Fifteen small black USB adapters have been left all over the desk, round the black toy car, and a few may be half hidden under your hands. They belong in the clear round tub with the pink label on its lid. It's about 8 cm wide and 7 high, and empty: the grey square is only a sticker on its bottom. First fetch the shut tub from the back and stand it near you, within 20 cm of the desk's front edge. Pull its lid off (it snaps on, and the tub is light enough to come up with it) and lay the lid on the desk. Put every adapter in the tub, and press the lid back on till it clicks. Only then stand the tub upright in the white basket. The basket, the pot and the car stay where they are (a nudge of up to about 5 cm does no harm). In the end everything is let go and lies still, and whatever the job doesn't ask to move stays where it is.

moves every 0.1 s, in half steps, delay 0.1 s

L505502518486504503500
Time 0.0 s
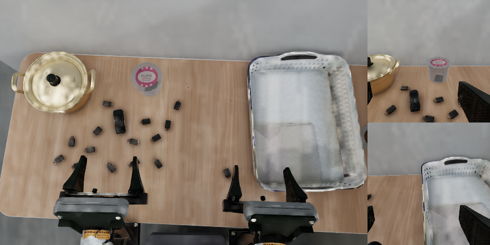C578 R540646257503536593600504495100 L461641261501522597600502499100

L512502535470510506500
L517496557463514510500
L522486571463516512500
L525492589461518512500
L530500600457518513500
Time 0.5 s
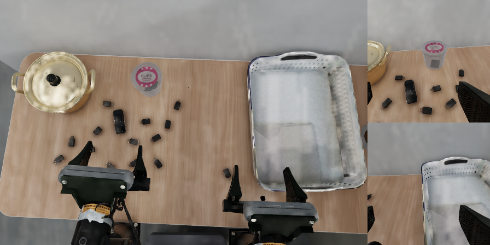C578 R540646257503536593600504495100 L463643269506548588599506490100

L533508616453522513500
L536516624449524513500
L538528630444528509500
L540538634442528505500
L537536616450526501500
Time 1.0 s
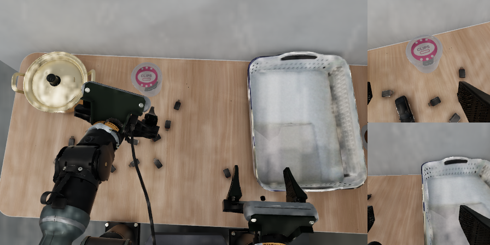C578 R540646257503536593600504495100 L469647295512577562595509471100

L530532596458524499500
L517520553474514498500
L509510521486506497500
L506502504
L504500502
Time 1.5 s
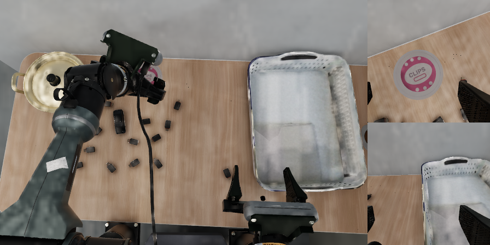C578 R540646257503536593600504495100 L473652310517589542591502458100

L504498502
L504498502
L504498502
hold
hold
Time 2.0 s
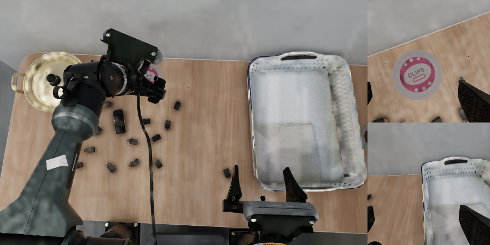C578 R540646257503536593600504495100 L474652310518589541591501458100

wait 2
R481506515494488498500 L505532514
R464510532486478497500 L508562528
R441514550484466493500 L512572533
R427512560485460491500 L514566533
R414516565491458489500 L511540519504502502490
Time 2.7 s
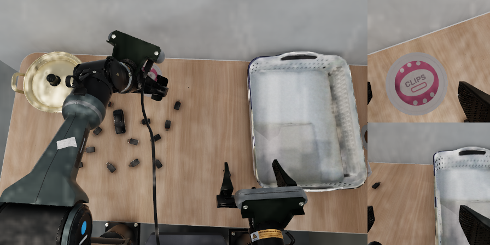C578 R533650261492547588600502508100 L475660314518590540591499459100

R408522566493458488500 L507520510504502502490
R397536554497452488500 L504506504504502502475
R386544543501446488500 L504502502504502502479
R385546521506436492500 L504476498502502502489
R390542507508430496500 L504448496502502502489
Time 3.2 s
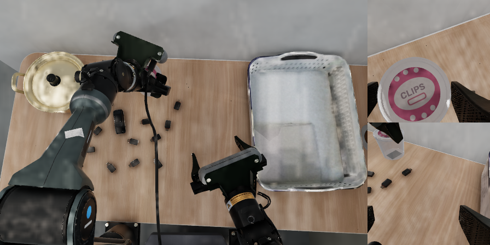C578 R515661270469557576591495540100 L475664316518590541591500459082

R407536488506432504500 L510430459502520502489
R424528476504434508500 L515420423502536502490
R441524459503436512500 L523440378502556502490
R451524445499434514500 L529462348498568500490
R457522422501430518500 L530476334498574500490
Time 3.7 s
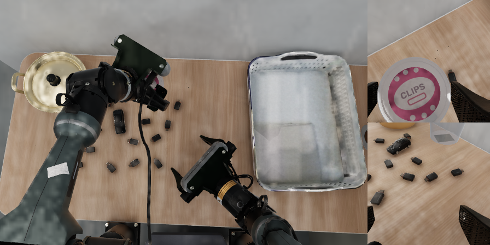C578 R500670266439557555565496576100 L478651303526589537581502441082

R462520406503424522500 L530478330500576498490
R470514404506430526500 L528482330500578498490
R476510407508436526500 L528486328498578498490
R484502431509454521500 L538502331498578500490
R489500451509466517500 L546518335498576500490
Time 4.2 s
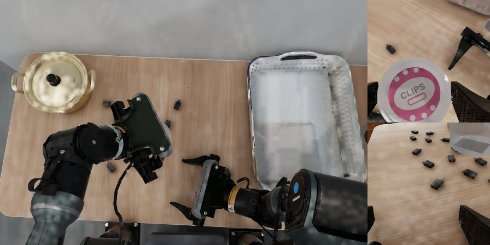C578 R495676249414547520524503597100 L484647269542589519539502408082

R494498464507476516500 L548530365498564500490
R494498468505480514500 L542534395498550498490
R495496480503486510500 L532530430498532498490
R495496490502492506500 L525528450500522498490
R498496496 L520528463500516500490
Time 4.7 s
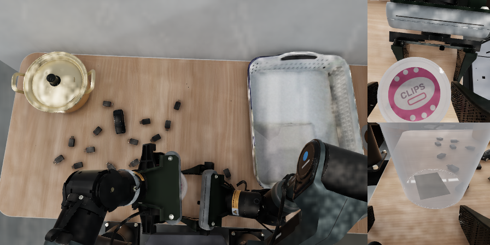C578 R494676242409541508510501600100 L492653246546589500501500400082

R498496496 L516530471502514500490
R498496496 L513538477502512500490
R498496496 L511548481502510498490
R498496498 L507550490
L504550494
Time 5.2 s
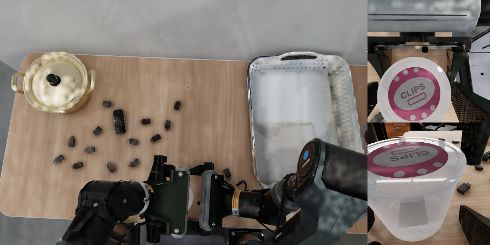C578 R494676242409540508509501600100 L494660240546589497492501400082

L502534498
L502518498
L502510500500500500515
L504508500498500502515
L502508498498500502510
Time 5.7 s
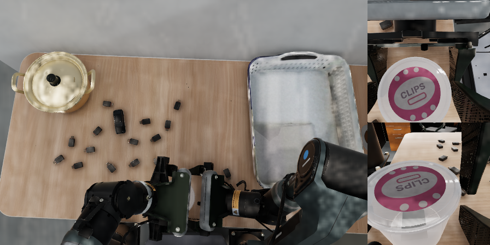C578 R493676242408539508508500600100 L495664241547588498491502400091

L502506498
L500504498
hold
hold
hold
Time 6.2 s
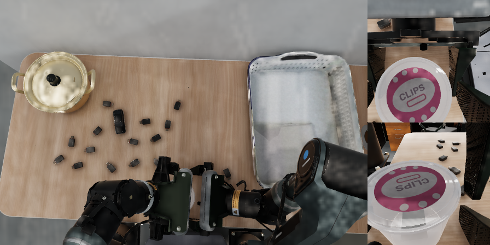C578 R493676242408539508508500600100 L496665241546589496490501400096

hold
hold
hold
R500500500500500500476 L498500498
R500500498500500500476 L498496498
R500500498500500500468 L498496498500500500490
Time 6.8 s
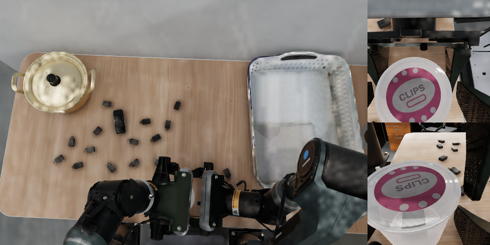C578 R493676242408539508508500600082 L496665241546589496491501400096

R500500498500500500479 L498496502502500500490
R500500498500500500487 L498496502502500500479
R500502498500500500488 L498496502502500500483
R500506500500502500488 L498490500500500500489
R500512500 L498482500500500500489
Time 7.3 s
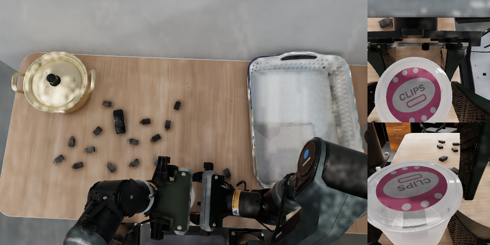C578 R493676242408539507508500600069 L496665241546589497492501400082

R500514500 L498472500502502500489
R502518500 L500464502
R504518500496500494490 L502456502
R508524500495500490490 L504450504
R510520499495500488490 L504446504
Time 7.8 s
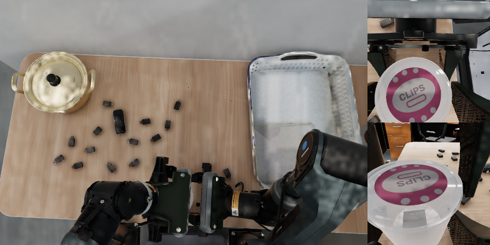C578 R492675241406534508508499600069 L495661240545589497492501400082

R506504502496500492490 L500454500
R506504502496502492490 L498470498
R506506500498500492490 L498482500
R504506498 L498490500
R504506496 L498492500
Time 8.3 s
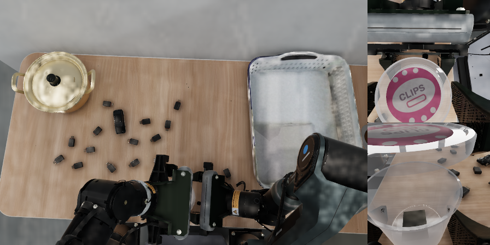C578 R493676242407537509509500600069 L496655241546589497492501400082

R502504496 L498494500
R502504498 L498494502
R502504496 L498494502
R502504496 L498496502
R502502498
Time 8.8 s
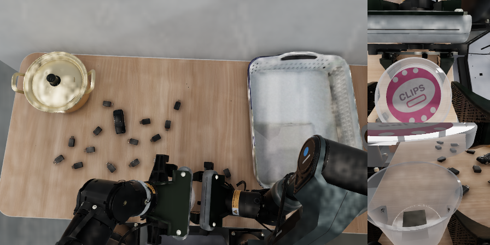C578 R493676242408538509509500600069 L495654241546589497491501400082

R500502496
R500502496
hold
hold
R500502498498500500531 L496500526500498500490
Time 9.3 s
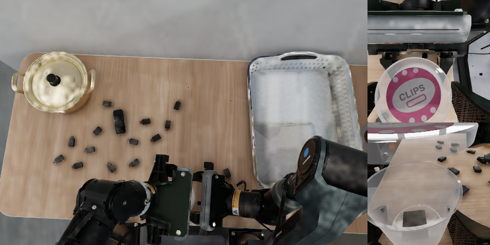C578 R493676242408538508509500600069 L495654241546589497491501400082

R500502498498500500531 L491500555500496500490
R500500500500500500521 L498504598498494500490
R498496502 L506508630498494500490
R498494502 L525518649
R498494502 L541526654
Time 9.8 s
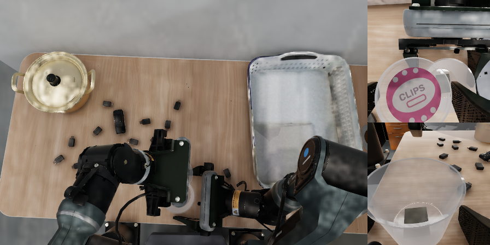C578 R494677242409540507508500600099 L495655256545589496493499400082

R498492502 L557538649502498498490
R498492502 L567548642502502496490
R488472505492506500500 L578556634
R480452505484510499500 L586558627502504498490
R472438508476516499500 L576568600
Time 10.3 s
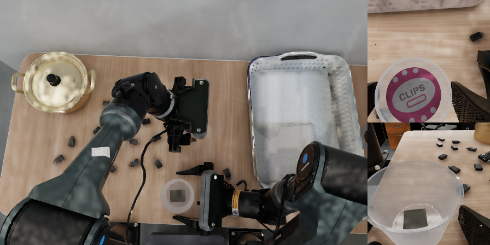C578 R493675242409541508509501600099 L506663287545589496492500400082

R469434510474522500500 L563576574
R473444514476526499500 L538570540
R479452517480526499500 L521558519
R485462525486532497500 L513534509
R492470533488536495500 L508518506
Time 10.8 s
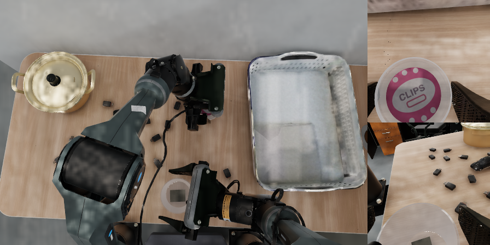C578 R488663243411544514522514596099 L515676299545589495491499400082

R499476546492544494500 L508510502500498500514
R505478558494550492500 L506508500500498500513
R518484573497562490500 L504480500500498500508
R531488584497570488500 L502452500
R551494589495576482500 L457442491500496506500
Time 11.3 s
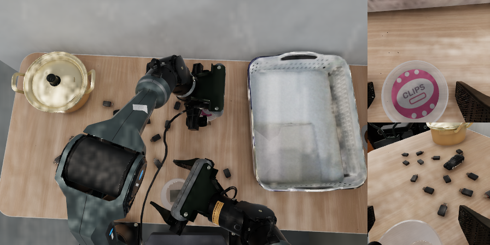C578 R488660251423551537551516584099 L515676299545589496491500400094

R565498588491576481500 L415442479499496512500
R576506570480568471460 L369464462495492520500
R581514549472560464460 L341484447492490527500
R586518525463552458460 L332494434492490531460
R589518509457548454465 L333496428494490532460
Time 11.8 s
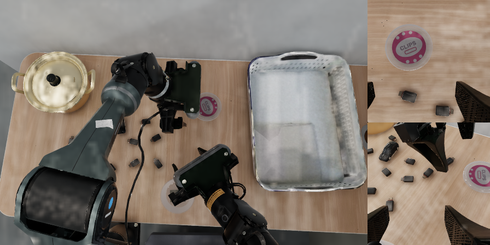C578 R503663264460570558586508550058 L495666295536593498495500400086

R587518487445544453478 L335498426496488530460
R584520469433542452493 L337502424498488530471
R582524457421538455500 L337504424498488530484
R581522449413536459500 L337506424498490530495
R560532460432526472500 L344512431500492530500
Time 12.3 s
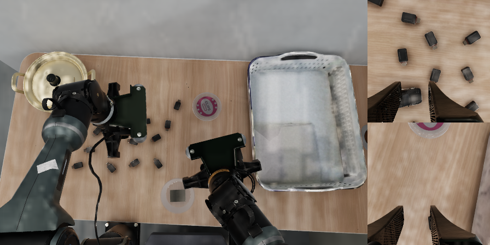C578 R520668260503596527597491521030 L461665281516599499506498400031

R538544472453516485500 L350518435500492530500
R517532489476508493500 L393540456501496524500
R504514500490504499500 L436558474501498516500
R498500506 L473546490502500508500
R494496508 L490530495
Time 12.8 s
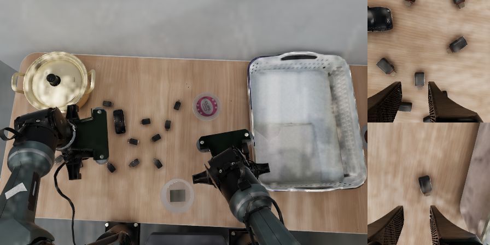C578 R527674254514599499598486515030 L437670271501600500511500401031

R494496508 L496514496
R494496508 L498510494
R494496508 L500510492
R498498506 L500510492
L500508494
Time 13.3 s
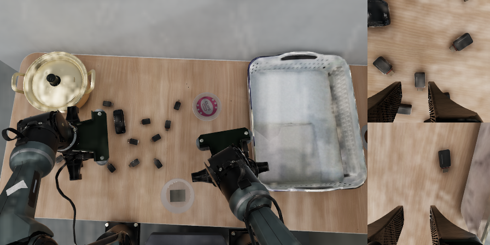C578 R527673255513599500598487514030 L437673271500600500511500401031

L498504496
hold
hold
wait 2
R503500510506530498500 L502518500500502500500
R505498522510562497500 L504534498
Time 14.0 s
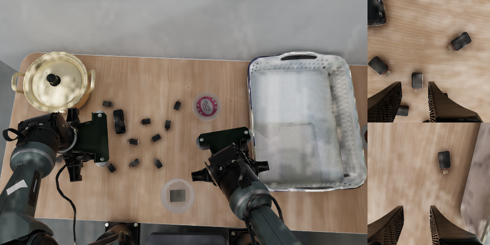C578 R527673256513599500598487513030 L437674270500600500511500401031

R510498529516586497518 L504538498
R512498533518592495518 L502534500
R514498533518594493508 L500520504500502500493
R514498533518594493500 L500508504500502500493
R516498533518596493500 L502502502500500500479
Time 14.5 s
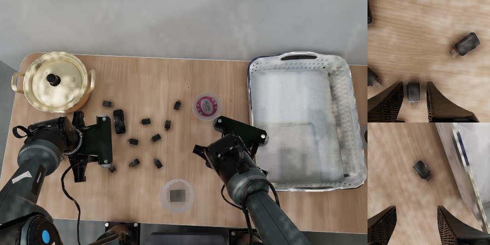C578 R527673262516599502589486456047 L437680270500600500510500400026

R516498529516596493500 L502502500500500500482
R518498529516596493500 L502474498498500500493
R518498527516594493500 L502446498498500500493
R518498527518594493500 L529426486498498500493
R518498527518594493500 L557418479498494500490
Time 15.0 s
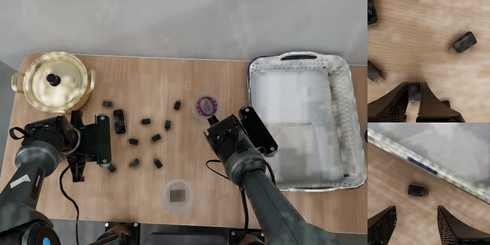C578 R529673269520598501541492409047 L437676270499600500510500400014

R515498515512564493500 L598432458498488498490
R510498505506534496500 L625446442498482498490
R508498498500512496500 L642458429498478496490
R508498496 L646462423498474494490
R508498496 L644466421500474494490
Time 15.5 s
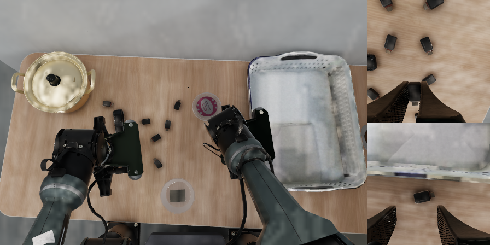C578 R530673272522598501508499400047 L459664261498600501515502401014

R508500496 L640470421500474492490
R506500498 L635478420502474492490
R504500498 L631482418501474490490
L610490429502478492490
L589498443502480492490
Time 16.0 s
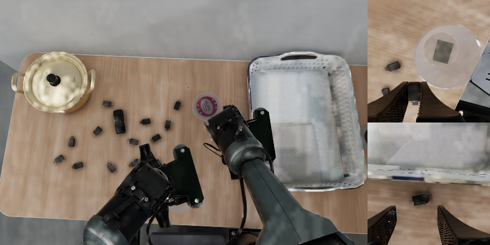C578 R531673272524597499507498400047 L487659247502600504528503404014

L556498467502486494490
L531496484500492494490
L520494497500496494490
L516494501
L514494501
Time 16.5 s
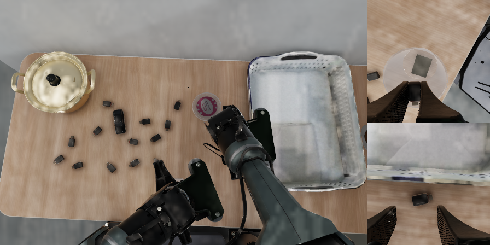C578 R531673272524597499507498400047 L494660241502600504535503406014

L514492501
L512494499
L508496500
hold
hold
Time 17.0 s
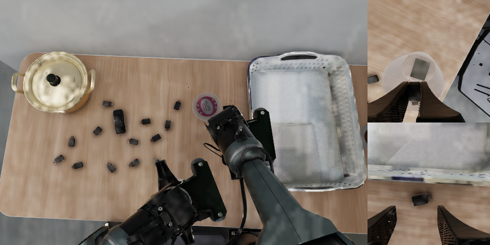C578 R531673272524597499507498400047 L495659241504600504535502406014

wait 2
R482498493500500506500 L504530506507500486490
R463498486503502514500 L509558511514500471490
R495502490501500514500 L509576511513500475490
R534508500499496512500 L511576511509500487490
R540520506498494508500 L508550508504498496490
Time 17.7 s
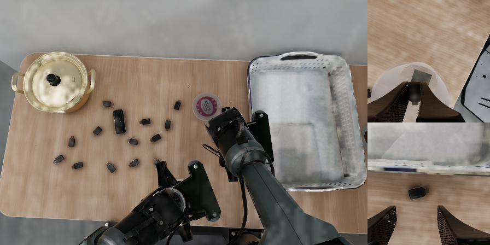C578 R530673270520598498506497400047 L497668242515598509535503406014

R526530504500494504500 L502528504
R506538502 L492494496498498504514
R498542500 L485472491496498508507
R498530502502496502493 L479438487491498519500
R498518502502498502493 L475410487488500527500
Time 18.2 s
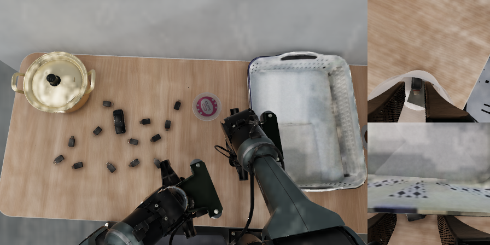C578 R535679271518598498508496400045 L499669243516598510536504407022

R498508502502500502462 L454424499487500525500
R498506500502500502465 L434448508491502519500
R498482500502500502478 L397482522491504515500
R498456500502500502478 L372500534493506512500
R475436487502494502478 L356512537493508510510
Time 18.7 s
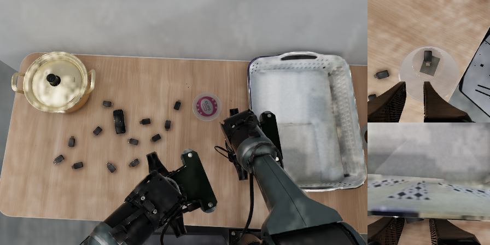C578 R535679271518598499509497400028 L489658246506600504536501407021

R450426475500488504490 L352518531493508510510
R415432451498476508490 L349520527493510510505
R392440430497466510490 L349522525493510510500
R383446415495456514490 L345526523492512508500
R384450405493450516490 L343528527496512506500
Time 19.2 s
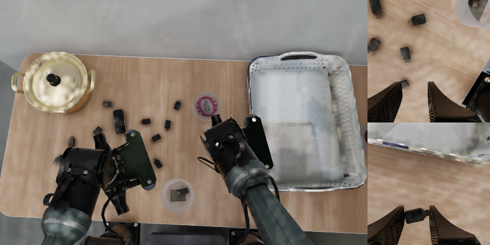C578 R521666264514599501523498403028 L459661254501600499535499406030

R388460397491448519490 L347532529500512504500
R389468392489446519490 L353536527502510502500
R408486407489456515490 L397552516502508502500
R427500422491464511490 L438564508502508502500
R457504452494478506490 L474548500
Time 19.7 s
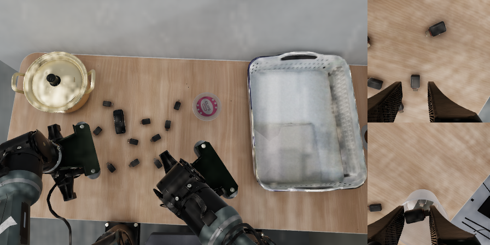C578 R499659245504600500555498417028 L432669260500600500530500405030

R478502475496490504490 L491528490
R489502491 L497512486
R494502494 L499506484494500500500
R494502496 L501506482494500498500
R494502496 L501506482494500498500
R496502496 L501506486
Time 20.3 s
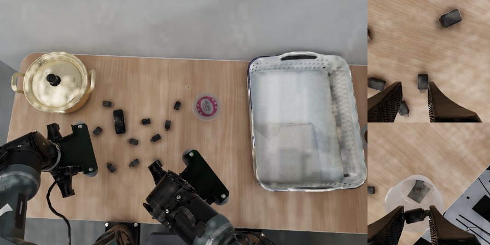C578 R496659241502600498560497420028 L430673262500600502530502405030

R496502498 L501504490
L502502494
hold
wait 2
R502524502 L502516496498502500500
R502550506 L504532494498506500500
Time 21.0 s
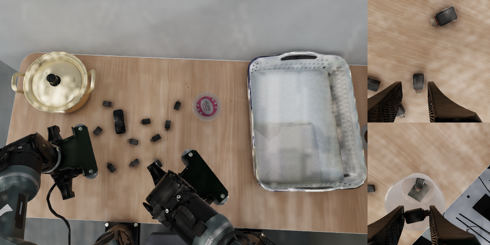C578 R496660241502600498560497420028 L430674260500600500530500404030

R502562506 L502536498
R498562506 L498532506
R498540506 L497518510506502502493
R498520504 L498512506504500502493
R500480504502500502514 L496504508504500502480
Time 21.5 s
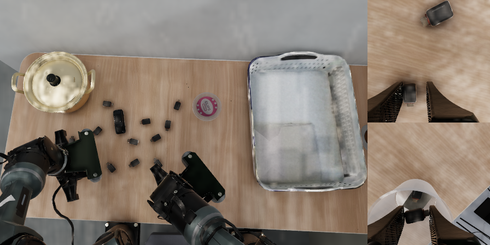C578 R496671241502600498562497421028 L431680259501600499527499404025

R500448504502500500505 L496502506502500502483
R501424510 L500472502502500500493
R499410516500498500500 L500442502502498500493
R500438564502484502500 L534422496500494500493
R500468608504472502500 L566418494500488500490
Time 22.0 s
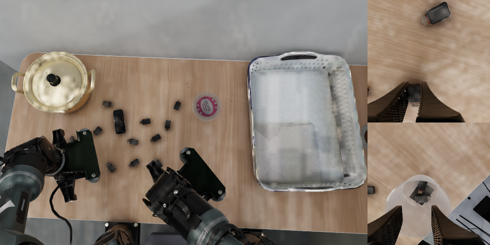C578 R495661244501600498563498422033 L431675258500600499526499404014

R499494648504460506500 L615434483500480498490
R498508664504454506500 L645448475500472498490
R496516675504450508500 L658460464500468496490
R495520679507448510500 L660464458502466494490
R496526673509450511500 L654468457504468492490
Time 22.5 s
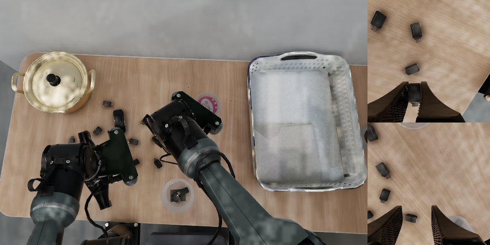C578 R495662274498600498582500443033 L455664255499600499536499407014

R498528666511452513500 L650472455504468492490
R499542618509466511500 L647476451504468492490
R500554574506478508500 L645476451506468492490
R500538536504492504500 L628482460508472492490
R497514522504498504500 L610490465508476492490
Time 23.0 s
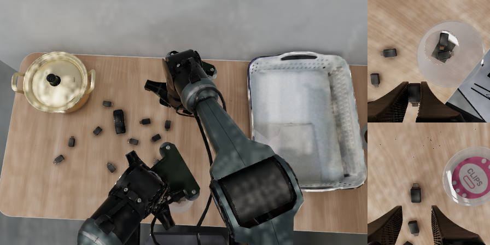C578 R495673298492600499594507465033 L485660245501600502552501414014

R497494516506500504500 L571496480506482494490
R497488514506500502500 L542494495504490492490
R499488514 L524492505504494492490
R499488512 L518492507504498494490
R499488510 L518492507504500494490
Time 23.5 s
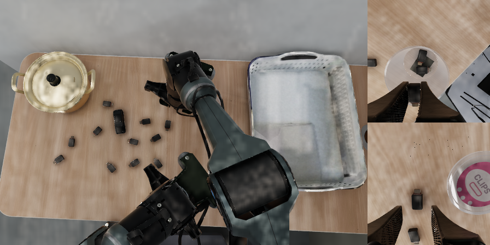C578 R494675299491600499594508467033 L494660241501600503559502419014

R498490508 L518492505504500494490
R500492506 L514494505502500494490
R500494502 L508496504
R502496500 L504498502
hold
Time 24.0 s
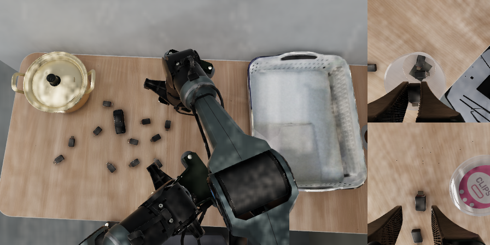C578 R494674300490600500594509467033 L496659241503600504559501419014

hold
hold
hold
hold
hold
R504520500 L500530498486500499490
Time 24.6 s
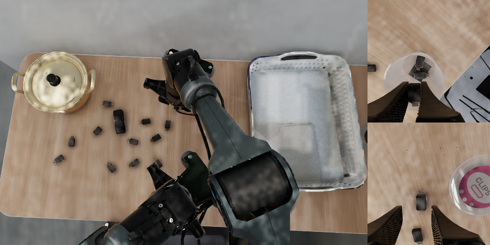C578 R494674300490600501594510467033 L496659241504600504559501419014

R504540498 L500560496472500498490
R504546498 L502578492476502497490
R504550496 L501582488486502499490
R502540494496500500489 L499556490
R502528496498498500489 L498530492
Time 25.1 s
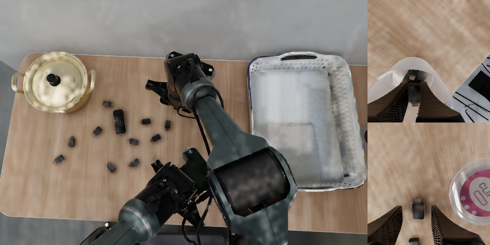C578 R494678301490599502593510466030 L497670242505600492559491420014

R500518494498498500478 L496494494502500502514
R500516494496498500483 L492470494506500502508
R500504494496498500493 L490434497514500503500
R500494492496498500493 L486406501522500507500
R500484494496500500493 L462420508517500509500
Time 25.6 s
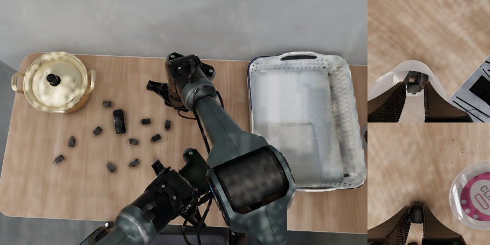C578 R495679301490599502594510466013 L498666242508600498559494420022

R500474496 L439446516507500510500
R498460492 L401480524497500510500
R497448490 L376498532493502510500
R497444458498498496490 L362508534493504510509
R496444426496498494490 L356514531493506510509
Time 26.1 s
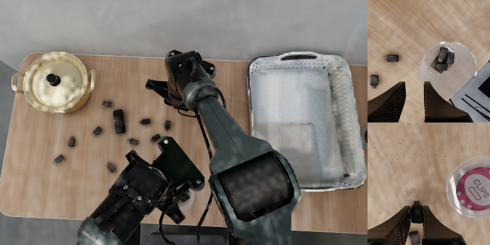C578 R495673300490599502594510466013 L483657249505600503562499422023

R498452392495496490490 L351516529493506510505
R498464368493496488490 L349516527491508511500
R502470360493496490490 L347520525490508509500
R504472360495496490490 L346520531494508506500
R506474359495496490490 L344520533500508504500
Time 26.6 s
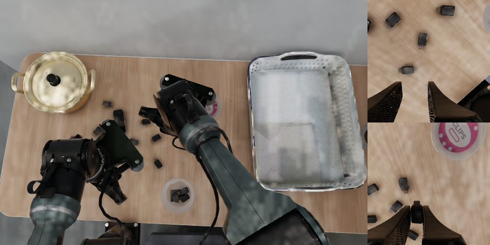C578 R494663278494600501595505468013 L453660256500600497562497422030

R506478359495496490490 L344522533502508502500
R510486361495496490490 L351528529502508502500
R512492363495496490490 L359536524502508502500
R511502389496498492490 L403552514502508502500
R511508413496498492490 L444564505500506502500
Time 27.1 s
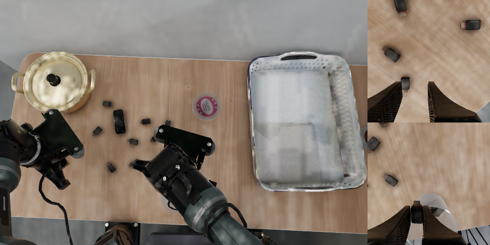C578 R494659251499600500596501472013 L422667263501600499561499421030

R509508449498498494490 L478546499
R508506473 L494524494
R507504488 L501510490
R506502494 L505506488
R506502494 L505506486
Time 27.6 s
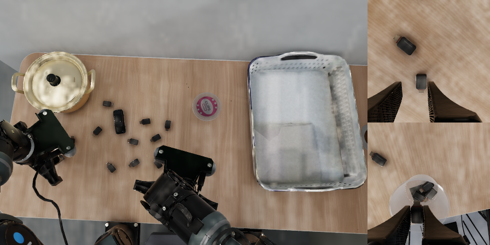C578 R495660243500600499596499473013 L417673266499600502560502420030

R506502494 L505506486
R506502496 L505506488
R504502496 L504504494
L502502496
hold
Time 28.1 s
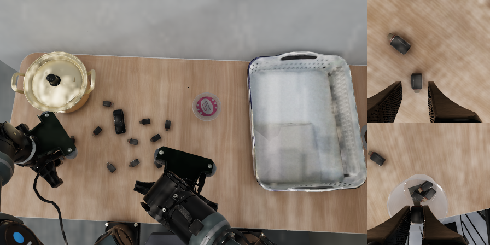C578 R495660242501600499596499473013 L417673264499600500559500419030

hold
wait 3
R496528496481500515490 L502516500
R491556490462500530490 L504532500
R485572489468500530490 L502538500
R475576491485500521490 L498534504
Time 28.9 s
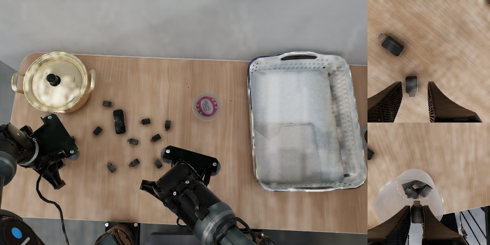C578 R497665240495599486596501473013 L418677263501600498559498419030

R480552499499500510490 L496520506504500502493
R486530507 L496508506504500502493
R493492510506500500514 L498502504502500500480
R497468512510500495507 L500502502500500500483
R501434516523502485500 L500488500500500500493
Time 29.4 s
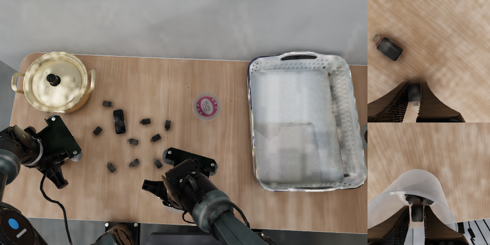C578 R495672239490598483596505473019 L418680263500600499558499419014

R503406520535502476500 L498476502500498500493
R499424546527500480500 L498464502502500500493
R492452571515500487500 L498452504
R483488609504494496509 L526438500502494500490
R476512638500490498509 L554426495500488500490
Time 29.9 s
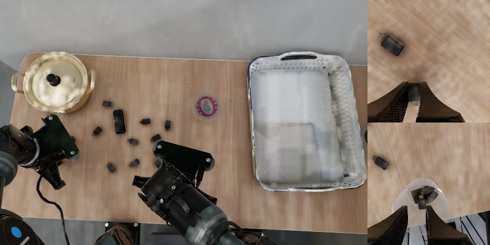C578 R494659247502600498596498473022 L418675263499600499558499418014

R473528656500486500505 L605434484500478498490
R474536660500486500500 L643450471498468498490
R475542656502486502500 L666464460500464494490
R477546650502486504500 L668466458502460494490
R486556605502490504500 L666468456504460492490
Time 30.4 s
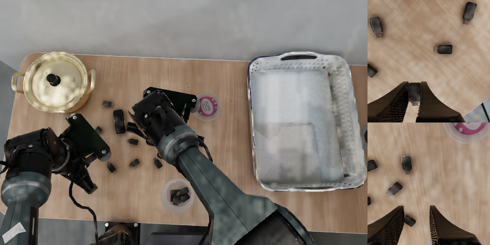C578 R489665277503600497598497480029 L441664259499600499569500427014

R492564565502492502500 L666472454504460492490
R494546532 L659476450505462490490
R491522525504498504500 L653478449505462488490
R493506520504498504500 L647482447505462486490
R493502518504498504500 L645484447505462486490
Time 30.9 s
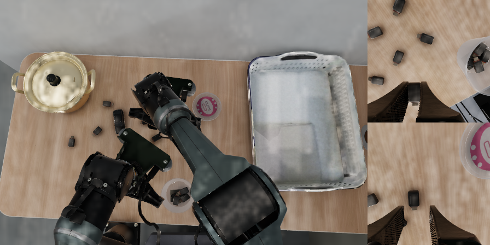C578 R489674285504600495599495483029 L474659251503600504583500444014

R493502518504498504500 L623492455505466486490
R495502516 L606496464505472486490
R497502514 L571498484505482488490
R496500508 L542494497504490492490
R496500504 L522492505502494494490
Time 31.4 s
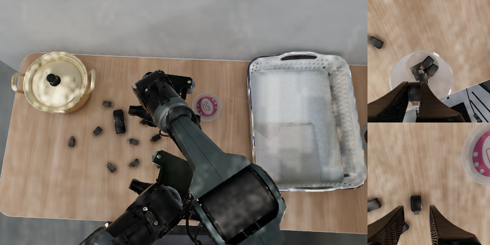C578 R488674287503600496599497484029 L494660242507600507591497459014

L516492505502498494490
L514492505502498494490
L514492505502498494490
L512494503
L508496502
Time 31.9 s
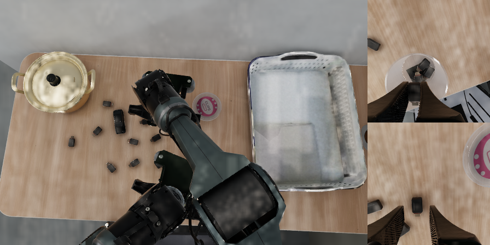C578 R488674288502600497599497484029 L495659242508599508592496460014

L504498500
hold
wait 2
R500518500 L498528506515500513490
R500534500500496500500 L495556510530500526490
R502540498 L489574517525498523490
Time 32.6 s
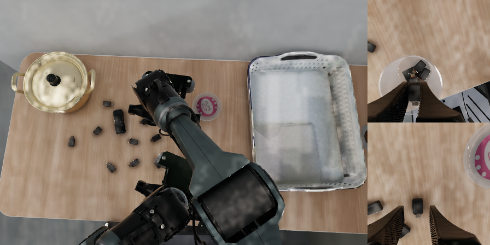C578 R488675288502600497599498485029 L497661242507599511592498460014

R504540494 L485578521515498513490
R506528492498500498493 L491552515506500506490
R504516492498500500493 L492530506
R506508492498500498480 L490490499498500500514
R507508490498500498483 L488464493492502496508
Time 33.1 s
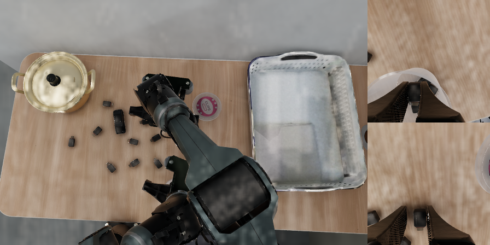C578 R487680289501600498599499486018 L497671245501598520592507462015

R507502490496500498493 L487432487483504489500
R507496490496500498493 L487412483475504483500
R507490490498500498493 L449434491485500485500
R508484492 L410466499495494490500
R508480492 L379500513502488500500
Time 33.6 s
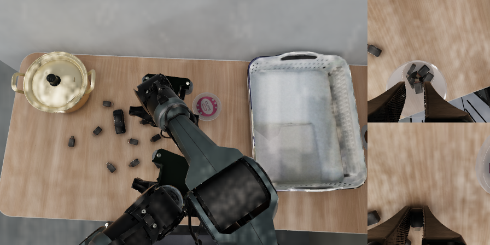C578 R487680289501600498599499486013 L494658245512598513593493463022

R506476492 L365520520504484508500
R506472494 L362522538495484512509
R506472494 L363518554487484515509
R505458488 L358514567481486513505
R505444482 L352516575479488511500
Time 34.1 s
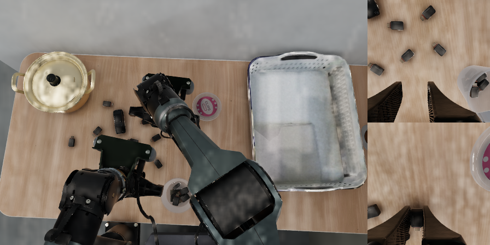C578 R488677288501600498599498486013 L467659254506599513598497479030

R510434437500500498490 L344518575481488511500
R518430397 L340522572485488509500
R524436360 L344528567488488507500
R527442348 L347534561490490505500
R531454344 L392552539492496502500
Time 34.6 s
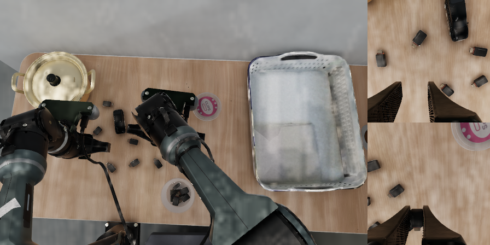C578 R490665272501600499599499487013 L436664271501600501600499493030

R533464342 L433568520494498502500
R530484366 L472552502
R525500390 L486528497
R518504435 L494508492
R510502469 L495506488
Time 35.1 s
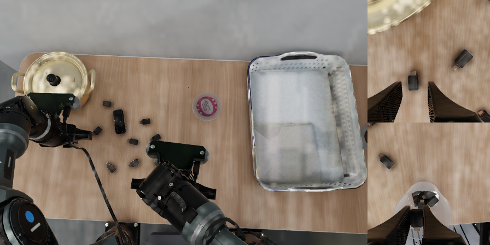C578 R494660245502600499599498487013 L425673277500600500600500496030

R505498490 L495504488
R504498494 L495504488
R506498496 L497504490
R504498496 L502504492
R504498496 L502504494
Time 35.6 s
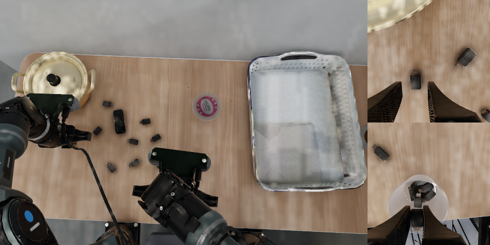C578 R495660243502600498599498486013 L425673276500600499600500495030

L502502496
hold
hold
hold
R494528500503500524490 L500518498
R488556501507500548490 L498534498500496500500
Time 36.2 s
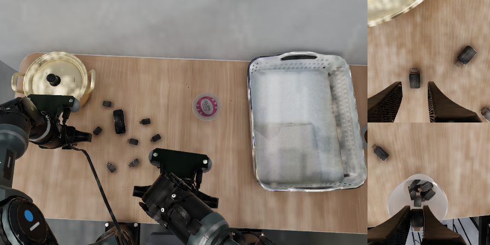C578 R496660242501600499599498486013 L425674275500600498600500495030

R480572505509500544490 L496538500
R473570512508500526490 L496534504
R479544515507500512490 L496520504502498502493
R489526513 L496510504502498502493
R498490506502498494514 L498504504502498500479
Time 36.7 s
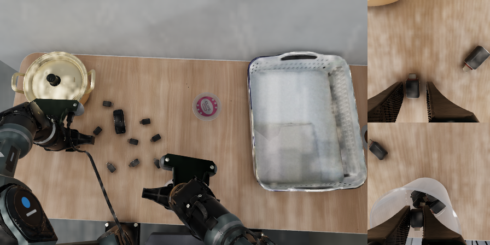C578 R494672242482598502597518485013 L424680275500600498600500494025

R506464502497498486507 L500502504502498500483
R512432503494500470500 L502476502502498500494
R516408501493500458500 L502448502502498500494
R547418513498498470500 L528426494500494500494
R580438525503496484500 L555416487498492500490
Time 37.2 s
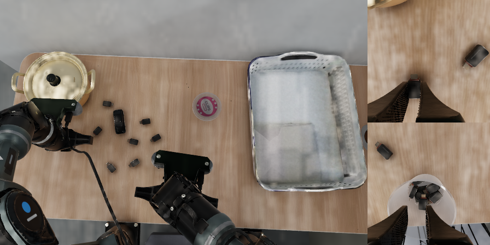C578 R494662242496600499599504485020 L424676274499600498600501495014

R620460537510490493500 L598430470498486502490
R647470545514484497500 L627448454496482502490
R659478543516482497500 L645462439496478500490
R659482541518480495500 L646466435498478500490
R650482535520482493500 L648468435500476500490
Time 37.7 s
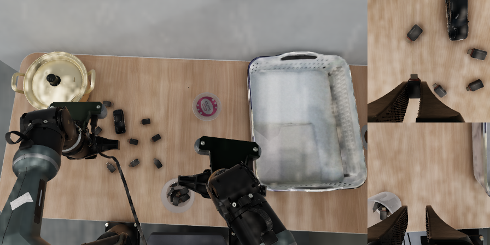C578 R520654250498600507599503489020 L446665267496600497600504502014

R644484533522482493500 L648470433502476498490
R624484527520484493500 L646474429502476498490
R604486528520486493500 L644476425502476496490
R559490522514490495500 L640482423502476496490
R527492516510492497500 L638484424502476496490
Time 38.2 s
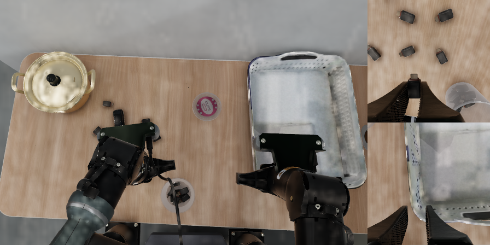C578 R546651254501598518600500497020 L476660254496600499599504514014

R509492513508496500500 L614492433502478496490
R505494514506498500500 L591496446502482496490
R505494514 L556496473502488496490
R505494512 L531494490502492496490
R503494510 L518494501502496496490
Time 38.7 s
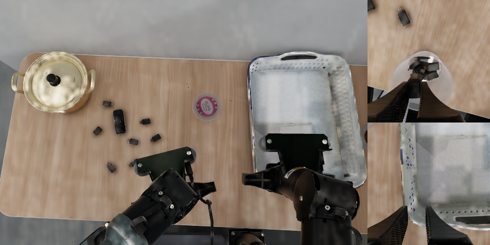C578 R548651255500598520600500499020 L494660242496600499597504524014

R502496508 L514494503
R502496506 L514492503
R500498504 L514492503
L510494501
L506498502
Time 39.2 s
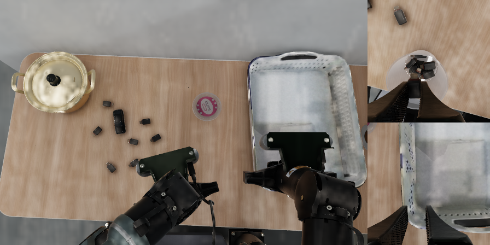C578 R548650256501598522600499499020 L495659243497600499597503525014

hold
hold
hold
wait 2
L502524492481500485490
L503546488462500468490
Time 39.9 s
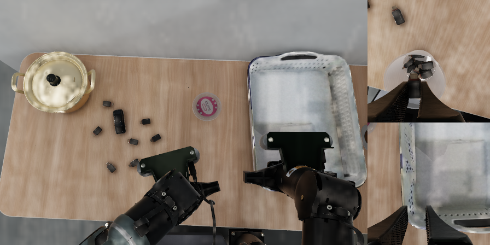C578 R548650256501598522600499499020 L496659243499600499597502525014

L505562484468502472490
L507564482483504485490
L505544486496502494490
L500524492
L494490496504502506514
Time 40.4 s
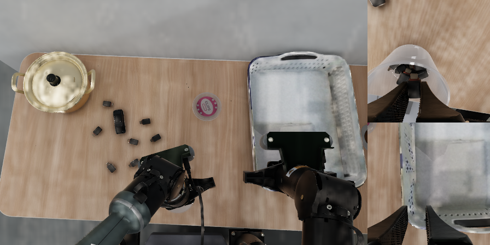C578 R548650256501598522600500499020 L498669241512598484596493527014

L488466501511502511507
L486438507523500521500
L481420509530500528500
L464440526525488521510
L445466543517476511510
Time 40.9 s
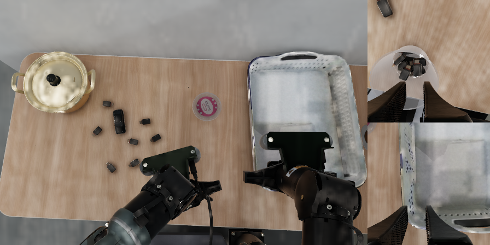C578 R548650256501598522600500499020 L498660243504600497596497526023

L434502562510466505505
L430522574506460504500
L436550574498464504500
L444572569492468506500
L459580549492478504500
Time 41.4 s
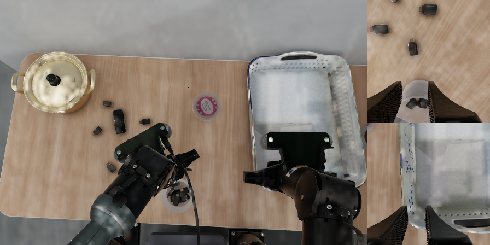C578 R548650256501598522600500499020 L487662256501600502586498551030

L472580528494488504500
L483552509
L488526501
L492510496
L492506494
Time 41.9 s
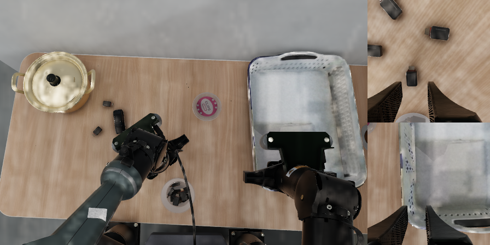C578 R548650256501598522600500499020 L484673262499600499581501558030

L492506494
L490504493
L492504494
L494502496
hold
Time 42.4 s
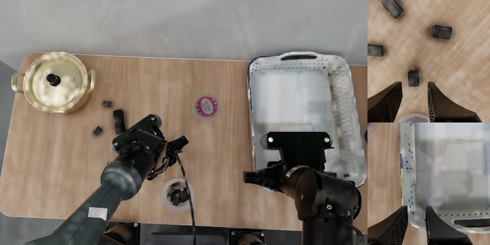C578 R548650256501598522600500499020 L483673262499600498582502558030

hold
hold
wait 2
L496516500500498500500
L494532500500496500500
L494536500
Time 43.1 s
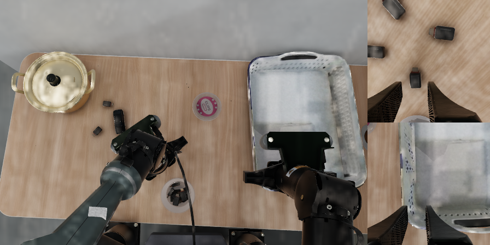C578 R548650256501598522600500499020 L482675261498600498582502558030

L498534502
L500520504502498498493
L502510504502498498493
L502504502500498498480
L502502500500498500483
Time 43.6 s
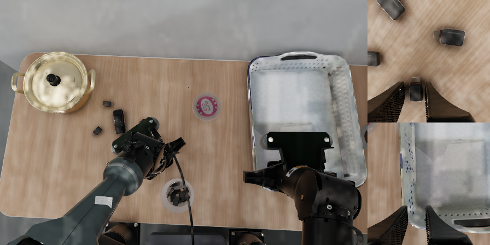C578 R548650256501598522600500499020 L482680262499600499581502558019

L502474500500500500493
L502448500500498500493
L515414485500498500493
L528394468502496502490
L535402454
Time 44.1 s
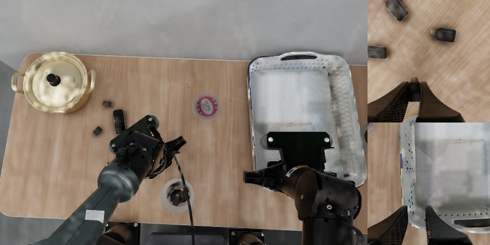C578 R548650256501598522600500499020 L483671261499600500581501559014

L537418448
L540446439
L544464435498496500490
L546484435498494498490
L544496437498494498490
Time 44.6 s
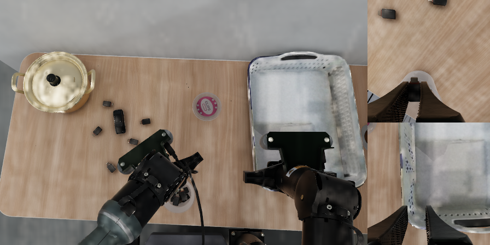C578 R548650256501598522600500499020 L491659250498600501581501559014

L529500456496494498490
L515498475496496498490
L507496490
L506496492
L504496492
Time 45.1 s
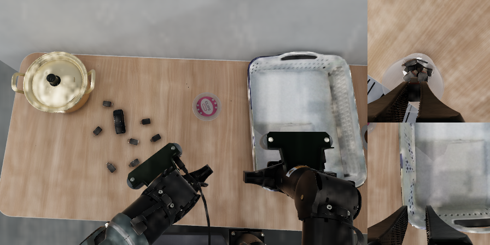C578 R548650256501598522600500499020 L495659244498600500580502560014

L504496492
L504496494
L502498496
hold
hold
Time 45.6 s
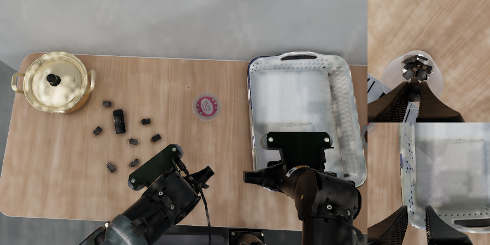C578 R548650256501598522600500499020 L496659243499600499580501560014

hold
hold
hold
L504522500505500476490
L508546500509500451490
L514562503509500457490
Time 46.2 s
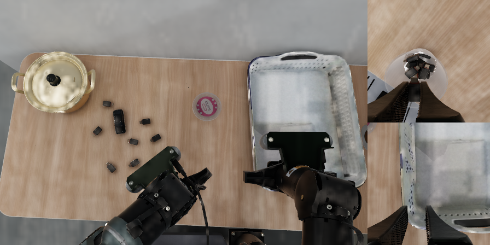C578 R548650256501598522600500499020 L495661242504600498579498561014

L521562511509502475490
L517538513507500490490
L509524511506500496490
L498490506502500508514
L490466505499500518508
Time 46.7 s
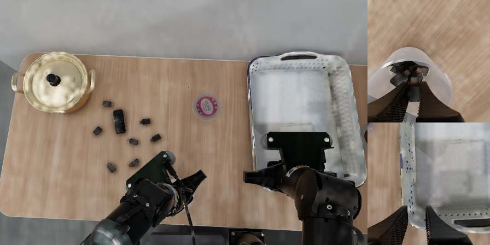C578 R548650256501598522600500499020 L498669242519598502578484561015

L484440505496500532500
L478424505494502540500
L449448519496500530500
L420478531497498518500
L388510543499500510509
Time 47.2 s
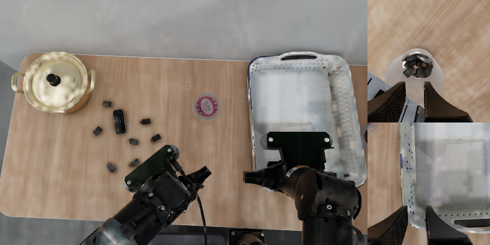C578 R548650256501598522600500499020 L494658244502600499578499562022

L371522550498502506509
L361536550500502506505
L359540551
L363548550504504502500
L365552550504506502500
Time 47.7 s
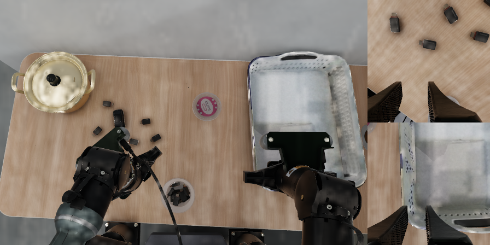C578 R548650256501598522600500499020 L468662253500600496575503566030

L402562536504506502500
L439568524504506502500
L471550512504504502500
L484528507
L490512505
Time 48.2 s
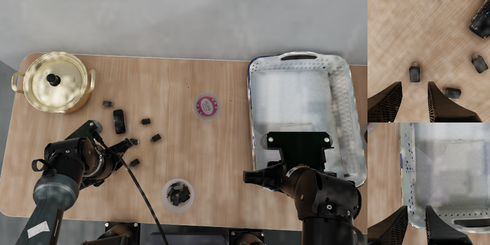C578 R548650256501598522600500499020 L453672258500600498575501566030

L492508502
L494508500
L494508500
L494506500
L496504500
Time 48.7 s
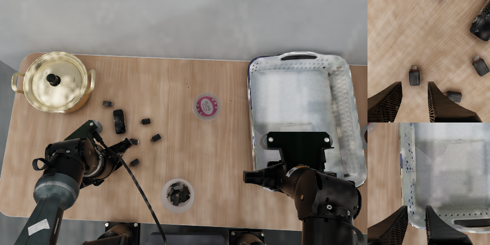C578 R548650256501598522600500499020 L452673259500600499576501565030

hold
hold
hold
hold
L498516500500496500500
L496532502500492500500
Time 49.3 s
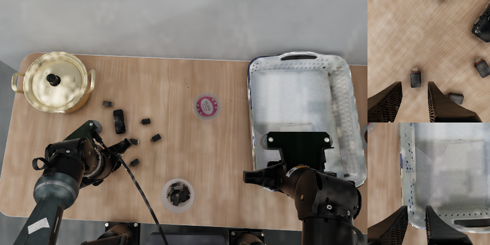C578 R548650256501598522600500499020 L452674259500600499576501565030

L496536502500492500500
L498530504
L498518504500496500493
L498508502500498500493
L500502500500498500479
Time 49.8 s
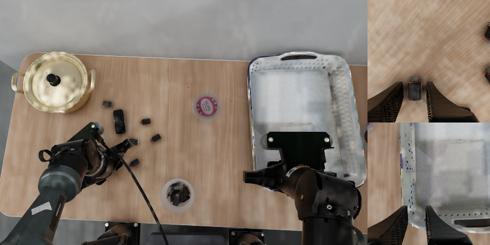C578 R548650256501598522600500499020 L451680259500600498575501566026

L500502500500498500482
L500476498500498500494
L500452498500498500494
L524430493500496500494
L549422485498494500490
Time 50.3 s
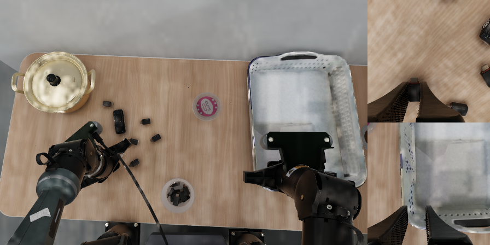C578 R548650256501598522600500499020 L452676259499600499575501567014

L588426471498488500490
L614432461498482500490
L627440454500478498490
L629444452500476496490
L629456448500478496490
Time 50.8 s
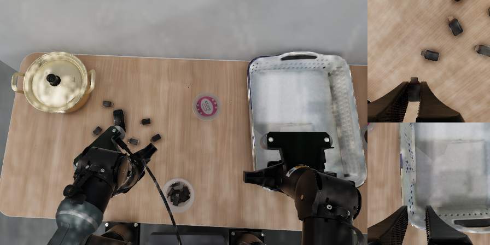C578 R548650256501598522600500499020 L470664253497600499571503571014

L629464446500478496490
L609478451500480496490
L592488456500482498490
L554496471498488498490
L531496486498492498490
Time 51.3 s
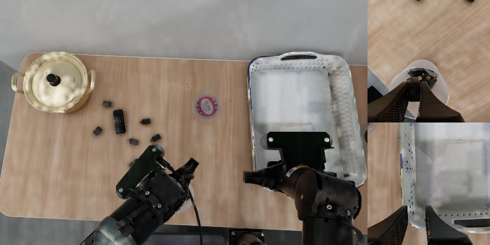C578 R548650256501598522600500499020 L492659244498600500563502578014

L516494495
L512492499
L510492499
L510492499
L508494498
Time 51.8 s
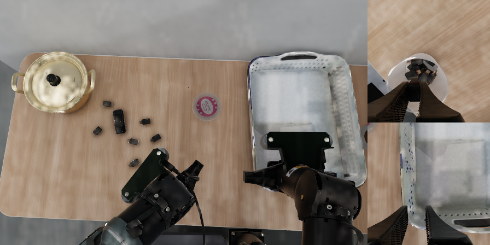C578 R548650256501598522600500499020 L494659243498600499561502579014

L506496498
hold
hold
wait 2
L496524492479500509490
L491546485457500517490
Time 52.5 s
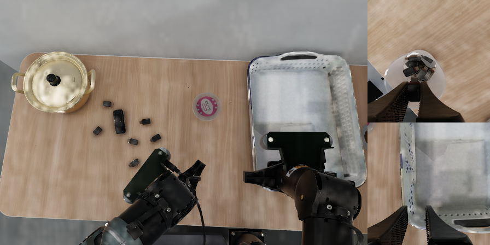C578 R548650256501598522600500499020 L495659243499600498560502580014

L489560481461502514490
L489560479476504507490
L491540487492502502490
L492526492
L496492500506500498514
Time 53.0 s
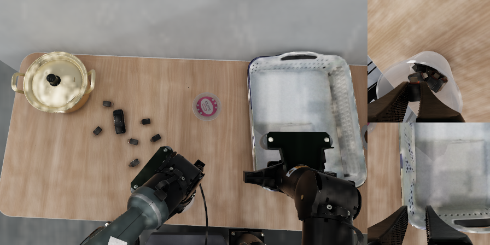C578 R548650256501598522600500499020 L494669241492598481560520577014

L496468504514500495507
L496442508527500490500
L495424510535500490500
L472444534526492494500
L451472555512484501500
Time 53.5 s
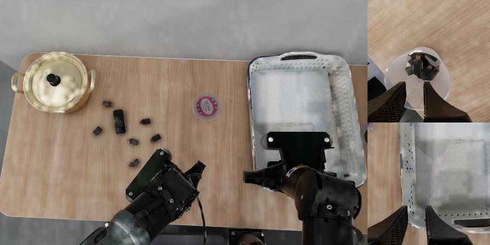C578 R548650256501598522600500499020 L495660242500600495560504580021

L425502583502476506510
L410518604500472506510
L401532612500472506505
L399538616502472504500
L403542612506474502500
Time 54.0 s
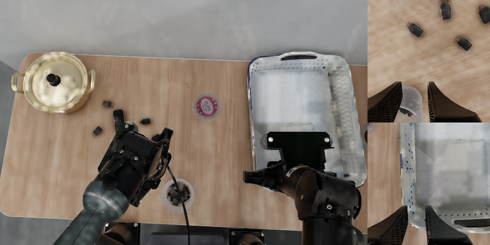C578 R548650256501598522600500499020 L480661260499600495540505591030

L406546606506474500500
L432554574506484500500
L459560545504492500500
L479542519
L488524507
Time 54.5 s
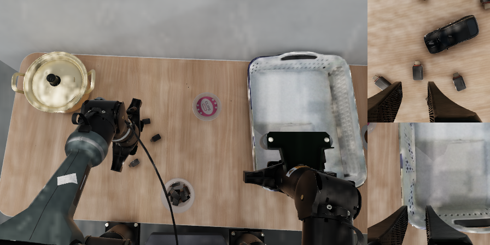C578 R548650256501598522600500499020 L466671277500600498525502597030

L492510498
L494508496
L494506494
L494506494
L496506494
L496504496
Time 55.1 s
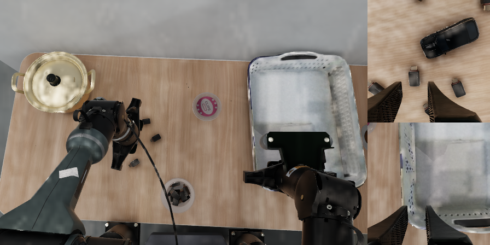C578 R548650256501598522600500499020 L466673277500600498526502597030

hold
hold
hold
hold
hold
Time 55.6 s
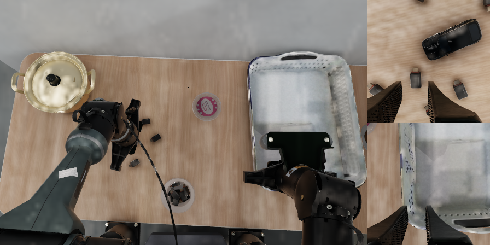C578 R548650256501598522600500499020 L465673277500600498526502597030

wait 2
L500516498500498500500
L498532498500496500500
L498536498
L500532500
L500520502502498500493
L500510502502498500493
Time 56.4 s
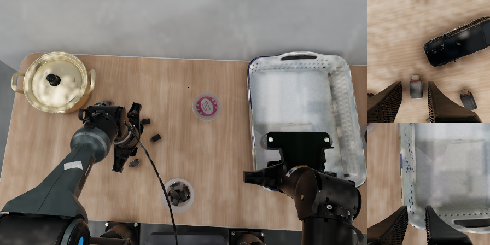C578 R548650256501598522600500499020 L465679276500600497526503597028

L500502502502498500480
L500502498500498500483
L502472496498498500493
L502444494498498500494
L526422470496508502494
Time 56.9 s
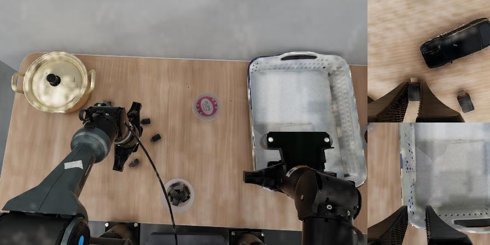C578 R548650256501598522600500499020 L465678277500600499525501597014

L551412447494516502490
L581418413492528502490
L598426392492534502490
L605442375496538502490
L606454365498538500490
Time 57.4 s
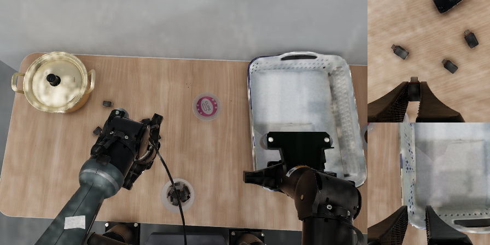C578 R548650256501598522600500499020 L479663264497600498543503590014

L589476380500532496490
L574492397502524494490
L542498435500512496490
L522498469
L509496487
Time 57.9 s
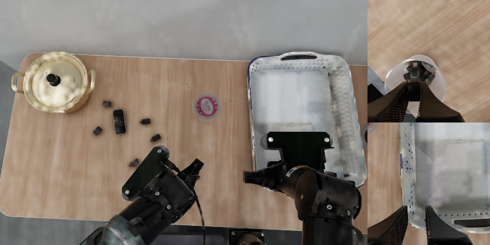C578 R548650256501598522600500499020 L494659244497600499562502579014

L506494492
L506494494
L506496494
L504496496
L504498498
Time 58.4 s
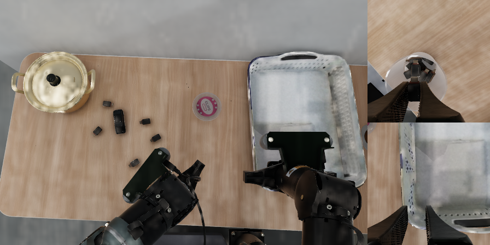C578 R548650256501598522600500499020 L495659243498600500561502579014

hold
hold
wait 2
L496518508
L493536516
L493550514
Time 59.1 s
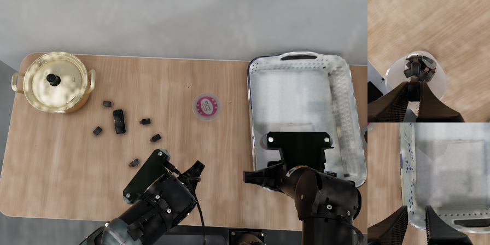C578 R548650256501598522600500499020 L495660243499600499560501580014

L494554508
L496538504
L498524502
L498488502498502500514
L498460502498502500507
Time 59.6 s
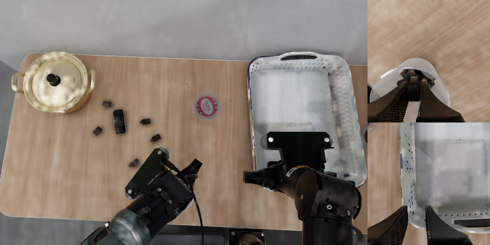C578 R548650256501598522600500499020 L494667244499600500560501580015

L497442510500498500500
L491436515498494502500
L473462550498474504500
L457488585498458506500
L443510616498444506510
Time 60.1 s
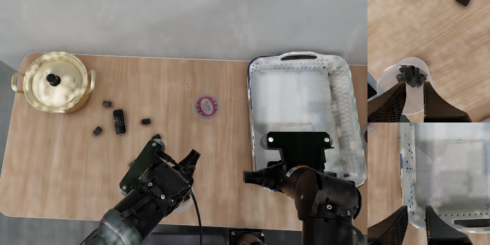C578 R548650256501598522600500499020 L493658250500600500553500585021

L436522632498438506510
L432530640500436504505
L433534644502434502500
L434540638502438500500
L436542630504440500500
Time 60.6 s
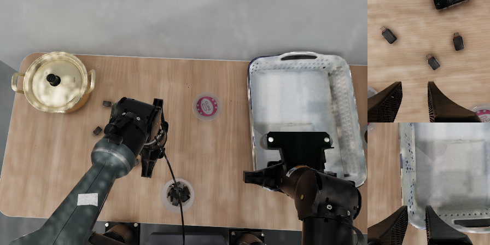C578 R548650256501598522600500499020 L481663276499600496509504599030

L453552591504460500500
L471560554502476500500
L485544525502490500500
L491524513
L494510506
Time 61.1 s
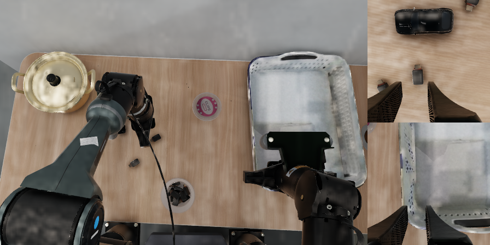C578 R548650256501598522600500499020 L473672290500600498486502599030

L494508500
L494508498
L494508498
L496506498
L496504498
hold
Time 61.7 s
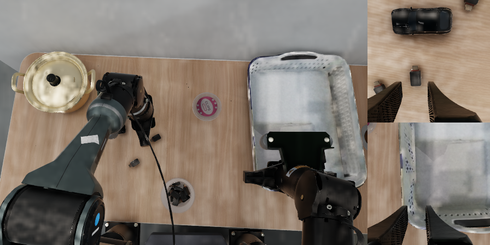C578 R548650256501598522600500499020 L473673291500600498486502599030

hold
hold
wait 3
L500518496500498500500
L498534494500496500500
L498540494
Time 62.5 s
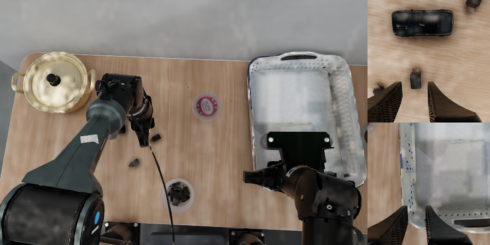C578 R548650256501598522600500499020 L473675290500600498485502599030

L498534498
L500520502500498500493
L500508502500498500493
L500504500500498500480
L500504500498498500483
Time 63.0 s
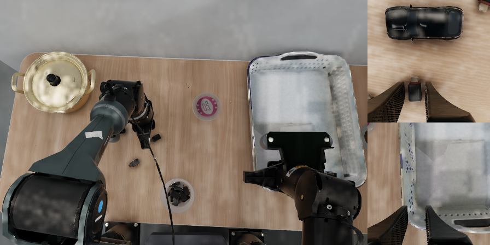C578 R548650256501598522600500499020 L472680290500600499484501599019

L500476498498500500493
L500450498498500500494
L513428477498510502494
L525414454500522502490
L545420415498540502490
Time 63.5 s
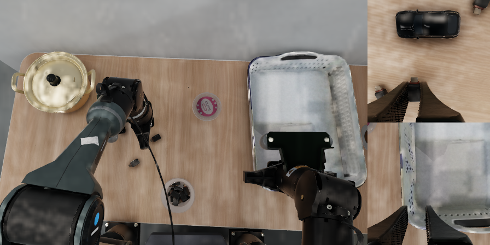C578 R548650256501598522600500499020 L473673289500600499486501599014

L557432382494556504490
L564448362494566504490
L563454356496570504490
L561466356500574502490
L557474354500574500490
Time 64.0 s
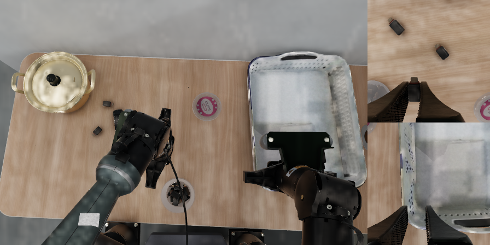C578 R548650256501598522600500499020 L487661265498600499525502597014

L545488375500564498490
L534498398498552498490
L518500439498532498490
L508498467498516498490
L503496488498506498490
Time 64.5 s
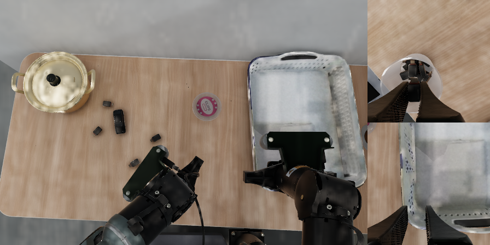C578 R548650256501598522600500499020 L495659244499600500558501581014

L502496492
L502496492
L502496494
L502496494
L500498496
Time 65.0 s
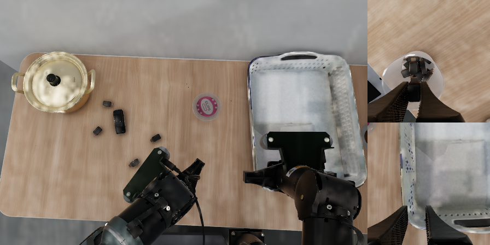C578 R548650256501598522600500499020 L495659244500600500560501580014

hold
hold
hold
hold
L508516494491500483490
L515534487480500463490
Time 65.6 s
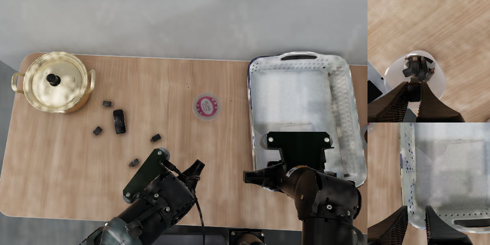C578 R548650256501598522600500499020 L495659243500600498560502580014

L519548489482500465490
L522550497492500474490
L516538503499498488490
L508524508
L499490510509498510514
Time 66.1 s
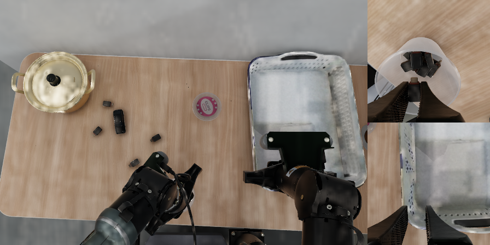C578 R548650256501598522600500499020 L497667239516598488562500579014

L493464512513498521507
L487444519518492529500
L481436521520488531500
L456458535511458517500
L435482550506432504500
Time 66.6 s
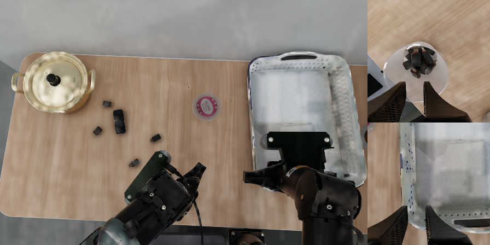C578 R548650256501598522600500499020 L496659242504600496558501581021

L422504561502414494510
L416518561499408490510
L418532563501404488505
L422538565503402486500
L424546567505402486500
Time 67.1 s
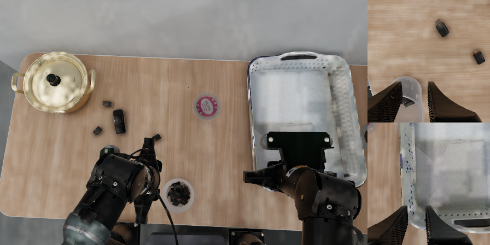C578 R548650256501598522600500499020 L479660253508600499502500600030

L422554567503402484500
L443562550503428488500
L462568534502454492500
L481548519502478498500
L491526513502490500500
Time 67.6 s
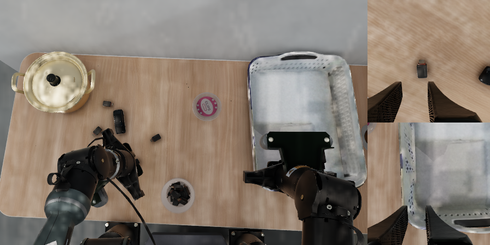C578 R548650256501598522600500499020 L467671262515599506452502587030

L494510508
L496506504
L496506502
L496506500
L496506502
L498504502
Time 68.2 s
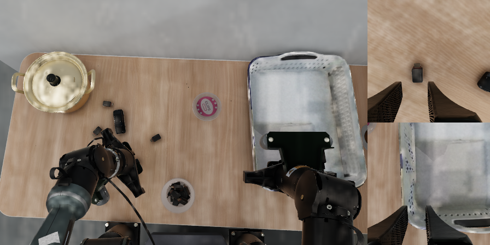C578 R548650256501598522600500499020 L467673263515599507450502586030

hold
hold
hold
hold
L498516498
L498532496500498500500
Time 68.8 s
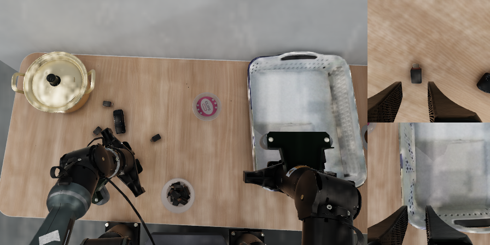C578 R548650256501598522600500499020 L466673263515599507449501586030

L498536498
L498530502
L498518504502500500493
L500508502502500500493
L500502502502500500480
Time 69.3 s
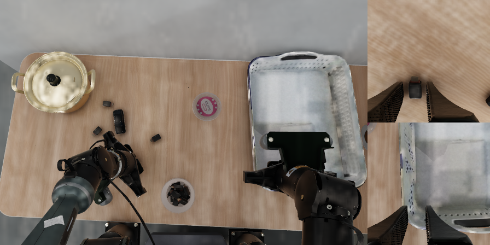C578 R548650256501598522600500499020 L466679262515599507448502585025

L500502498500502500483
L500476496498502500493
L500450496500502500494
L517432487500528504494
L531426474503556510490
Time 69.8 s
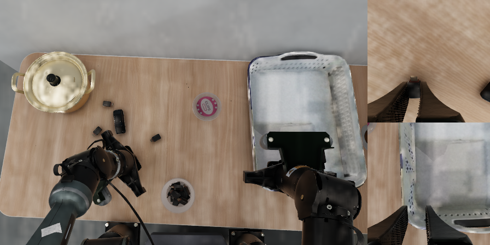C578 R548650256501598522600500499020 L466675263516598509449501586014

L544434463503580514490
L548444457503592514490
L552450457505598514490
L552452457505600514490
L552456459505600514490
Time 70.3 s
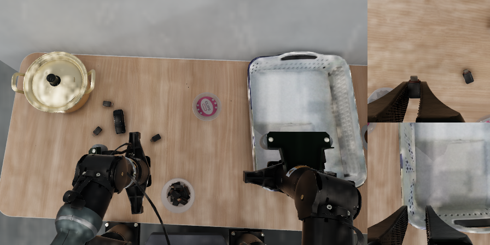C578 R548650256501598522600500499020 L477664255512599503502497600014

L552462459505598514490
L554470461505598514490
L556478461503598514490
L554488463503594514490
L552498463501590514490
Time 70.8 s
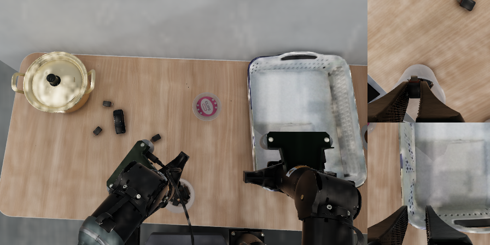C578 R548650256501598522600500499020 L490659246505600499565497576014

L531498478501558510490
L513496491502530508490
L502494500502512504490
L498494502502506504490
L498494502
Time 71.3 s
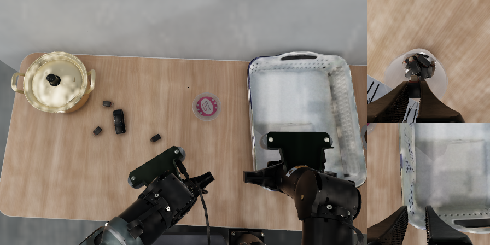C578 R548650256501598522600500499020 L496660242501600499586500552014

L498494502
L498494502
L498496502
hold
hold
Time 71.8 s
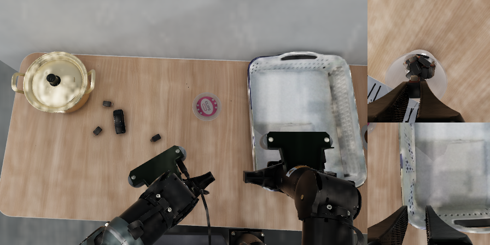C578 R548650256501598522600500499020 L495659243499600499586501550014

hold
L497518510520500507490
L491534521541500514490
L489548525539498512490
L495552524526496504490
L501538514512498499490
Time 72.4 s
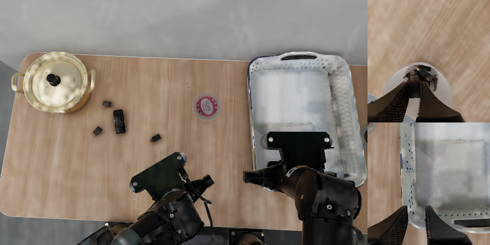C578 R548650256501598522600500499020 L493664245491598515586500550014

L502524506
L504488496488500493514
L503458490471500488508
L504442498467512486500
L498438502467524488500
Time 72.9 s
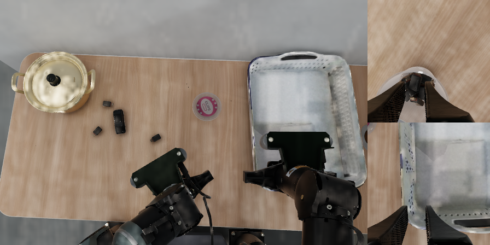C578 R548650256501598522600500499020 L494663246494599511586500550022

L487464525480552493500
L481488543488574495500
L475508558494588496509
L476514564496594498509
L476516570498596498505
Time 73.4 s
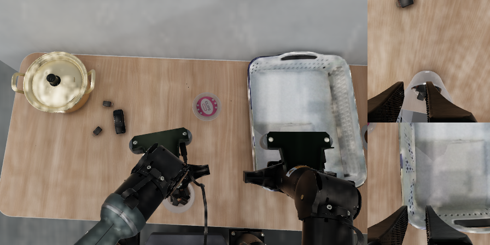C578 R548650256501598522600500499020 L490658253498600499599503511027

L474520576498598496500
L473526582502602496500
L473532586504606496500
L471534586506608496500
L471536586506608496500
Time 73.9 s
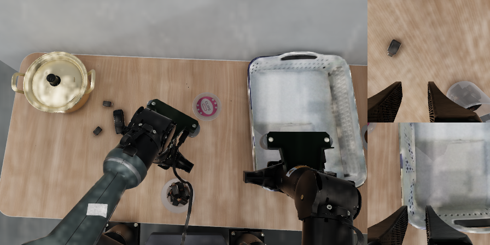C578 R548650256501598522600500499020 L484664267497600496582500443030

L478548567506582496500
L485560551506558496500
L494544530506528496500
L497522516504512498500
L498508504
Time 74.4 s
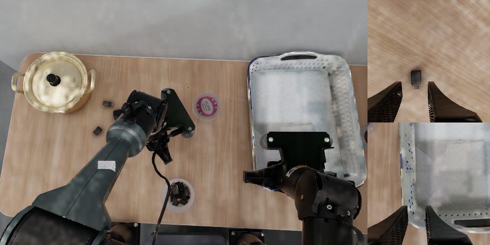C578 R548650256501598522600500499020 L480673278498600498548499412030

L498506502
L498504502
L498504500
hold
hold
hold
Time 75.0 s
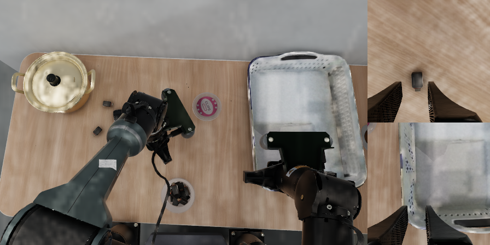C578 R548650256501598522600500499020 L480673278498600499547500412030

hold
hold
L502516500
L504532500500496500500
L504538500
L502534500
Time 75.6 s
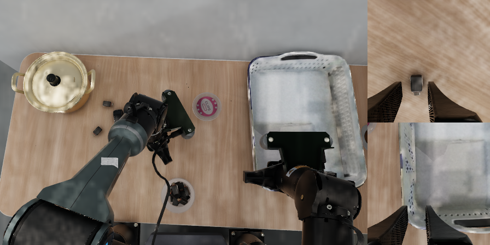C578 R548650256501598522600500499020 L480676278499600499547500412030

L502522500500496500493
L500512500500498500493
L500504500500498500479
L500502498500500500482
L500476498500500500493
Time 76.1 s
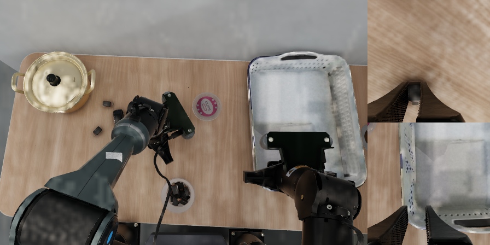C578 R548650256501598522600500499020 L480679278499600499548500412014

L500450498500500500494
L510426473500506500494
L521414449500514502490
L539416410500526502490
L547422381498532500490
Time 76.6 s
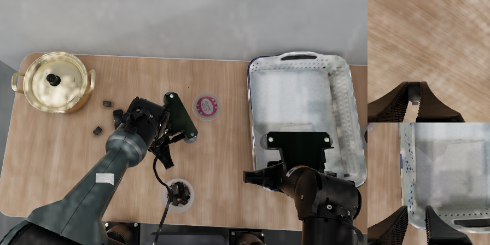C578 R548650256501598522600500499020 L483669274499600502544502410014

L550440359496536500490
L551454353496538500490
L544478371494532500490
L534496392494526500490
L518500433494514500490
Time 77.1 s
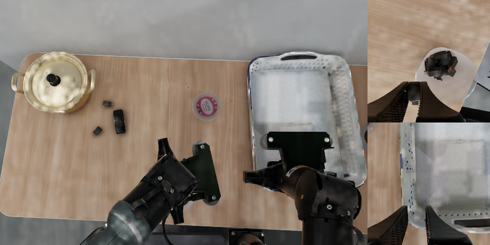C578 R548650256501598522600500499020 L493659249499600503518503402014

L508498463496506500490
L503496484
L499496490
L499496490
L499496490
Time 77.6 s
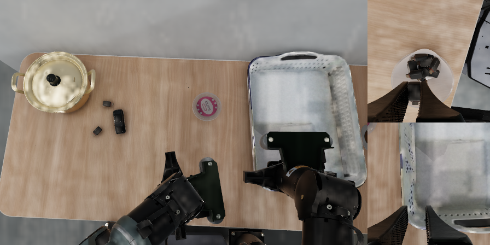C578 R548650256501598522600500499020 L495659243499600502513502401014

L500498492
L500498496
hold
hold
hold
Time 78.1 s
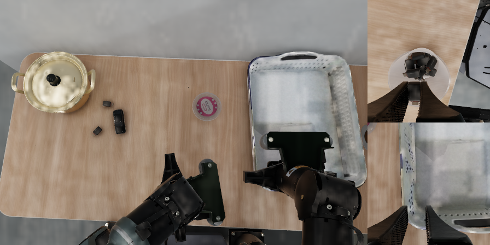C578 R548650256501598522600500499020 L494659242499600501513501401014

hold
L492512494499500510490
L481524487497500520490
L479536489497500520490
L480544495499500516490
L488534503501500510490
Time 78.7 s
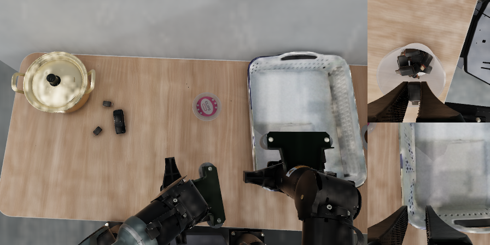C578 R548650256501598522600500499020 L493662240492600498514499401014

L496522506
L505486510505502490514
L506456508507502478507
L492450529505506484500
L477458547504508494500
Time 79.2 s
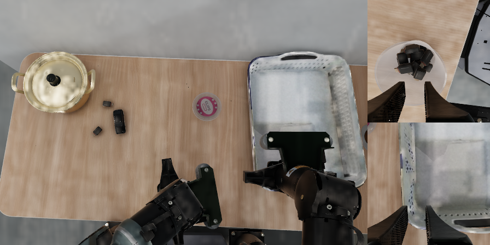C578 R548650256501598522600500499020 L492661240496600500515501401022

L445478587500514506500
L423494617501518512500
L406506638499522516510
L400512644499524516510
L401516648501524514505
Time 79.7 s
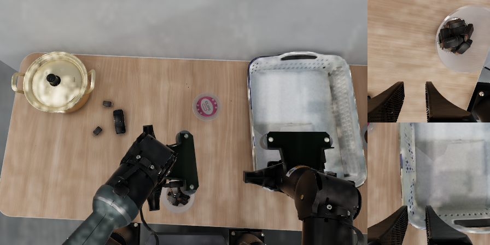C578 R548650256501598522600500499020 L479658259492600498508499400027

L399520648503526512500
L397522648503526510500
L393524647503526510500
L390530637504524508500
L390536629504522508500
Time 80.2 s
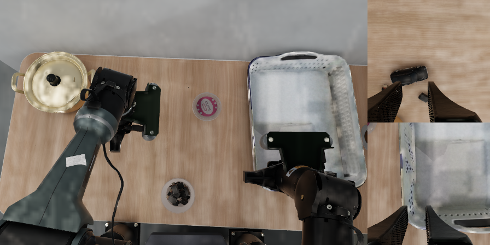C578 R548650256501598522600500499020 L459662287485599498495497400030

L417554589504516506500
L447566557504512506500
L476550530504508504500
L487528517504506502500
L490512509
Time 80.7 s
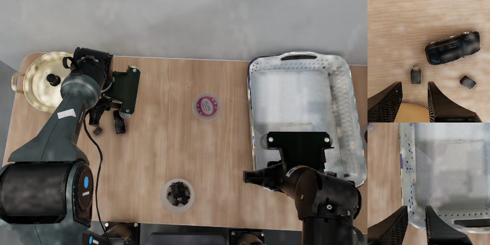C578 R548650256501598522600500499020 L446672301484599501488499401030

L490508505
L492508502
L492508502
L492506500
L494504500
hold
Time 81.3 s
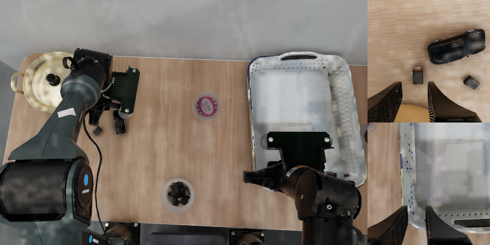C578 R548650256501598522600500499020 L446673302483599502486499401030

hold
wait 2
L500518496
L500534494500498500500
L500540494
L500534498
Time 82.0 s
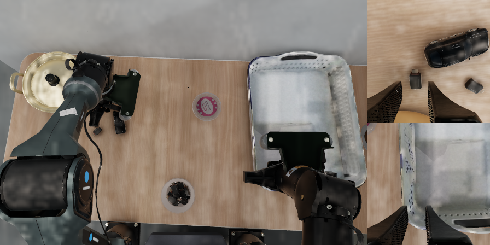C578 R548650256501598522600500499020 L446676301483599501485499401030

L500520502502496500493
L502508502502496500493
L502504500500498500480
L502502498498498500483
L502476496498498500493
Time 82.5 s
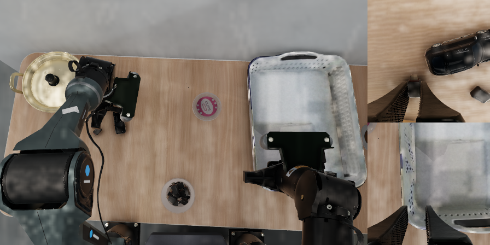C578 R548650256501598522600500499020 L445679302483598502486500401014

L502448498498498500494
L519428479498494498494
L538416466502490498490
L566430436502482496490
L587452411500476494490
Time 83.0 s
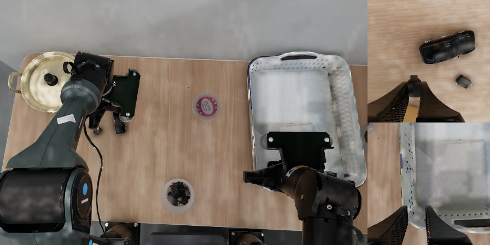C578 R548650256501598522600500499020 L447670298482598502488500401014

L599464388500470492490
L607466379499466490490
L609468375501466488490
L611470373501464488490
L608472369501464488490
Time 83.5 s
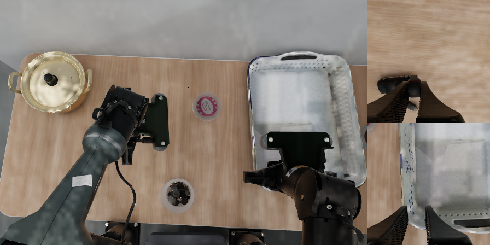C578 R548650256501598522600500499020 L468663276486599501506502400014

L606476367501464486490
L604480368501466486490
L602484368501466484490
L583492387499470486490
L564498406497474488490
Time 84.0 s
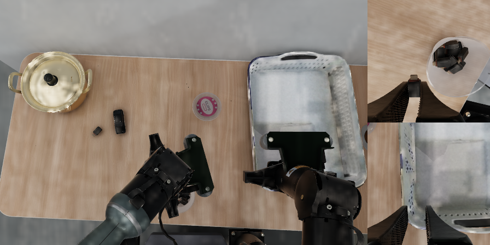C578 R548650256501598522600500499020 L489659251495600502527503404014

L537498444498482492490
L520496471498490494490
L509494487500494496490
L508494492
L506494494
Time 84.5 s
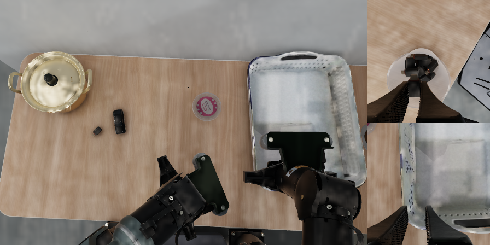C578 R548650256501598522600500499020 L495660242497600501535502407014

L506494494
L504496494
L504496496
hold
hold
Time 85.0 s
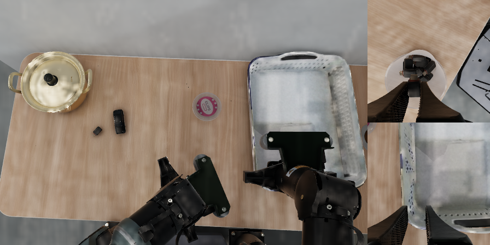C578 R548650256501598522600500499020 L496659241499600501536501407014

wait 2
L510512507504500492490
L521524513509500483490
L521536513509500483490
L517542513509500485490
L509530510506500492490
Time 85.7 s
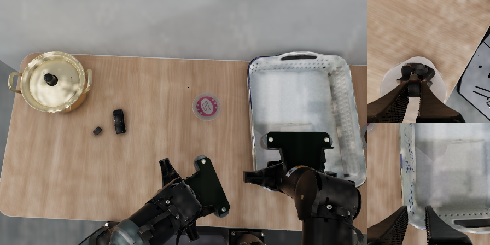C578 R548650256501598522600500499020 L498662242505600504537502407014

L504520508
L500486504496502508514
L498460502489502519507
L481452513489498519500
L463458524493494516500
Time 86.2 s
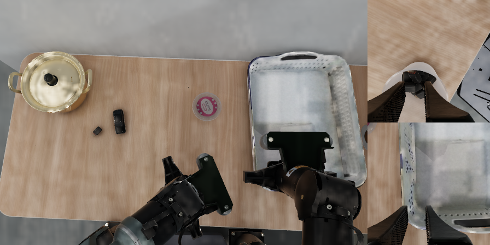C578 R548650256501598522600500499020 L499661243504600503537501407022

L425482553499486514500
L396498576503480512500
L375506592505476510510
L367512594505476510510
L365520594507478510505
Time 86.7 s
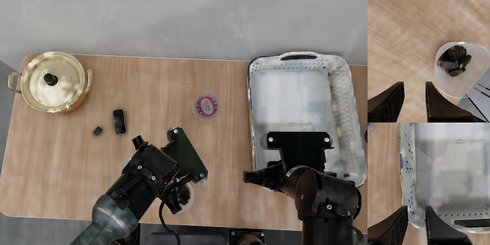C578 R548650256501598522600500499020 L482658255497600501552502415027

L366524596507478510500
L366524600510478507500
L366522600510478507500
L369530594512480505500
L375538588512480503500
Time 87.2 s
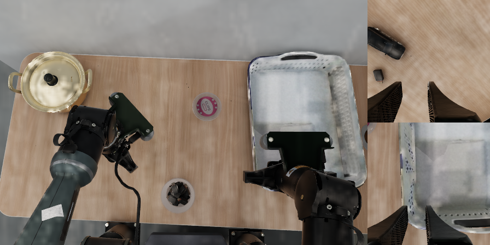C578 R548650256501598522600500499020 L455663273492600503568507427030

L412554561510488503500
L446564539506496504500
L473546522
L485528509
L490512503
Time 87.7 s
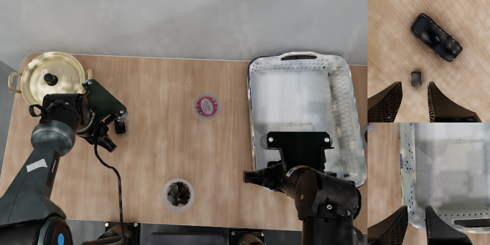C578 R548650256501598522600500499020 L442672283491599507574511433030

L492508500
L492508498
L492508498
L494508498
L496504500
hold
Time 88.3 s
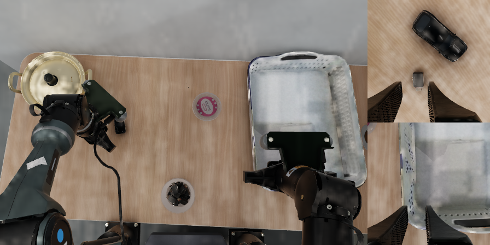C578 R548650256501598522600500499020 L441673283490599507573512433030

hold
hold
R485506521500488502500 L502518502500498500500
R470512542498476502500 L502536502
R443522578498458502540 L504540500
R422528605498446502540 L504534500
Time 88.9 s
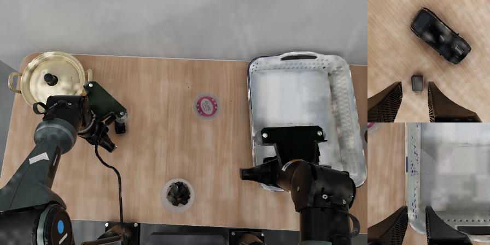C578 R546652260498598519600500506027 L441676283490599506573511433030

R411532620500440502540 L502520502502496500493
R405536624502440500540 L502510502502498500493
R405540622502440500532 L504504500502498500480
R403544620502440500514 L504502500500498500483
R409550612504442500500 L504474498500498500493
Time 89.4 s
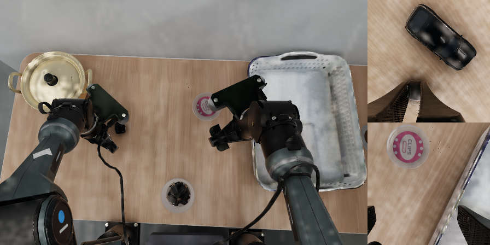C578 R528660284490599514589502546097 L441679283490599507574512433014

R412554605504444498500 L504446498500498500493
R440560572504460500500 L529424482500498498493
R464566542504476500500 L556416467498498496490
R483544517504490500500 L594432438496496494490
R492520508 L619448417494494492490
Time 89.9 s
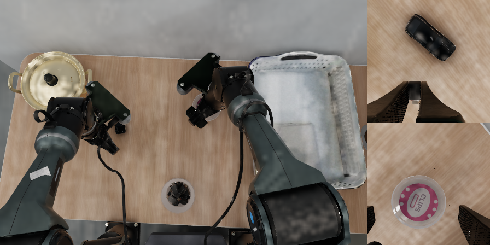C578 R515673300487599511572501570098 L446669280490599508573513433014

R496504502 L632462400493490490490
R498502498 L634466396493490488490
R498502496 L632470392495490488490
R498504496 L630472390495490486490
R498502496 L628478388495490486490
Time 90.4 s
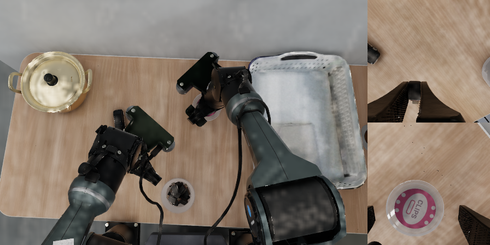C578 R515674301487598513571500570098 L472661262495600507574508434014

R498502496 L626480388495490484490
L604490404495490486490
L581498419495492488490
L545500449496494494490
L520498473496494496490
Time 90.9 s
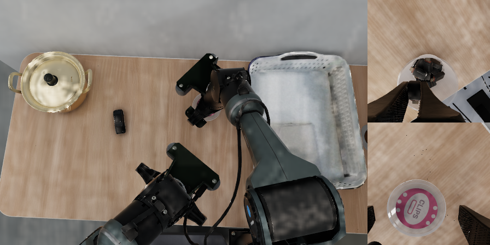C578 R514675301487598512571500571098 L494659244502600505577502436014

L509498487
L506498492
L506496494
L506498494
L504498494
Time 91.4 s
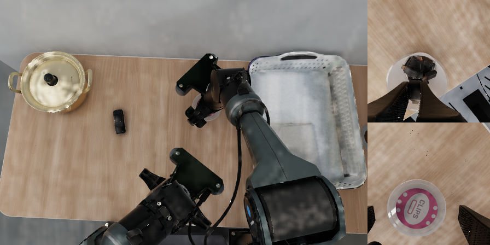C578 R514675301487598512571500571098 L496659242503600504578500437014

L502498496
hold
hold
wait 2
R500514498 L503512512516500499490
R498530494 L505524524532500498490
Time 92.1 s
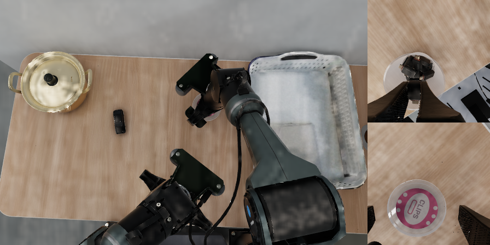C578 R514675301487598512571500571098 L496659241504600504578500438014

R498536496 L506536528530500496490
R500536496 L506538528522500497490
R500526498498498500489 L505526518512500497490
R500516500498498500489 L505516512508502500490
R500510500498500500474 L500482504488502503514
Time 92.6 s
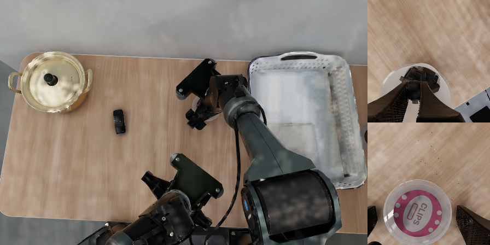C578 R514680300487598513570500571091 L497665244506598518579506439014

R502506500498500500479 L500452498468504504507
R502480500498500500485 L474442506470496500500
R502456498498500500485 L448448509480488497500
R496430470498496500485 L413468519494474492500
R491414442500492500490 L392478529501466488500
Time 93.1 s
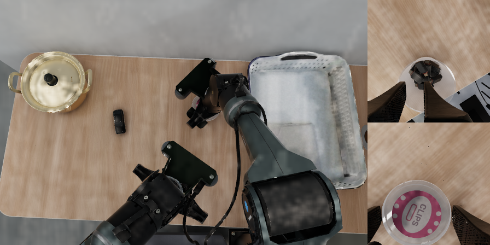C578 R514677299486598513570501572083 L492656246507600506583498444021

R482420405500486498490 L385486527503462488500
R478434373496482498490 L387492523505464488500
R480444359494480496490 L391494519507464490540
R481446357496480498490 L395494516507466490540
R483450355498478496490 L395494514509464489524
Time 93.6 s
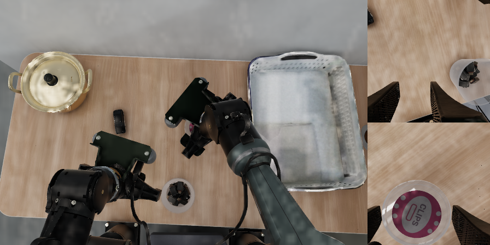C578 R508661279484598512561500579083 L468653253513598514595491471045

R485454355498478496490 L395494514511464489505
R487458355498478496490 L403494514511466489500
R489462354496478496490 L407494516513470489500
R491478378496480496490 L441494514510482493500
R490494400496484496490 L471496510506494496500
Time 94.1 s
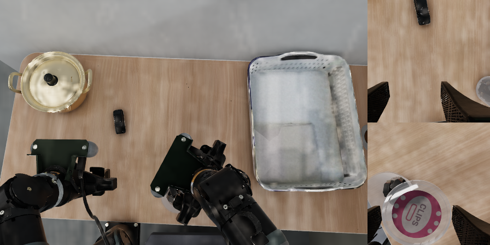C578 R503652249481598509545500589083 L448652255515596525599485497059

R487522447498492496490 L490498507
R485542479 L492498504
R490534499 L494498504
R494520506 L494498504
R500508506 L496500504
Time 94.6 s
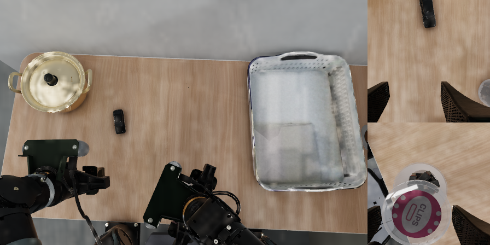C578 R500656240482598507540501592083 L446652255517595526599483498059

R502504504
R504504504
R504504504
R502502504
hold
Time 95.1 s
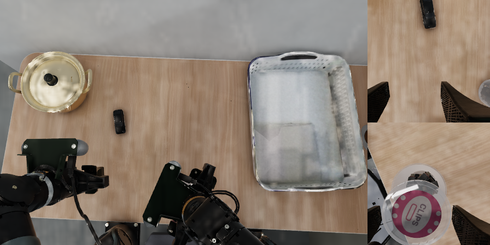C578 R500656240482598507540501592083 L446652255517595526599483498059

hold
hold
hold
R488506505500498498490
R478514507498498496490
R469516512498500494490
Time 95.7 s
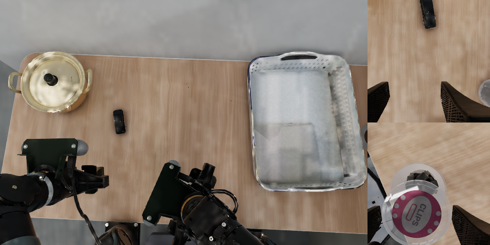C578 R500658240484599506540501592083 L446652255517595526599483498059

R463514516500500494490
R473512514
R483510509
R490504505
R494500502
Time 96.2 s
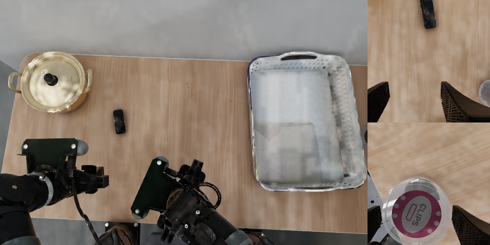C578 R495661242488599505540500592083 L446652256517595526599483498059

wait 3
R500504500
R500510500
R502516498
R506520496
R508522496
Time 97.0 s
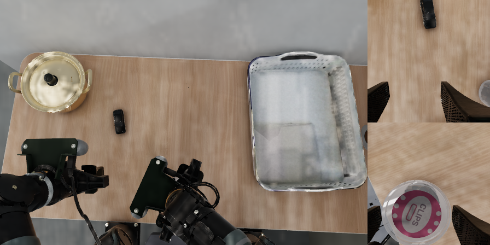C578 R495662243487599506540499592083 L446652256517595526599483498059

R508522496
R508522494
R508526494
R508522494
R508516494
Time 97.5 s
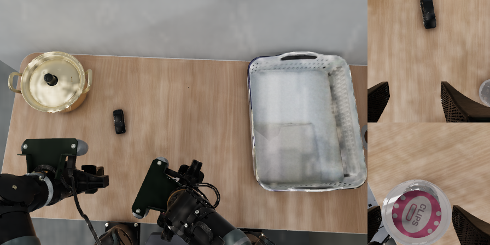C578 R495664243486599507540499592083 L446652256517595526599483498059

R508498494
R506478496
R504460496
R500444498
R500454500
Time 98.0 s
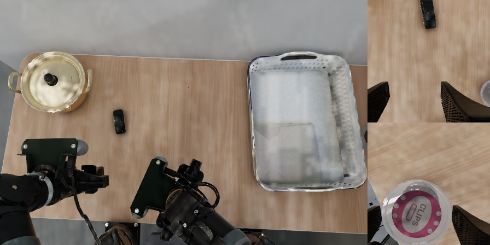C578 R495662243488599506540500592083 L446652256517595526599483498059

R502472500
R504486498
R502490498
R502490500
R502490500
R502490500
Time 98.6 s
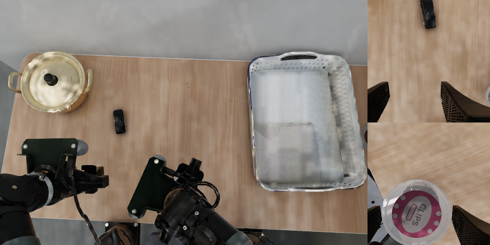C578 R494658243488599506540500592083 L446652256517595526599483498059

R502494500
hold
hold
hold
hold
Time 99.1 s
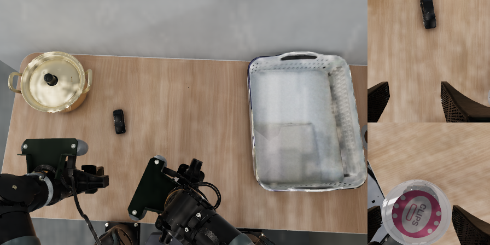C578 R495657242488599505540500592083 L446652256517595526599483498059

R519490515500512504490
R538480532502524506490
R573466556502542506490
R598456570502556506490
R615452577502562504490
R621454577502564504490
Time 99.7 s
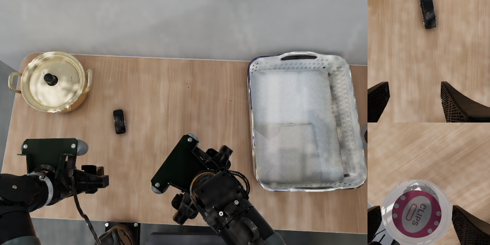C578 R508651253487598512563499578083 L446652256517595526599483498059

R627456573504562504490
R630458568506560504490
R634468556504554502490
R635480546502550502490
R618502533498540502490
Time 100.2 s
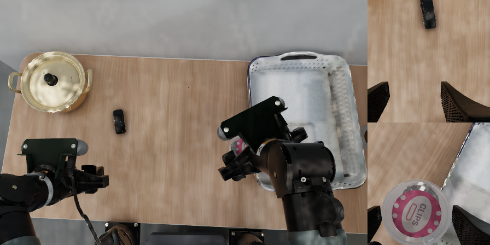C578 R536641267494597522591496542083 L446652256517595526599483498059

R600518524496530502490
R581536519496522502490
R571546520496518504490
R565560520498516504490
R561574516496514504490
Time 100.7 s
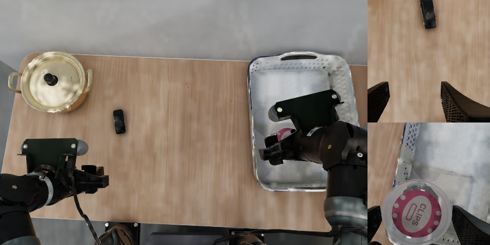C578 R556645271498598520598498522083 L446652256517595526599483498059

R545588511498510504490
R528598506498508504490
R512584503
R504566504
R500542502
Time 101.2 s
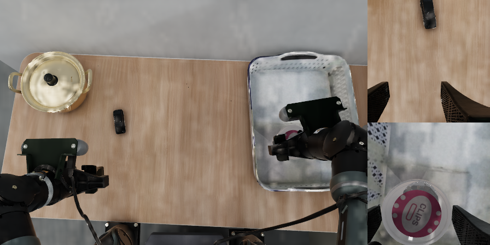C578 R563661272497598518599500516083 L446652256517595526599483498059

R500526502
R498516500500500502515
R498514500500500502515
R498488498498500502511
R498462498
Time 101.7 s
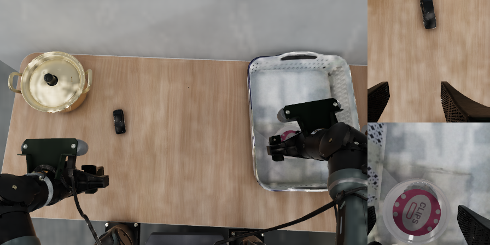C578 R564663273498598519599499516096 L446652256517595526599483498059

R489448479506512504500
R482442459514522501500
R470452430528538500500
R458464408536550504500
R461476410538552504500
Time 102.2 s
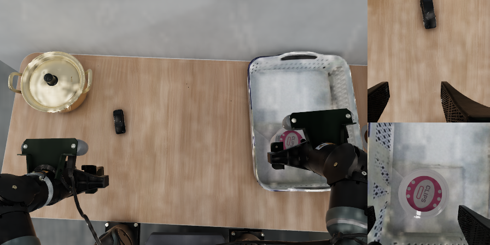C578 R561652266502595530600497503097 L446652256517595526599483498059

R467480422538548504500
R481490455526532502500
R491498481514518503500
R496502496506508502500
hold
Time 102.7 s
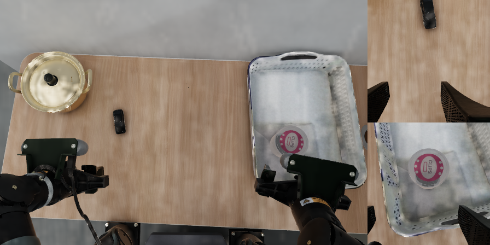C578 R555648254511588547598499480097 L446652256517595526599483498059

R500506502
R500504502
hold
hold
hold
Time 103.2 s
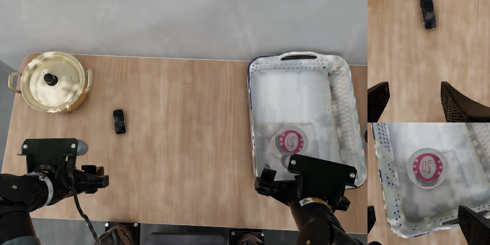C578 R556649254511588547597500477097 L446652256517595526599483498059

hold
hold
hold
hold
hold
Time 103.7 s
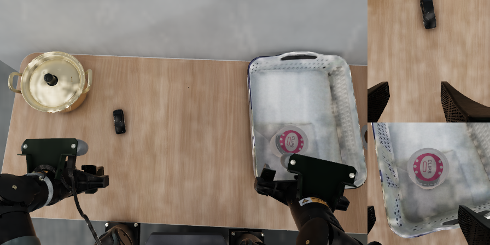C578 R555649254511588547597500477097 L446652256517595526599483498059

hold
hold
hold
hold
hold
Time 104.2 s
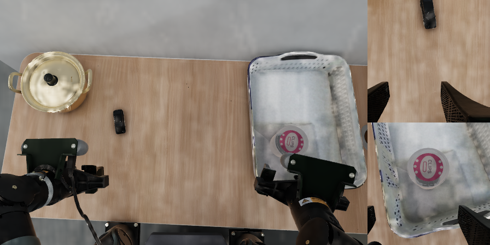C578 R555649254511588547597500477097 L446652256517595526599483498059

hold
hold
hold
hold
hold
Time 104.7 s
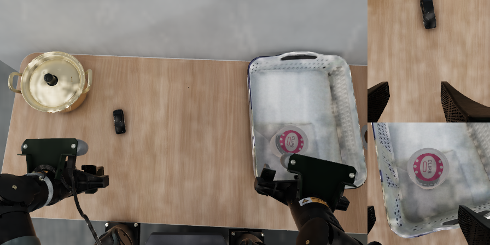C578 R555649254511588547597500477097 L446652256517595526599483498059

done
